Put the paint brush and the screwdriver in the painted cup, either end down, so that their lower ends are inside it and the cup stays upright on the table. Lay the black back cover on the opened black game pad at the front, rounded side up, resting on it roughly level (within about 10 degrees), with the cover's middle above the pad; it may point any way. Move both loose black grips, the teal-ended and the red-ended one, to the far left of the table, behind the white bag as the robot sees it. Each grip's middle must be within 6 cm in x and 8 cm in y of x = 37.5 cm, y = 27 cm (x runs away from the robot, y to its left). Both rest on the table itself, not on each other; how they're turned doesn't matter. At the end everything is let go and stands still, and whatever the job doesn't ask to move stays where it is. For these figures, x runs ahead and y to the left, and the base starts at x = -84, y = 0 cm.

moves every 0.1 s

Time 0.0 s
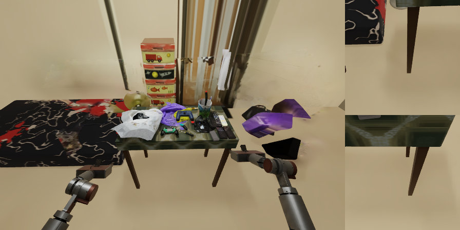C540 R601694392498567574600500502084e608656254 L389706375497567574600503501084e386659237 E500540

B500500502 E500547
E500547
R500502500 L502500499 E500517
hold
hold
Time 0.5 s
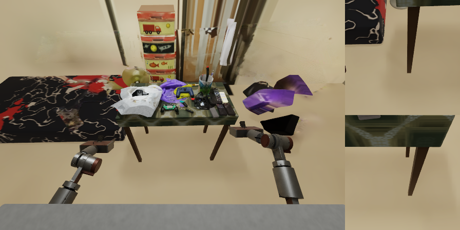C549 R607697388499567574600500502084e612660250 L394709373497567574600503501084e390662235 E500548

R493501491498505503460 L505491498497503501483
R487500483496511506460 L510483496494507501483
R483500480495512507471 L517469494490512501494
R483501480495512508487 L522459492487516502500
R480501477494515509494 L526451492485518503500
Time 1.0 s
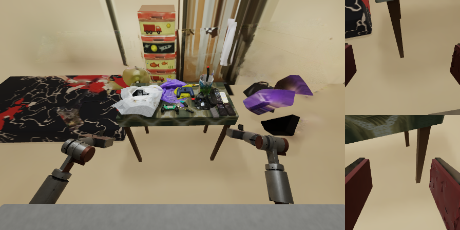C549 R601697378506573568597512480039e598661246 L403694368509580560598504479069e379658247 E500548

R478500472493518510500 L529446490483520504500
R474500468492520512500 L526449493485519503500
R471501465492522513500 L523455495488516502500
R469500465492522513500 L517467496491511502500
R470500464491522513500e468492494 L512477497494508502500
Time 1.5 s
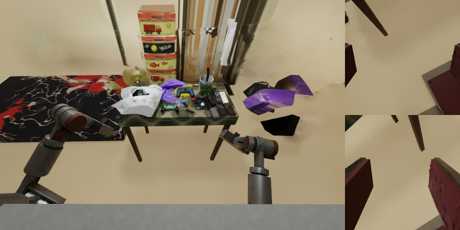C549 R587697360512584553575527440038e573657242 L415672364518592535588501452069e373648276 E500548

R470499464491522514500e478494494 L506488499497504501500
R472500464491522513500 L502497500
R471500464491522513500
R470499464491522513500e481493493
R470499465492522513500e490496492
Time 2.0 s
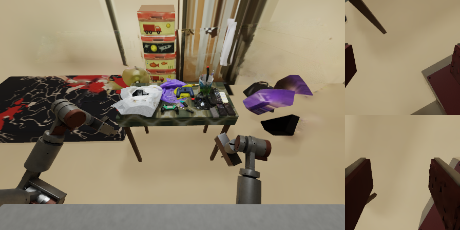C549 R571697341507594533533529410038e559653239 L416670364518593533587501450069e373646280 E500548

R473500465492521513500 Le506503499
R471500464491522513500 Le507503499
R470499464491522513500e490495488
R470499464491522514500e502502487
R473500464491522513500
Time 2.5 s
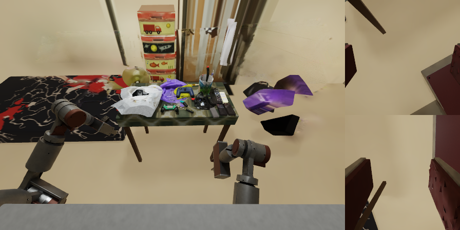C549 R556697321493598517483516403038e553650232 L416670364519593533586500450069e374647280 E500548

R475500468493519511500
R477500472494516510500e504503484
R482500477494514509500e506503487
R485500480495511507500
R485500481496511507500
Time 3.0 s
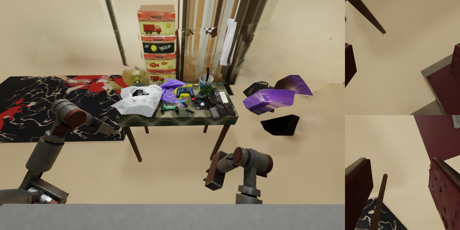C549 R545696308480597510454500411038e552649224 L416670364519593533587500450069e374647279 E500548

R485500481496512507500e505501485
R492500489497506504500e506503492 Le506503499
R498501497 Le506503499
hold
hold
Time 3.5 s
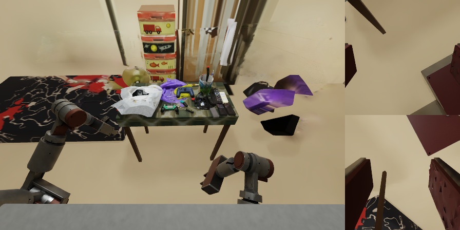C549 R541696304476597509447495415038e553649221 L416670364519593533586500450069e376647280 E500548

B505500500
B510500500
B514499500
B518499500
B519499500
B519499500
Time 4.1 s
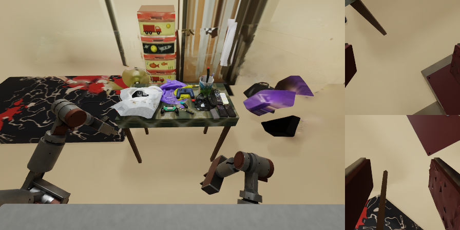C548 R538688305476597509448495415038e550641222 L413662365518593533587500450069e373640280 E500548

B520498500
B519498500
B520498500
B520497500
B520497500
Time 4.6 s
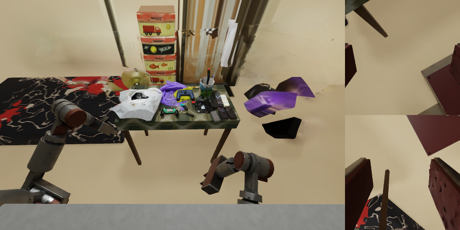C549 R539691309476597509448495415038e551644226 L413665369518593533587500450069e374643284 E500548

B519497500
B519497500
B519497500
B519497500
B520497500
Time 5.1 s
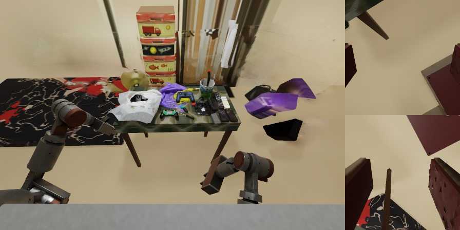C548 R538690308476597509448495415038e549643225 L412664368518593533587500450069e372641283 E500548

B520497500
B520497500
B519497500
B519497500
B519497500
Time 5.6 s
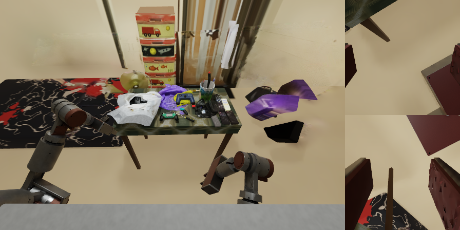C549 R537691308476597509447495415038e548644225 L412665368519593533586500450069e371643284 E500548

B519498500
B520498500
B520497500
B520497500
B520497500
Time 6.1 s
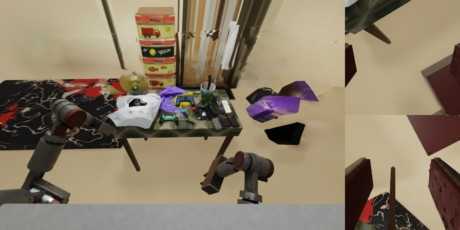C548 R540687306476597509447495415038e552640223 L415661366519593533587500450069e375638282 E500548

B519497500
B519497500
B519497500
B519497500
B519497500
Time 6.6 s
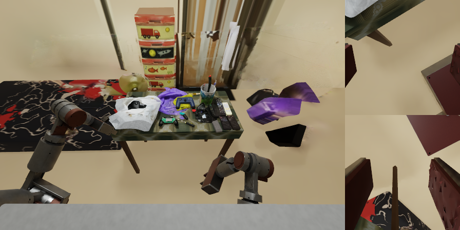C550 R540691310476597509448495415038e552644226 L414665368518593533587500451069e375643283 E500548

B519497500
B520497500
B520497500
B520497500
B520497500
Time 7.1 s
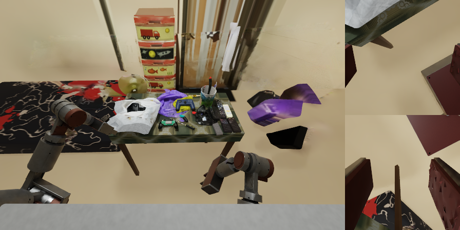C549 R534692308476597509448495415038e545645225 L408666368518593533587500450069e368644283 E500548

B519498500
B519498500
B519497500
B519497500
B520497500
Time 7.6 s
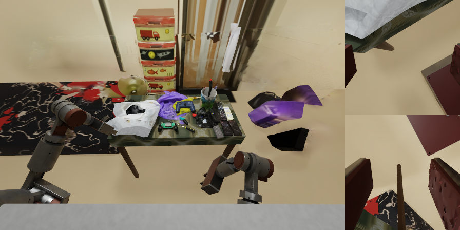C548 R538687310476597509449495414038e551640227 L412661368518593533587500451069e373639283 E500548

B520497500
B520497500
B520497500
B519497500
B519497500
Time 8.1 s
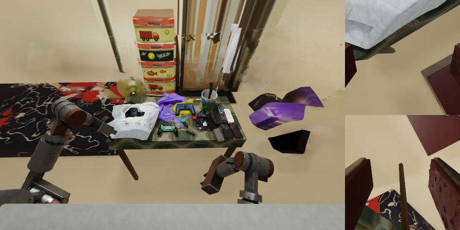C549 R538692307476597509448495415038e550645223 L412666366518593533587500451069e372643280 E500548

B519497500
B519497500
B519497500
B520497500
B520497500
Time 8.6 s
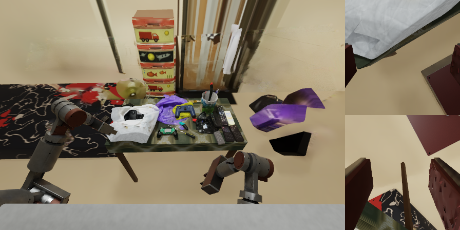C549 R533690309476597509447495415038e543643226 L408664370519593533586500449069e367641285 E500548

B520497500
B520497500
B519498500
B519498500
B519498500
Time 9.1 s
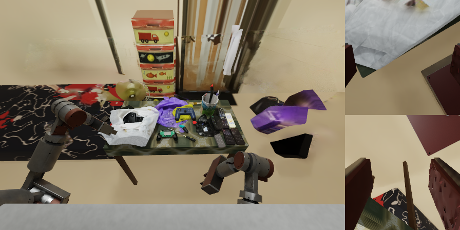C549 R537687308476597509449495414038e550640225 L411661366518593533587500452069e372639280 E500548

B519497500
B519497500
B520497500
B520497500
B520497500
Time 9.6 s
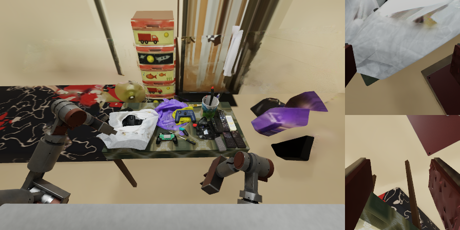C549 R535692311476597509448495415038e547645227 L409666369518593533587500451069e369643284 E500548

B520497500
B519497500
B519497500
B519497500
B519497500
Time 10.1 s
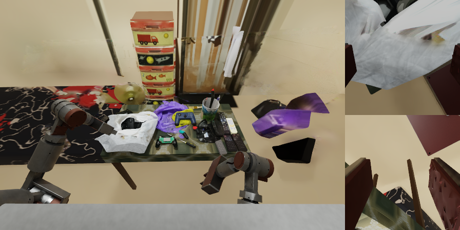C547 R538688311476597509449495414038e550641227 L411662369518593533587500451069e373640283 E500548

B519497500
B520497500
B520497500
B520497500
B520497500
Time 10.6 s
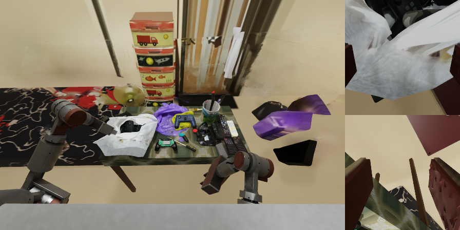C549 R536690308476597509448495415038e547643225 L410664367518593533587500451069e370642282 E500548

B519497500
B519497500
B519497500
B519497500
B519497500
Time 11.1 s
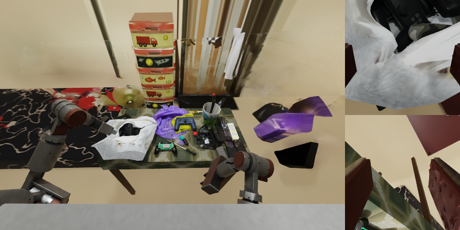C548 R542692311476597509448495415038e554645227 L417666370518593533587500450069e377644285 E500548

B520497500
B520498500
B520498500
B520498500
B519497500
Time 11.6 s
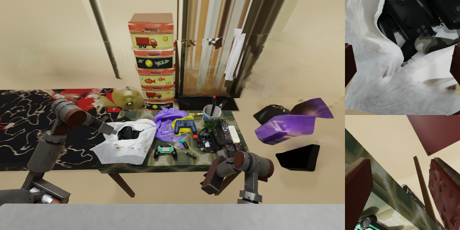C549 R537691307476597509448495415038e549645223 L412665366518593533587500450069e372643281 E500548

B519497500
B519497500
B519497500
B519497500
B520497500
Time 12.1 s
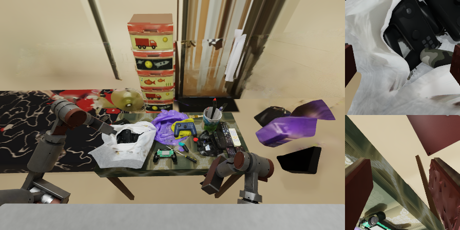C549 R537690308476597509448495415038e549643224 L412663367518593533587500451069e372641282 E500548

B520497500
B520497500
B520497500
B519497500
B519497500
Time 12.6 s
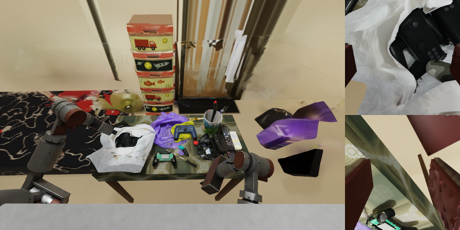C549 R540689307476597509448495414038e553642224 L414663366518593533587500451069e375641280 E500548

B519497500
B519497500
B520497500
B520497500
B520497500
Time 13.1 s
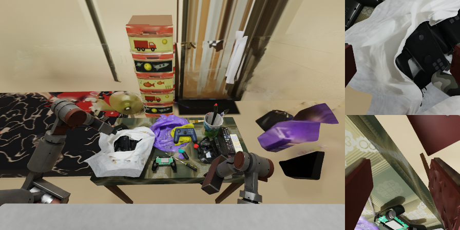C549 R537690308476597509448495415038e548643224 L411664367518593533587500451069e371641282 E500548

B519497500
B519497500
B519497500
B519497500
B520498500
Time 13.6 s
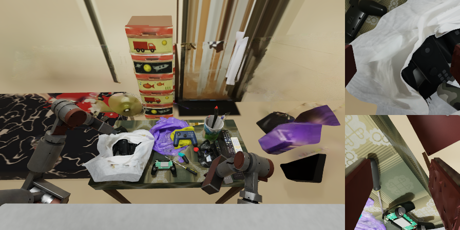C549 R539693305476597509447495416038e549646221 L414667366519593533586500449069e373644282 E500548

B520498500
B520498500
B519497500
B519497500
B519497500
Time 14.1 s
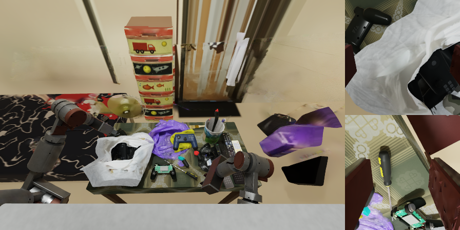C549 R540690308476597509448495415038e552643225 L414664367518593533587500451069e374641282 E500548

B519497500
B520497500
B520497500
B520497500
B519497500
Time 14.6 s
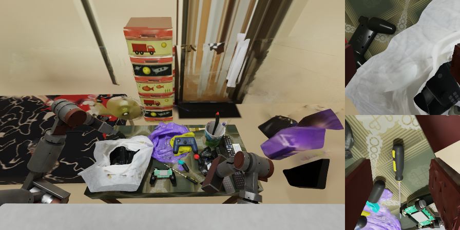C549 R533691309476597509449495414038e546644226 L407664367518593533587500451069e368642282 E500548

B514497500
B509498500
B505498500
hold
hold
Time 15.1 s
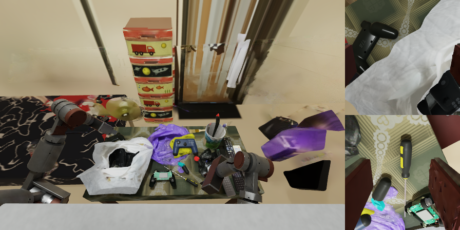C549 R539691306476597509448495415038e551645223 L413665365518593533587500450069e373643280 E500548

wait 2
R493508502
R487517504
R479528506500499500500e516509499
R473537508501498500500e521513502
R484532506
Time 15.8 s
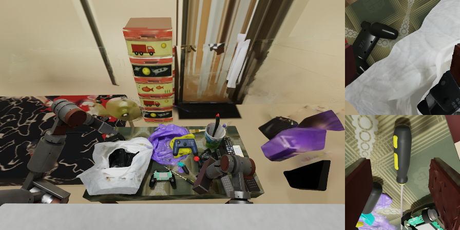C549 R530705309476597509449495414038e555647222 L413665365518593533587500450069e373643280 E500548

R492523502
R497511501e513507503
R499502500e512507504
hold
hold
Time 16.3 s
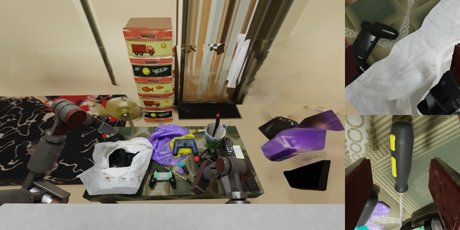C549 R528709309476597509450496414038e559649223 L413665365518593533587500450069e373643280 E500548

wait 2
R498507501
R495513502499499500500
R495513502e518509509
R496512502e525512509
R500508501
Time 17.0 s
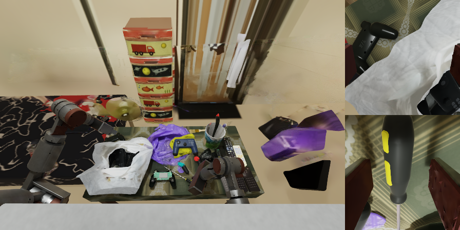C549 R526714310476597508450494413038e564652225 L413665365518593533587500450069e373643280 E500548

R500502500
hold
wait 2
R500502500
R500503500
R500502500e516507506
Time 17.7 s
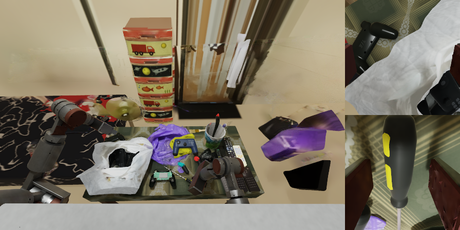C549 R525715310475597508450495413038e566652226 L413665365518593533587500450069e373643280 E500548

R500502500e521508507
R503504501
R501503500
R500503500
R500503500e515505506
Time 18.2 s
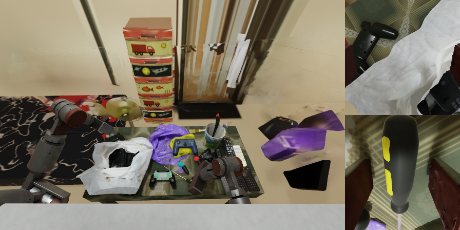C549 R525716310475597508450494413038e571654227 L413665365518593533587500450069e373643280 E500548

R500503500e518506507
R502503500
R501503500
R500500500
R500500500
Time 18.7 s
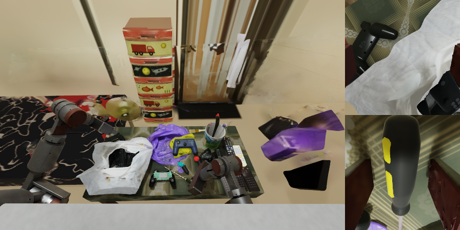C549 R526717310475597508450495414038e575655229 L413665365518593533587500450069e373643280 E500548

R501500500
R501499500
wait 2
R500500499500501500463
R500500499500501500463
R501500500500500500483
R501500500500500500487
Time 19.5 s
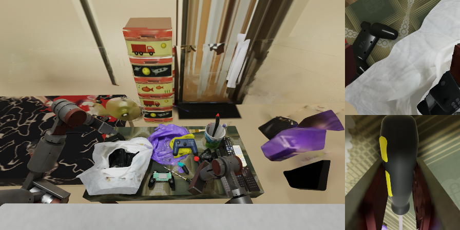C549 R526717310475597508450495414015e575655229 L413665365518593533587500450069e373643280 E500548

R500500500500500500487
R500500500500500500487
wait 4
R508499495
R517498490
R527500484
R534500480
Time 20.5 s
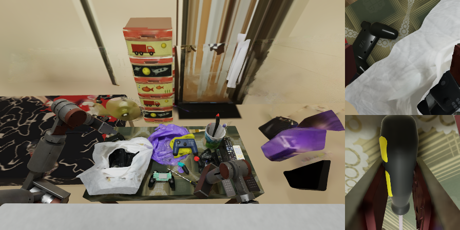C549 R534716306475596509450495413015e580656225 L413665365518593533587500450069e373643280 E500548

R532493485500498497490
R526486491499495495490
R517469506499489490490
R510454518500485485490
R508444525501482483490
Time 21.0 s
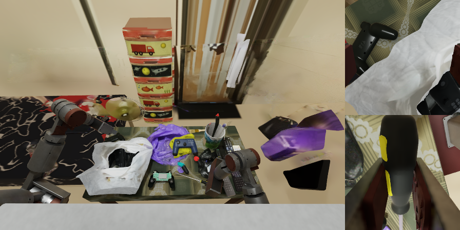C549 R546700306493600504467501406015e584656237 L413665365518593533587500450069e373643280 E500548

R509440527501480482490
R509438529501480481490
R510438528500481481490
R510438529501481481490
R510438530502480481490
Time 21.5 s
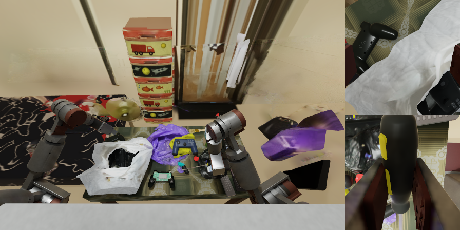C549 R551667321526596508508506400015e580648275 L413665365518593533587500450069e373643280 E500548

R505465519502489489490e497479539 Le499500500
R501492506501498497490e502494512 Le499500500
Re506498506 Le500500500
Re507497507 Le500500500
Re507497507 Le500500500
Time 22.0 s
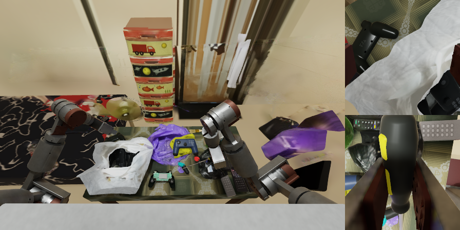C549 R551661323531594511514506401015e581642286 L413665365518593533587500450069e373643280 E500548

R506477517502490492490
R506477516502490492490e507480531 Le500500500
R502493506e508490516 Le500500500
Re508495509 Le500500500
R506477516502490492490
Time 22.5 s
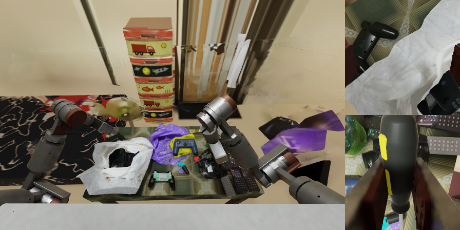C549 R553654329538591517527507404015e584636295 L413665365518593533587500450069e373643280 E500548

R506477516502490492490e508474526 Le500496497
R502491506501499497490e508485515 Le500498499
Re507493509 Le500500499
R508482519504489493490
R508482519504489493490e511479522 Le500500499
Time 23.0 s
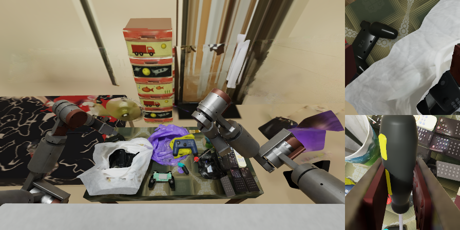C549 R555648336544586526540507409015e588628305 L413666365518593533587500450069e373643280 E500548

R503494506e507487512 Le500500499
Re506491509 Le500500500
R508481520503490492490
R508481519503490492490e509477520 Le500500500
R510481527506488492490
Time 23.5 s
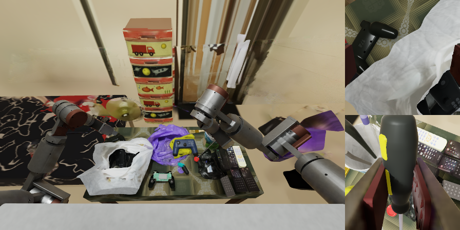C549 R557641343548580537553507416015e592619313 L413667365518593533587500450069e373643279 E500548

R508487522505490493490e515479517 Le500500500
R511482528507489492490
R514477545510479488490
R517477553512477488490
R517479551512478488490e542494500
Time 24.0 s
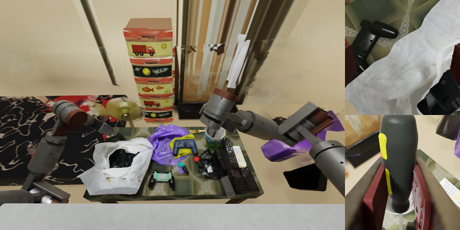C549 R563630365543561567581506442015e607609320 L413667365518593533587500450069e373643280 E500548

R517480550512478489490e546500493
R516491541510482491490
R514501533508486493490
R510521518504492496490e526519480
R508539505501497499490e513534473
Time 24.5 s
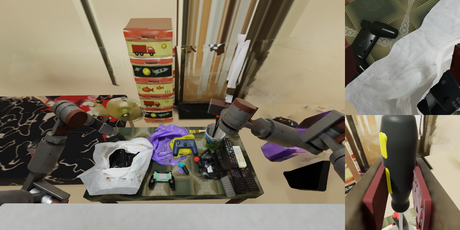C549 R568630383529542586595501468015e625614313 L413667365518593533587500450069e373643280 E500548

R504550497
R504550495
R503546495e500530474
R503543495e497532471
R502541495
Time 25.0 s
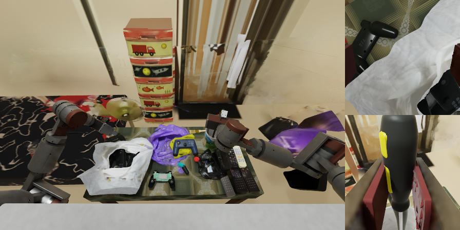C549 R569653382529542586595500468015e626630299 L413667365518593533587500450069e373643279 E500548

R502535496
R502530496e497519479
R502526496e494522475
R502524496
R501520497
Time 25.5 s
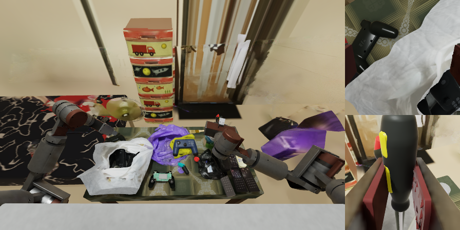C549 R569665381529542586595500468015e624638289 L413667365518593533587500450069e373643279 E500548

R501512498e497508490
R501506499e497506492
R501505498
R502505499
R502504499
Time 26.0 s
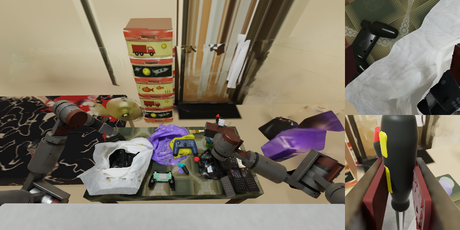C549 R569667380529543586595500469015e623640287 L413667365518593533587500450069e373643279 E500548

R501504499
R500503499
hold
hold
hold
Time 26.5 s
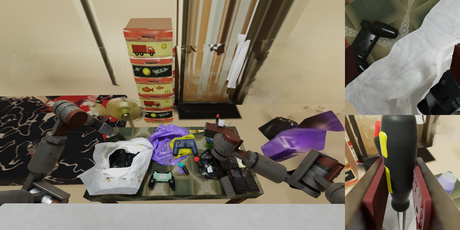C549 R568667380528544586595501468015e623640287 L413667365518593533587500450069e373643279 E500548

hold
hold
R500499500500500500528
R500499500500500500528
R500500500500500500516
hold
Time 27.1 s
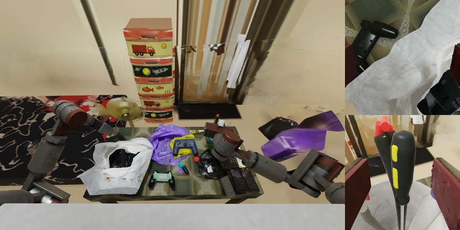C549 R568667380528544586595501468042e623640287 L413667365518593533587500450069e373643279 E500548

hold
hold
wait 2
R496495494
R491490487
R481484478498498500500e482514484
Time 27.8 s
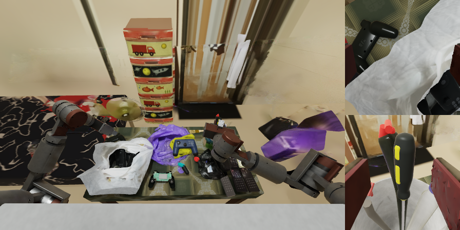C549 R566664377528544585595500469042e622640287 L413667365518593533587500450069e373643279 E500548

R472480470497496499500e476518480
R468489476492489500500
R466497484487481499500
R469501491485478498500e507495505
R470505496484477498500e507493508
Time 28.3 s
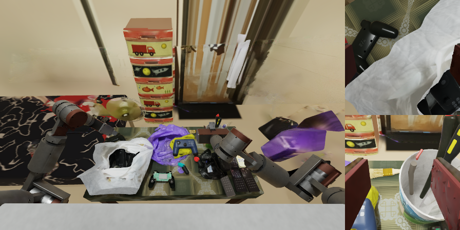C549 R548662366504561579600493500042e619642285 L413667365518593533587500450069e373643279 E500548

R472506497484478499500
R473507497484477498500
R477507499485477496500
R480508500486477495500
R483509502487476493500
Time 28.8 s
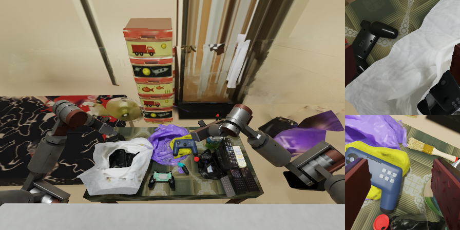C549 R535667365480582553588491547042e621634296 L413667365518593533587500450069e373643279 E500548

R487510503488477491500
R491511504489477490500e485487518
R494512504490477489500e480490515
R498514504492477487500
R500514506493477486500
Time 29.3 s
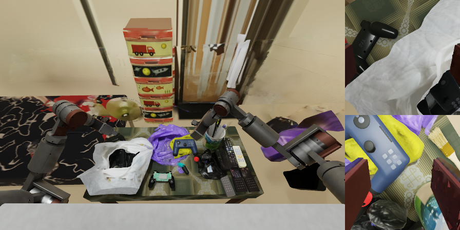C549 R533675368482595527555487583042e614625307 L413667365518593533587500450069e373643279 E500548

R504514508494478486500e474490512
R507515508495477485500e471495507
R506516506495477485500
R506515508496477485500
R506513508496480487500e472494505
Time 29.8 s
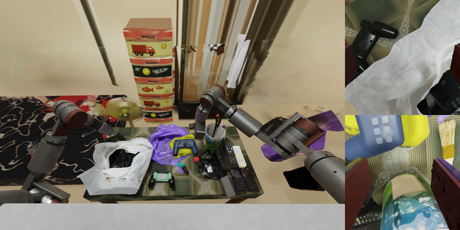C549 R537684372502599514508486599042e601619313 L413667365518593533587500450068e373643279 E500548

R505511506497483488500e471500499
R502509503498489492500
R502505502498492495500
R501502501499496497500
Re494504496
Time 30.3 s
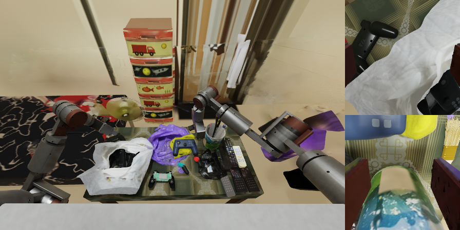C549 R538687374511599512490489599042e593618314 L413667365518593533587500450068e373643279 E500548

Re495505495
hold
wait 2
B505499500
B510499500
B515499500
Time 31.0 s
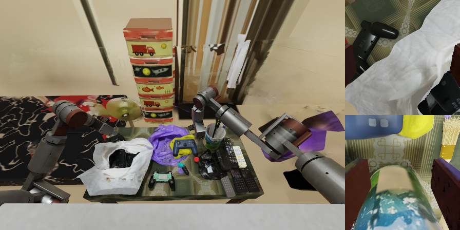C549 R538687374511599512491489599042e592619314 L413667366518593533587500450068e373643280 E500548

B518499500
B519499500
B520499500
B520499500
B520499500
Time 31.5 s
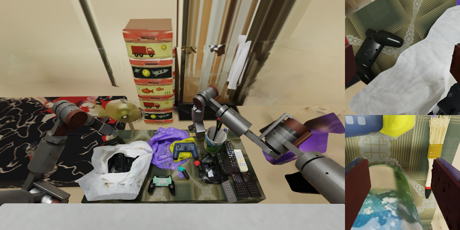C549 R537688374511599512490489599042e591620313 L411667364518593533587500451068e372643278 E500548

B520499500
B519499500
B519499500
B519499500
B519499500
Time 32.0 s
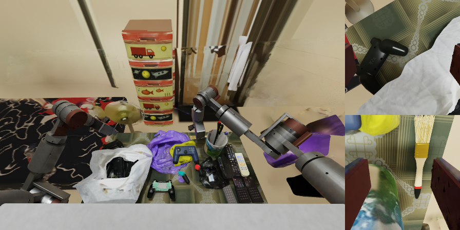C549 R541691375511599512491489599042e595623315 L415670367518593533587500451068e376647281 E500548

B520499500
B520499500
B520499500
B520499500
B520499500
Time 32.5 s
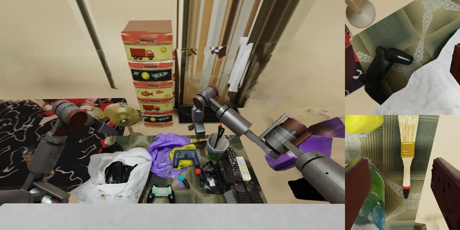C548 R536685379511599512490489599042e590617318 L411664369518593533587500451068e372641283 E500548

B519499500
B514499500
B509499500
B505499500
hold
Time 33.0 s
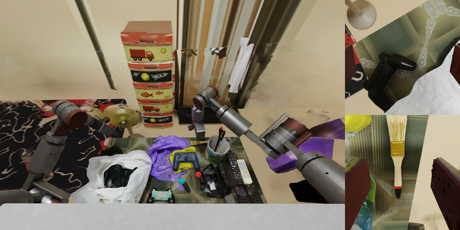C549 R537688378511599512490489599042e591620317 L412667369518593533587500451068e373643283 E500548

hold
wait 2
R501507500
R502515500
R505528500
R507538501500499500500e493520482
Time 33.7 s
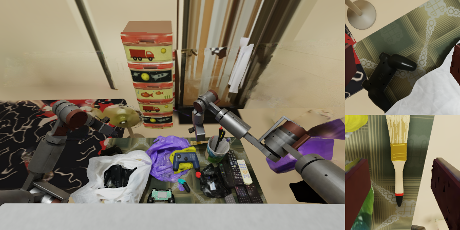C549 R539697378511599512490490599042e591622315 L412667369518593533587500451068e373643283 E500548

R507540501e491520481
R505539500
R503527501
R502517501
R501508501
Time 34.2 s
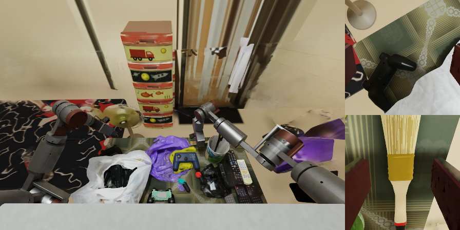C549 R541712379511599511490490599042e587628310 L412667369518593533587500451068e373643283 E500548

hold
hold
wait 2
R500505501
R500509502501499501500
R500510502
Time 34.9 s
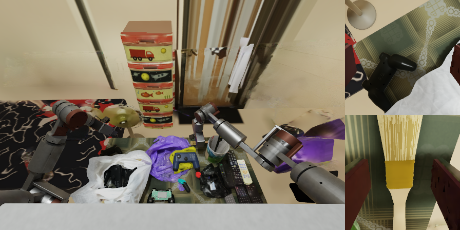C549 R541714379510599512489489599042e586628310 L412667369518593533587500451068e373643283 E500548

R501510501
R501505500
hold
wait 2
R500500500
R500501500
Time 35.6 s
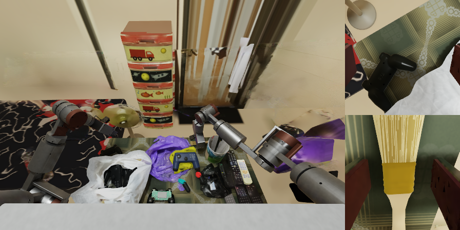C549 R541717380510599512489489599042e586629309 L412667369518593533587500451068e373643283 E500548

R500502500
R500502500
R500502500
R500503500e493501497
R499503500e493501497
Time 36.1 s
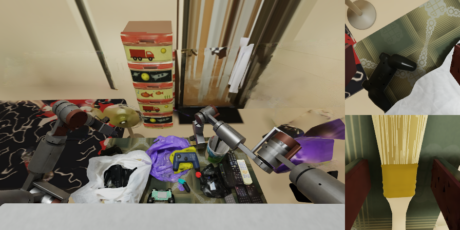C549 R542718380511599512488489599042e585629308 L412667369518593533587500451068e373643283 E500548

R499503499
R500500500
R500500500
hold
R500499500
R500498500
hold
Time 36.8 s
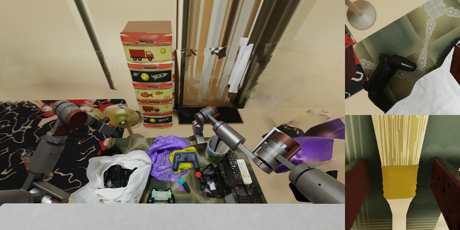C549 R541718380510599512488489599042e585629308 L412667369518593533587500451068e373643283 E500548

R501500499500500500460
R500500500500500500460
R500499500500500500478
R500499500500500500478
R500500500500500500478
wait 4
R497490500499500502490
R493481500499500504490
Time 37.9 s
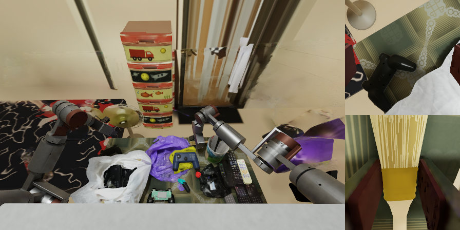C549 R540716379508599512488489599024e586629308 L412667369518593533587500451068e373643283 E500548

R488467501498500508490
R483454501496500511490
R481445501496502515490
R479439499497503519490e512499500
R482440496498506523490e516508492
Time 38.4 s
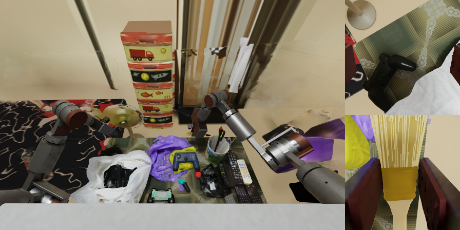C549 R529688379480598507494492600024e593628310 L412667369518593533587500451068e373643283 E500548

R483443493498509526490
R488447492499510527490
R491450491500512526490
R499459491502517522490
R506466491504521518490
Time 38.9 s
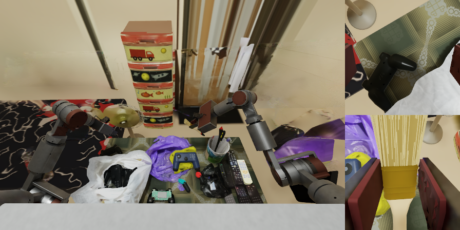C549 R525661375441579519524495597024e602639296 L412667369518593533587500451068e373643283 E500548

R512475491506524513490
R515481491506526510490
R518486491506527508490
R520490491507527506490
R522492492507527504490
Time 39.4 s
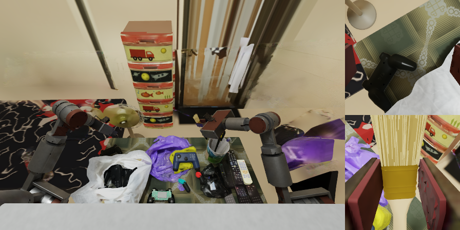C549 R535652371449564558570491571024e603652271 L412667369518593533587500451068e373643283 E500548

R522494492506527503490
R522495491506528502490
R522495491506528502490
R522495491506527502490
R522495491506528502490
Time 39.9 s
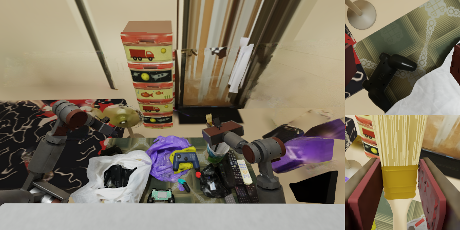C549 R549648368487554583597490522024e587657247 L412667369518593533587500451068e373643283 E500548

R522495491505528503490e450494460
R521495491505527502490
R522495491506528502490
R521495491506528502490
R520498491505526502490e479493502
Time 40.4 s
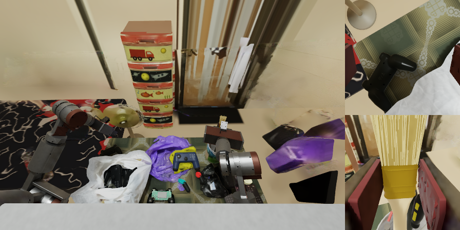C549 R561646363531544584594497467024e563652231 L412667369518593533587500451068e373643283 E500548

R519500491504524502490e493498515
R517510493504520500490
R510521493503516500490
R504532494501508499490e520508508
R498540495e534513508
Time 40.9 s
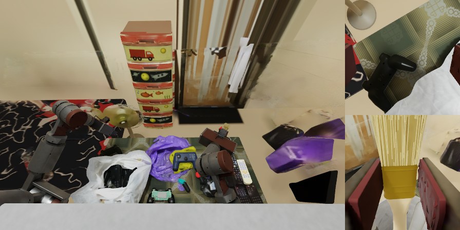C549 R566657359553540575582501442023e564653235 L412667369518593533587500451068e373643283 E500548

R500539497
R499536497
R499532497e518505503
R499528497e519505506
R500523498
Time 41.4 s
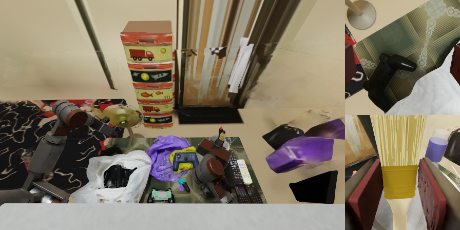C549 R565675357553540575581500442023e574656236 L412667369518593533587500451068e373643283 E500548

R499520498
R499516499
R499514499e510502506
R500508499e509502506
R501501501
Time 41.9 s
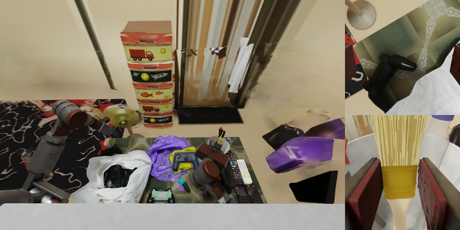C549 R565683357553541575582500442023e577657237 L412667369518593533587500451068e373643283 E500548

hold
hold
hold
R500499500500500500518
R500499500500500500518
R500499500500500500510
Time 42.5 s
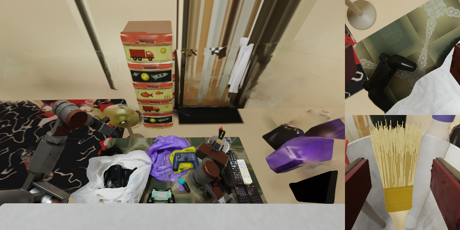C549 R565683357553540575582500442041e577657237 L412667369518593533587500451068e373643283 E500548

hold
hold
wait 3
R496495494 L496502499498504501500
R491491487 L492504498496507503500
R484483477 L485507496493512506500
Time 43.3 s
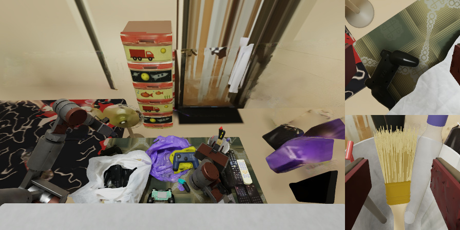C549 R563679353553540575582500442041e576656235 L410669368518595527582501443068e370641285 E500548

R479477470e493498487 L480510494491517508500
R481478469499499501500e498499488 L475513494490520509500
R487480471 L473516494488522510500
R506489480495497502500 L474525494488520510500
R522496488492495503500 L476532494490519509500
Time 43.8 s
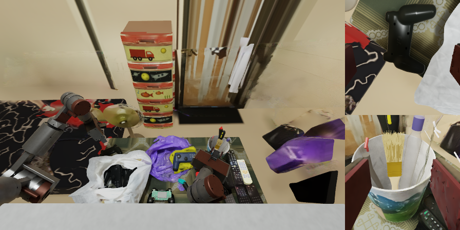C549 R558670339549546574584499446041e578656227 L397680364505600501554498416068e361632293 E500548

R541504495491494505500e541506491 L486545496494511505500
R551509500489492506500e552506495 L495555499498504502500
R558510501488491505500 L498553498
R561510501487491505500 L500547499
R562510501487491506500 L500533499
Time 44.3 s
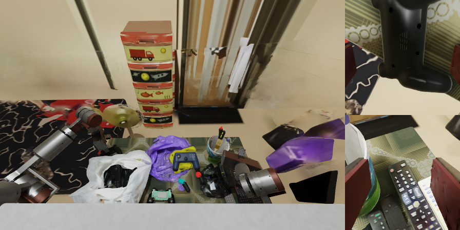C549 R586675339531566568592497462041e605657225 L393706364502600497548497412068e362634291 E500548

R562509501487491506500 L500521499
R562509501487491505500e558488506 L500510500
R561509501487491505500e556484506
R550507501490493505500
R542505501492495504500
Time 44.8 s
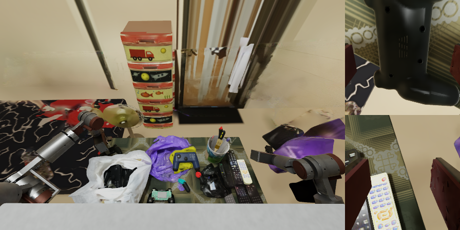C549 R616680339513583555598499478041e634651229 L393710364502600497548497412068e363635290 E500548

R533504501493495503500
R527503501494496502500
R514501500497498501500
R503499500
hold
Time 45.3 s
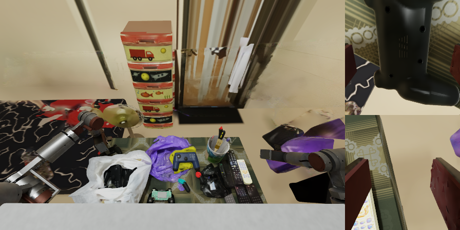C549 R626682340509587549598500482041e643647231 L393710364502600497548497412068e363635290 E500548

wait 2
L501506501499499500500
L503514501499498501500
L502516500
L501515500
L500507500
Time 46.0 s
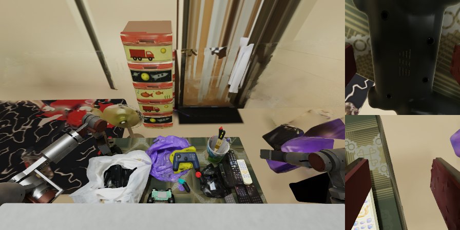C549 R626682340509587549598500482041e643647231 L394717364501600496549496413068e365636290 E500548

hold
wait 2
L499501500
L500502500
hold
L500501500
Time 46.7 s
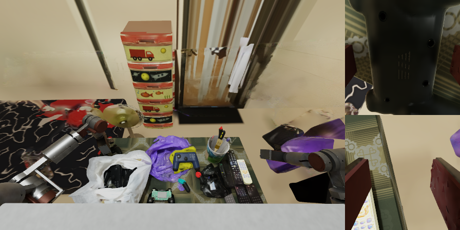C549 R626682340509587549598500482041e643647231 L394717364501600496549497413068e366637290 E500548

L500502500
hold
L500501500
L500502500
L499501500
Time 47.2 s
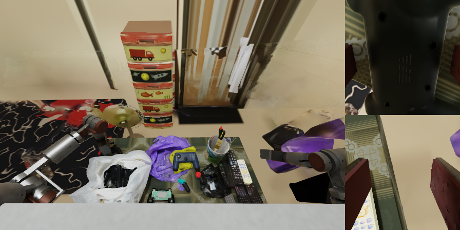C549 R626682340509587549598500482041e643647231 L394718364501600496549497413068e366637290 E500548

L500500500
L500501500
hold
L500501500
L500500500
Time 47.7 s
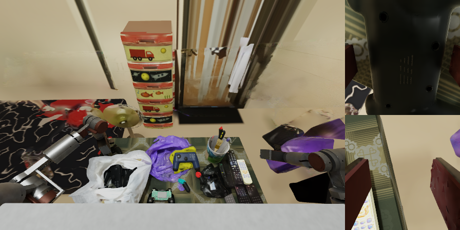C549 R626682340509587549598500482041e643647231 L394719364501600497549497413067e366637290 E500548

L500500500
L500500499
L500498499
L500498499
hold
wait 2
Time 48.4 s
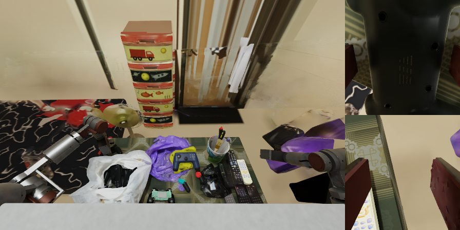C549 R626682340509587549598500482041e643647231 L394719364501600497549497413067e366637290 E500548

L500499500500500500460
L500499500500500500460
L501499500500500500460
L500499500500500500460
L500500500500500500460
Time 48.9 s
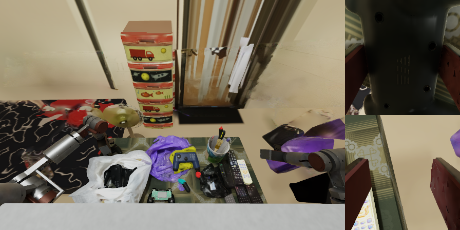C549 R626682340509587549598500482041e643647231 L394719364501600497549497413051e366636291 E500549

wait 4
L502496509
L504493517
L506484521
L507475523
L506459514
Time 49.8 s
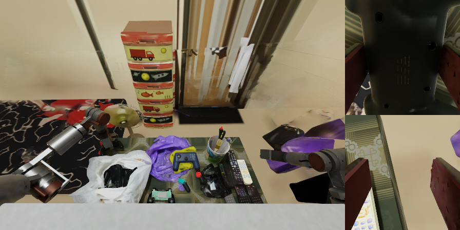C549 R626682340509587549598500482041e643647231 L397710372501600496549496413051e369632298 E500549

L506446505
L508441502
L508438500
L518444491500503500490
L528451481500505500490
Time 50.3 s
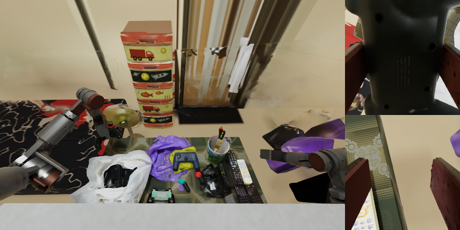C549 R626682340509587549598500482041e643647231 L403679370500600496547497412051e369628303 E500549

L537469470500506500490
L545485462500508500490
L547495458500509500490
L547500457500509499490
L547502456500509500490
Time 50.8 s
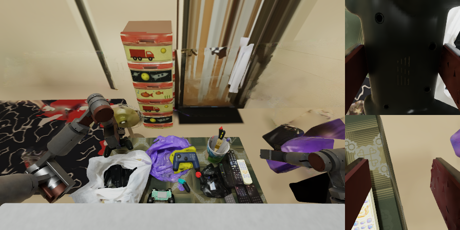C549 R626682340509587549598500482041e643647231 L428673349500600496533497406051e379635299 E500549

L548502457500509500490
L548501457500509499490
L548501457500508500490
L548501456500509500490
L548500456500509500490e543514482
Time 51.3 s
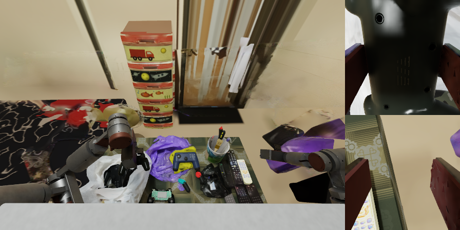C549 R626682340509587549598500482041e643647231 L454674325499600497517497401051e396642293 E500549

L548501457499509500490e546513479
L548501457499508499490
L545505459500508499490
L543509461500508500490
L534522469500506500490e526510470
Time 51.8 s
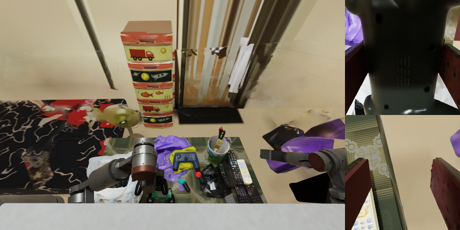C549 R626682340509587549598500482041e643647231 L478678304499600497502497400051e415648283 E500549

L526533476500505500490e521516456
L514539485
L506541494
L500538499e495509476
L499534499e499508472
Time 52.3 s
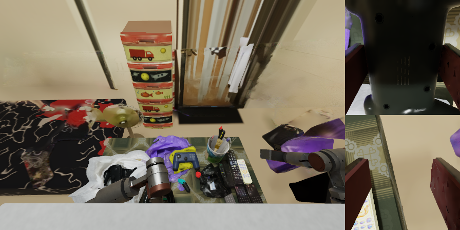C549 R626682340509587549598500482041e643647231 L483699299498600497498497400051e417654268 E500549

L500529498
L500525499
L500521500e503503482
L500517500e506503479
L501514498
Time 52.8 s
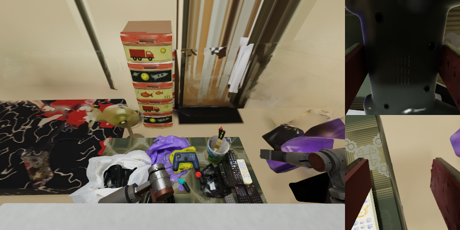C549 R626682340509587549598500482041e643647231 L483711299498600496499496400051e418656260 E500549

L500513499
L500507500
Le504500493
Le504500493
hold
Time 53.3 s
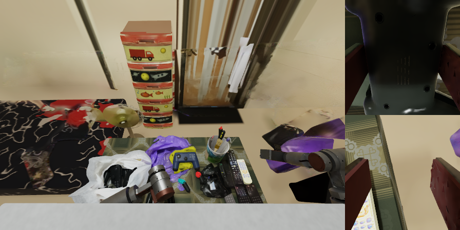C549 R626682340509587549598500482041e643647231 L483714299498600496499496400051e418656258 E500549

hold
hold
L500500500500500500514
L500500500500500500514
L500499500500500500508
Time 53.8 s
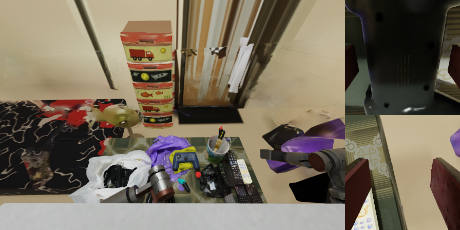C549 R626682340509587549598500482041e643647231 L483714299498600496499496400065e418656258 E500549

hold
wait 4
L500491500
L500482500
L501467500500501499500
L501456501e517496500
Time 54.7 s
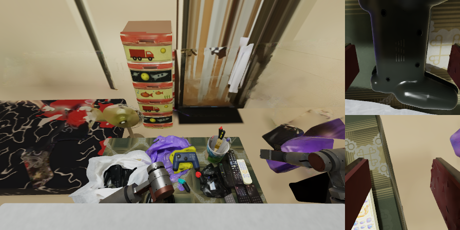C549 R626682340509587549598500482041e643647231 L483703298499600496498496400065e420655259 E500549

L508462507500509497500e517494509
L514470511499516495500
L518481515499520494500
L521489518499524493500
L522494519499526492500
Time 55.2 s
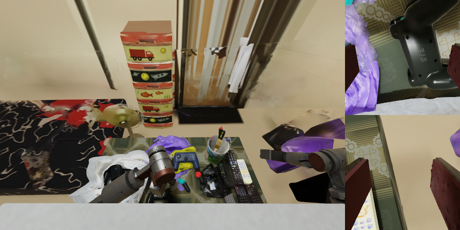C549 R626682340509587549598500482041e643647231 L492692305508599493461496408065e425651270 E500549

L522496520499526492500
L522496520498525493500
L522496519498525492500
L522496519499525492500
L522496519499525492500
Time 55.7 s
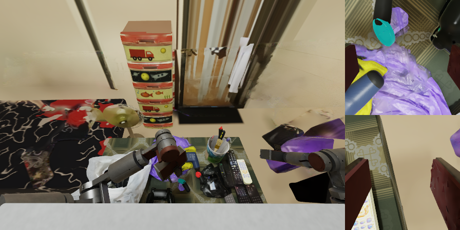C549 R626682340509587549598500482041e643647231 L504691315516597483421503439065e426643287 E500549

L519496516499521493500
L515496514499517495500
L512497510499513496500
L509497508500510497500
L504499504500505499500
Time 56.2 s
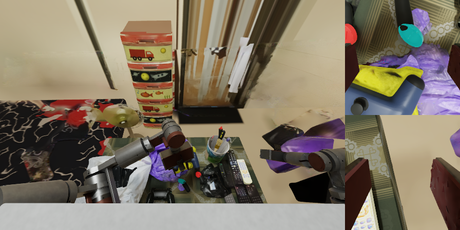C549 R626682340509587549598500482041e643647231 L510690321519595476407509463065e429636296 E500549

L501499501
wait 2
B500494500
B500489500
B500484500
B500481500
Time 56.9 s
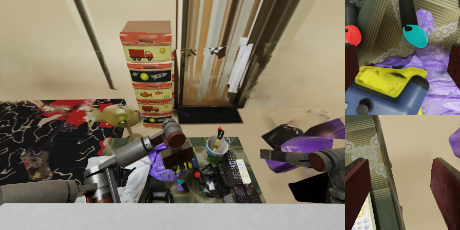C549 R626682340509587549598500482041e643647231 L511690321519595476407509463065e430636297 E500549

B500480500
B500479500
B500479500
B500479500
B500479500
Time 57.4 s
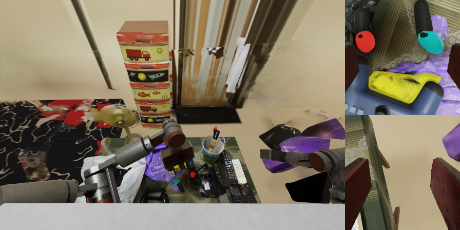C549 R630679334509587549598500481041e646644225 L514687317518595476407509464065e433633293 E500549

B500480500
B500480500
B500480500
B500480500
B500479500
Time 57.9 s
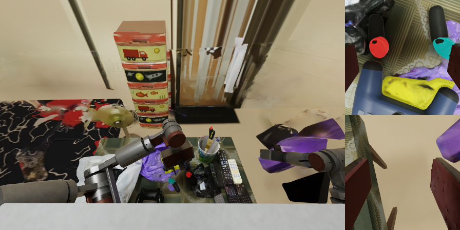C549 R625682334509587549598500481041e641647225 L510690317519595476407509464065e429635293 E500549

B500479500
B500479500
B500479500
B500480500
B500485500
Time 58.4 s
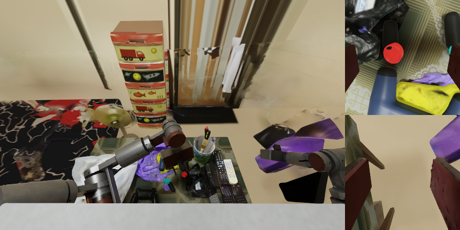C549 R625682336509587549598500482041e641647227 L510690318519595476407509464065e428636294 E500549

B500490500
B500494500
hold
hold
hold
hold
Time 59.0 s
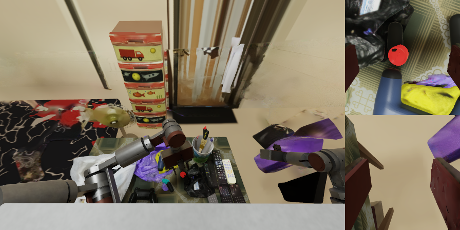C549 R627682335509587549598500481041e643647225 L511690317519595476407509464065e430636293 E500549

L503509500500499500470
L507518500500499500470
L510528498500499500489
L512537497500498500500
L509530495
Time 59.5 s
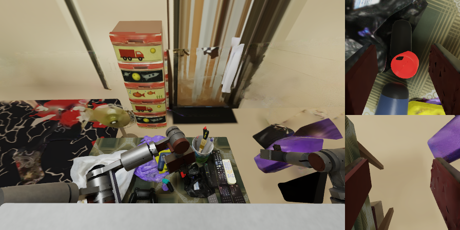C549 R627682335509587549598500481041e643647225 L516703317519595477408509461036e432636291 E500549

L505520495
L502510498
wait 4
L500500499
L500501499
L501502499
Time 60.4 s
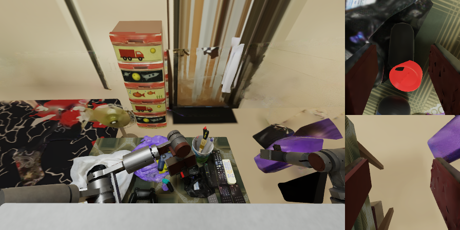C549 R627682335509587549598500481041e643647225 L517707316519595477408509461036e433637290 E500549

L501502499
L500502499
L500502499
L500502499
L500502499
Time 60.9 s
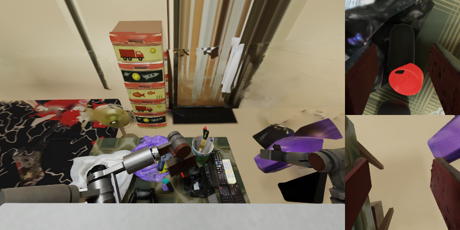C549 R627682335509587549598500481041e643647225 L517709315519595477408509461036e434637289 E500549

L501502499
L501502499
L500502500
L500502499
L501502499
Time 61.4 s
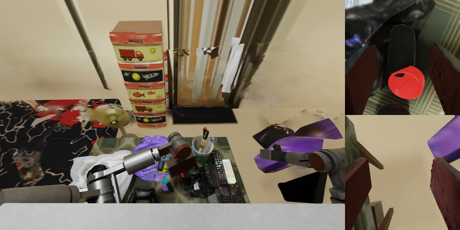C549 R627682335509587549598500481041e643647225 L517710315519595477408509461036e434637289 E500549

L500502499
L500502499
L501502500
L501502499
L500502499
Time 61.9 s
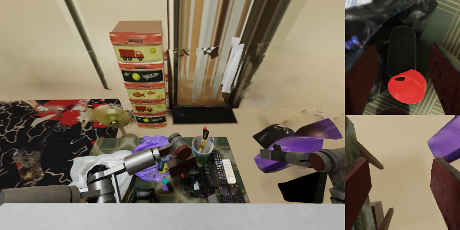C549 R627682335509587549598500481041e643647225 L517711315519595477408509461036e434637289 E500549

L500502499
L500502499
hold
L501501500
L501502499
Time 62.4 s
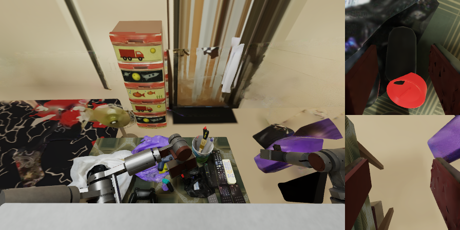C549 R627682335509587549598500481041e643647225 L518712314519595477408509461036e434638288 E500549

L500502499
L500502499
L500502500
L500502500
L501502499e504501496
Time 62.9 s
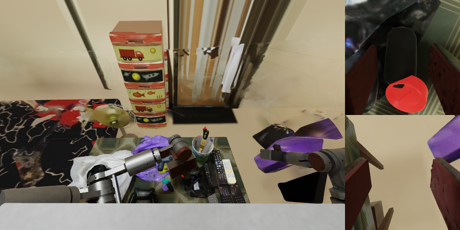C549 R627682335509587549598500481041e643647225 L518714314519595477408509461036e435638288 E500549

L501502499e504501495
L501502499
hold
L500501499
L500502499
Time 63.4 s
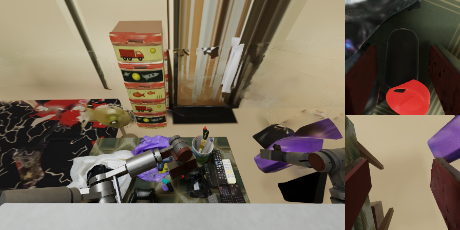C549 R627682335509587549598500481041e643647225 L518715314519595477408509461036e436638287 E500549

L500502499
L500502499
hold
L501501499
L501502499
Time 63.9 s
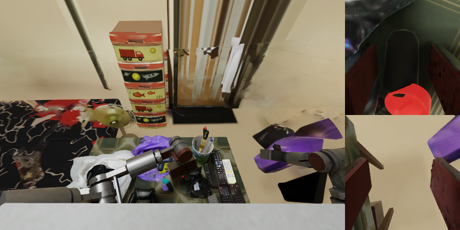C549 R627682335509587549598500481041e643647225 L518716314519595477408509461036e436638286 E500549

L500502499
L500502499
L500502499
L501502499
L501502499
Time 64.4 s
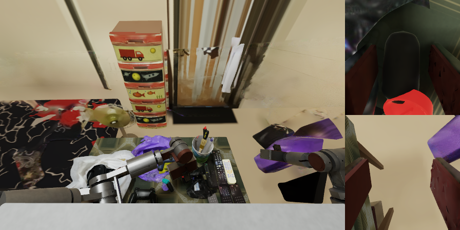C549 R627682335509587549598500481041e643647225 L519717313519595477408509461036e436638286 E500549

L500502499
hold
hold
hold
hold
hold
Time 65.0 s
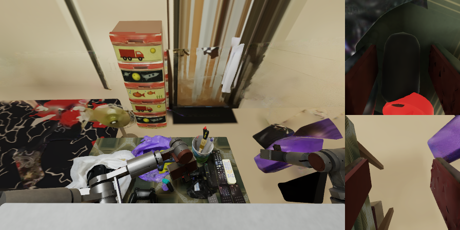C549 R627682335509587549598500481041e643647225 L519718313519595477408509461036e436638286 E500549

L500500500500500500464
L500500500500500500464
L501500500500500500476
L500500500500500500476
L500499500500500500476
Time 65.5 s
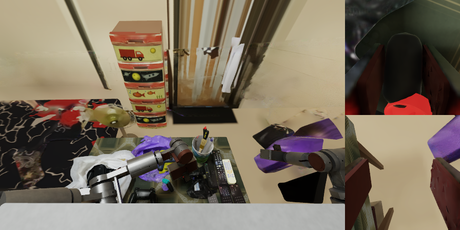C549 R627682335509587549598500481041e643647225 L519718313519595477408509461025e436638286 E500549

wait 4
L499490501
L498481502
L496465503
L494453503
L490445505500499500490
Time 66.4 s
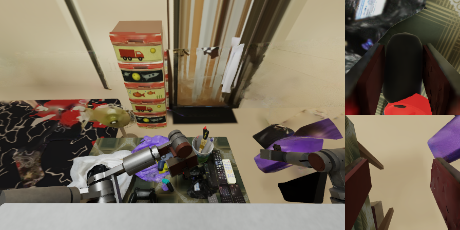C549 R627682335509587549598500481041e643647225 L517700314520595477408509461025e434638288 E500549

L486440508500497500490
L473448514500489500490
L460457519500482500490
L451474522500477500490e457509505
L447488524500473500490e450511502
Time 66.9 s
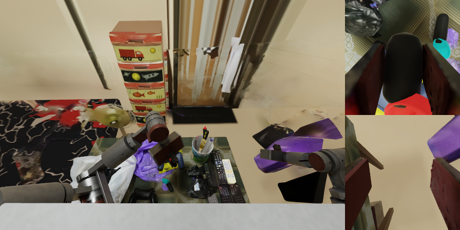C549 R627682335509587549598500481041e643647225 L498678323526595484425509434025e421640290 E500549

L444496526500472500490
L445500525501472500490
L447501523500472500490
L446501524500472501490e463507489
L446500524500472501490e465505489
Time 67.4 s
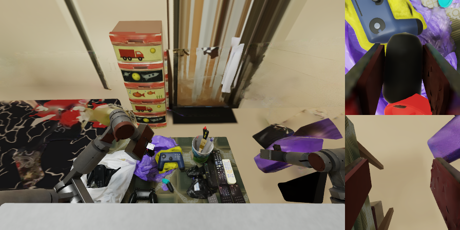C549 R627682335509587549598500481041e643647225 L469677337530595500471509405025e401646284 E500549

L445500524500472500490
L445501524500472500490
L446501524500472500490
L446500524500472500490
L446500524500472501490
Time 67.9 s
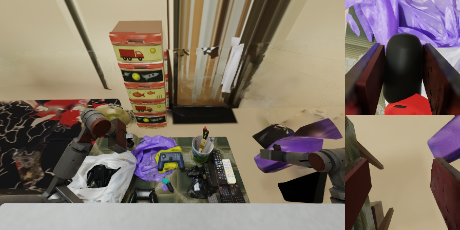C549 R627682335509587549598500481041e643647225 L439677351526595516525509404025e391649278 E500549

L446500524500472501490
L446500524500472500490
L446499524500472500490
L447499523500472500490
L449503523501473500490
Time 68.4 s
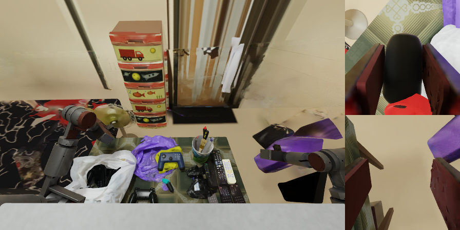C549 R627682335509587549598500481041e643647225 L410678364514595527572509431025e388649276 E500549

L450507523501474501490
L457518520500477500490
L463527519500481500490
L477535513500488500490
L490540507500495500490
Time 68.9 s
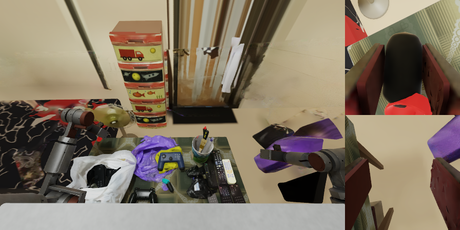C549 R627682335509587549598500481041e643647225 L392691374503595531591510459025e387649275 E500549

L497540503
L499536503
L500532502
L500528501
L500522501
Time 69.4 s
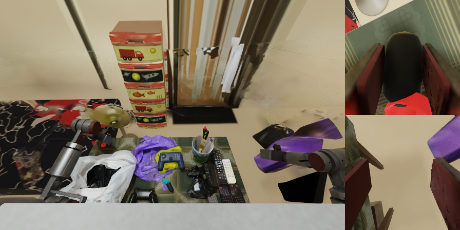C549 R627682335509587549598500481041e643647225 L391709375503595531591510460025e387650272 E500549

L500518500
L500515500
L500513500
L500507500
hold
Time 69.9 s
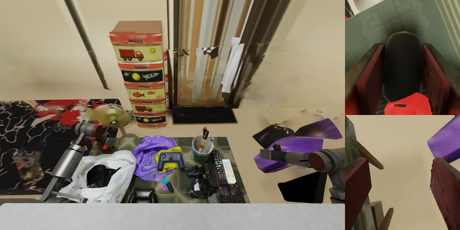C549 R627682335509587549598500481041e643647225 L391716375503595531591510460025e387651271 E500549

hold
hold
L500499500500500500522
L500499500500500500522
L500500500500500500513
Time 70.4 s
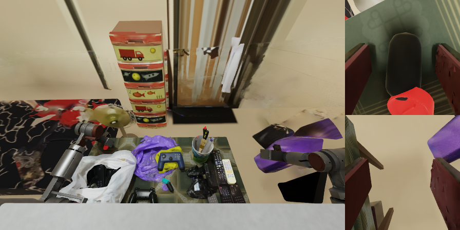C549 R627682335509587549598500481041e643647225 L391716375503595531591510460046e387651271 E500549

hold
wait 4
L500490499
L500481499
L500466499
L500454498
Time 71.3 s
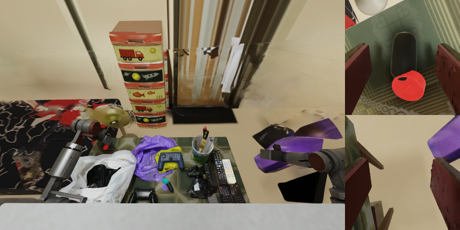C549 R627682335509587549598500481041e643647225 L391705374503595530591510460046e388650272 E500549

L502444496
L504439495500499500500
L517445488498495499500
L529453480497491499500
L542470474497489499500
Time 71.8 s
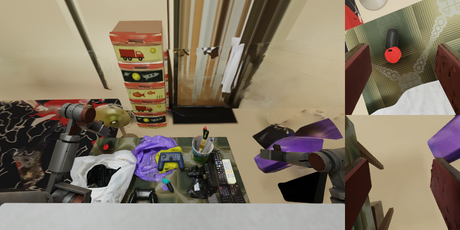C549 R627682335509587549598500481041e643647225 L400677367501596528595508469046e395649277 E500549

L551485470496487498500
L554495467495486498500
L555500467496486498500e536504486
L554501466496486498500e529503486
L553502466495486498500
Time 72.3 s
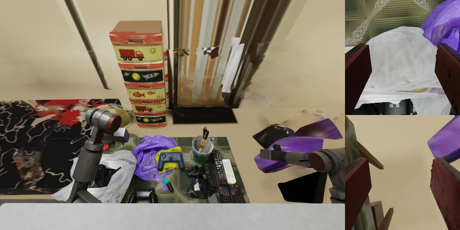C549 R627682335509587549598500481041e643647225 L429675349497598520600503497046e416650272 E500549

L555502467495486498500
L555501467495486498500e531498486
L554501466495486498500e524497488
L553501467495487498500
L555501467496487498500
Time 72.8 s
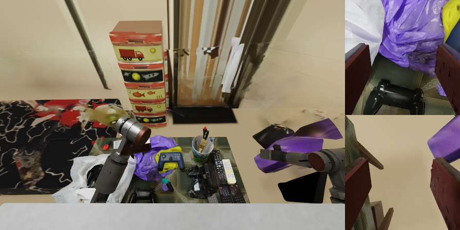C549 R627682335509587549598500481041e643647225 L458676331497599510597500526046e433649265 E500549

L554501467496486498500e503498503
L553502466495487498500e500497508
L552503467495488499500
L549513468496490499500
L546523469497493498500e502500497
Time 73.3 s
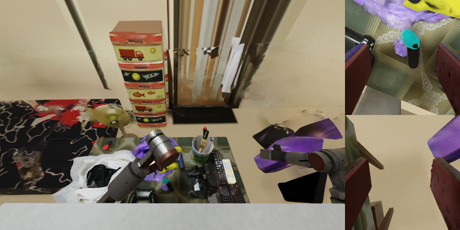C549 R627682335509587549598500481041e643647225 L487681313499600502587500549046e437648265 E500549

L535535475499496499500
L523544481
L512545488
L504542495
L500531498e488503501
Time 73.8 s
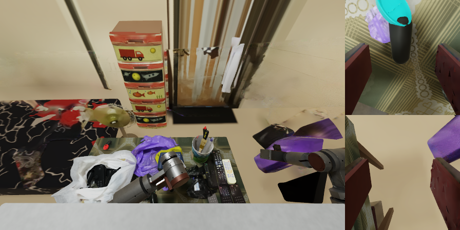C549 R627682335509587549598500481041e643647225 L496703305499600501586500551046e434651260 E500549

L499520499e491502503
L500509501
hold
hold
hold
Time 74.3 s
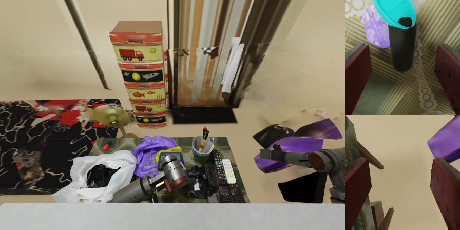C549 R627682335509587549598500481041e643647225 L496707305499600501586500551046e431652260 E500549

L501507497499500500490
L502515495499500500490
L501517497
L500518498
L500517499
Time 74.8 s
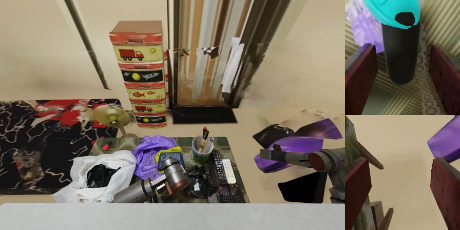C549 R627682335509587549598500481041e643647225 L496715304499600500586500550037e431652259 E500549

L500515500
L500508500
hold
hold
hold
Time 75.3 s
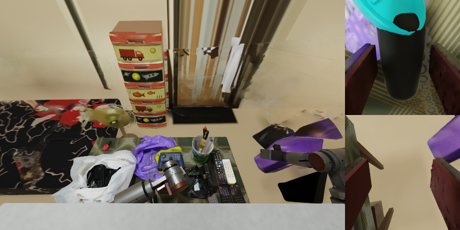C549 R627682335509587549598500481041e643647225 L496718304499600500586501550037e430652259 E500549

L500499500500500500463
L500499500500500500463
L500500500500500500476
L500500500500500500476
L500499500500500500476
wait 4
L499490501
L497480501
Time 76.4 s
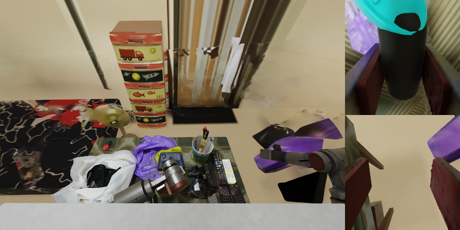C549 R627682335509587549598500481041e643647225 L496716304499600500586501551024e430652259 E500549

L495464502
L494452503
L491444506
L488438508500502499490
L474446516500507500490
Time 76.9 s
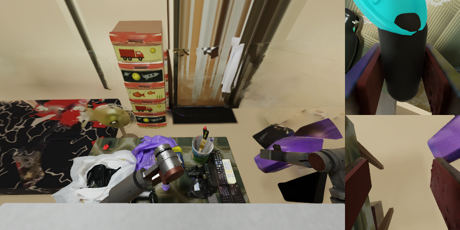C549 R627682335509587549598500481041e643647225 L490688307499600500588501548024e431650265 E500549

L463456524501510500490
L453473531501513500490
L447487535500515500490e453496537
L444495536500515500490e446494535
L444498537501517500490
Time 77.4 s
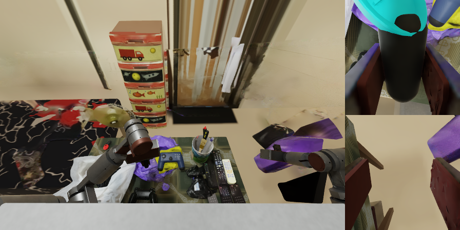C549 R627682335509587549598500481041e643647225 L463678324500600500598500521024e412647281 E500549

L444500536501516501490
L444500536500516501490
L445499536500516500490
L444499537501516500490
L443499536501516501490
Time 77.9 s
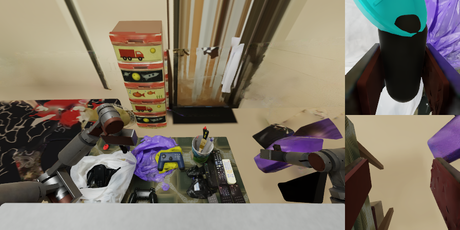C549 R627682335509587549598500481041e643647225 L434678344500600500599500488024e385640292 E500549

L443499535500515501490
L446502535500515500490
L448506534500515500490
L457517529500512500490e476487501
L464527525500509500490e484493498
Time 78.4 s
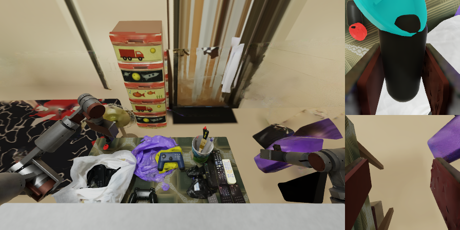C549 R627682335509587549598500481041e643647225 L407683362500600500592500461024e366630296 E500549

L478536516500505500490
L489541509500502501490
L497541504
L499538502
L500532502
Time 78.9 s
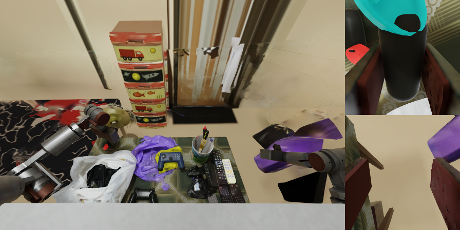C549 R627682335509587549598500481041e643647225 L402704366499600500591501458024e366632294 E500549

L501528502
L501523501
L500519500
L500516500
L500514500
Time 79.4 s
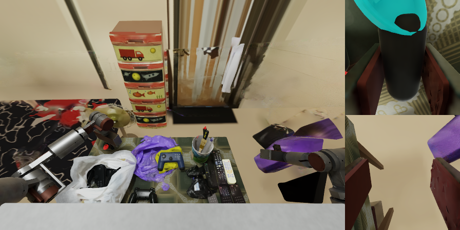C549 R627682335509587549598500481041e643647225 L402715366499600500591501458024e369634293 E500549

L500507500
hold
hold
hold
L500499500500500500522
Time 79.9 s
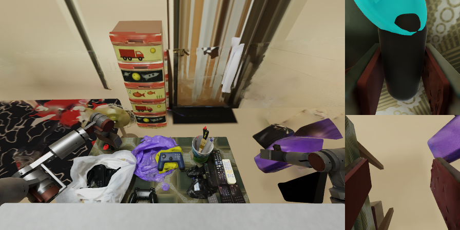C549 R627682335509587549598500481041e643647225 L402717366499600500591501458028e369634293 E500549

L500499500500500500522
L500500500500500500513
hold
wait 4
L500489500
L500479500
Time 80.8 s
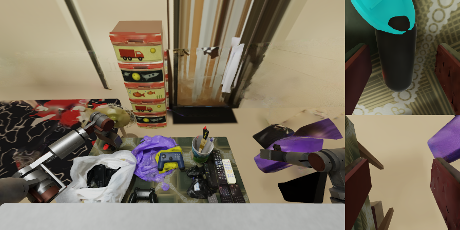C549 R627682335509587549598500481041e643647225 L403714366499600500590501457045e369634293 E500549

L500463500
L500449500
L500447501
L499448501
L499462501
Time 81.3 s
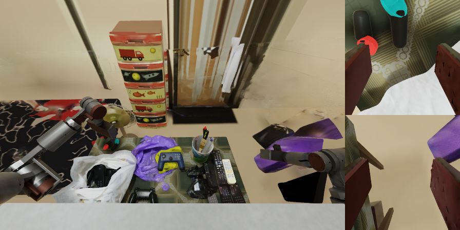C549 R627682335509587549598500481041e643647225 L404689366499600500590501457045e365629297 E500549

L500476501
L500488500
L500497500
hold
hold
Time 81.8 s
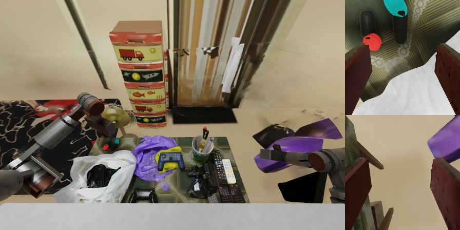C549 R627682335509587549598500481041e643647225 L403685366499600500590501457045e364627298 E500549

hold
hold
hold
hold
hold
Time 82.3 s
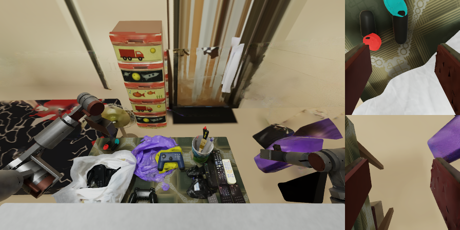C549 R627682335509587549598500481041e643647225 L403685366499600500590501457045e364627298 E500549

hold
hold
hold
hold
hold
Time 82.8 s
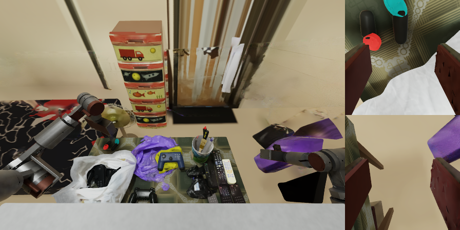C549 R627682335509587549598500481041e643647225 L403685366499600500590501457045e364627298 E500549

done
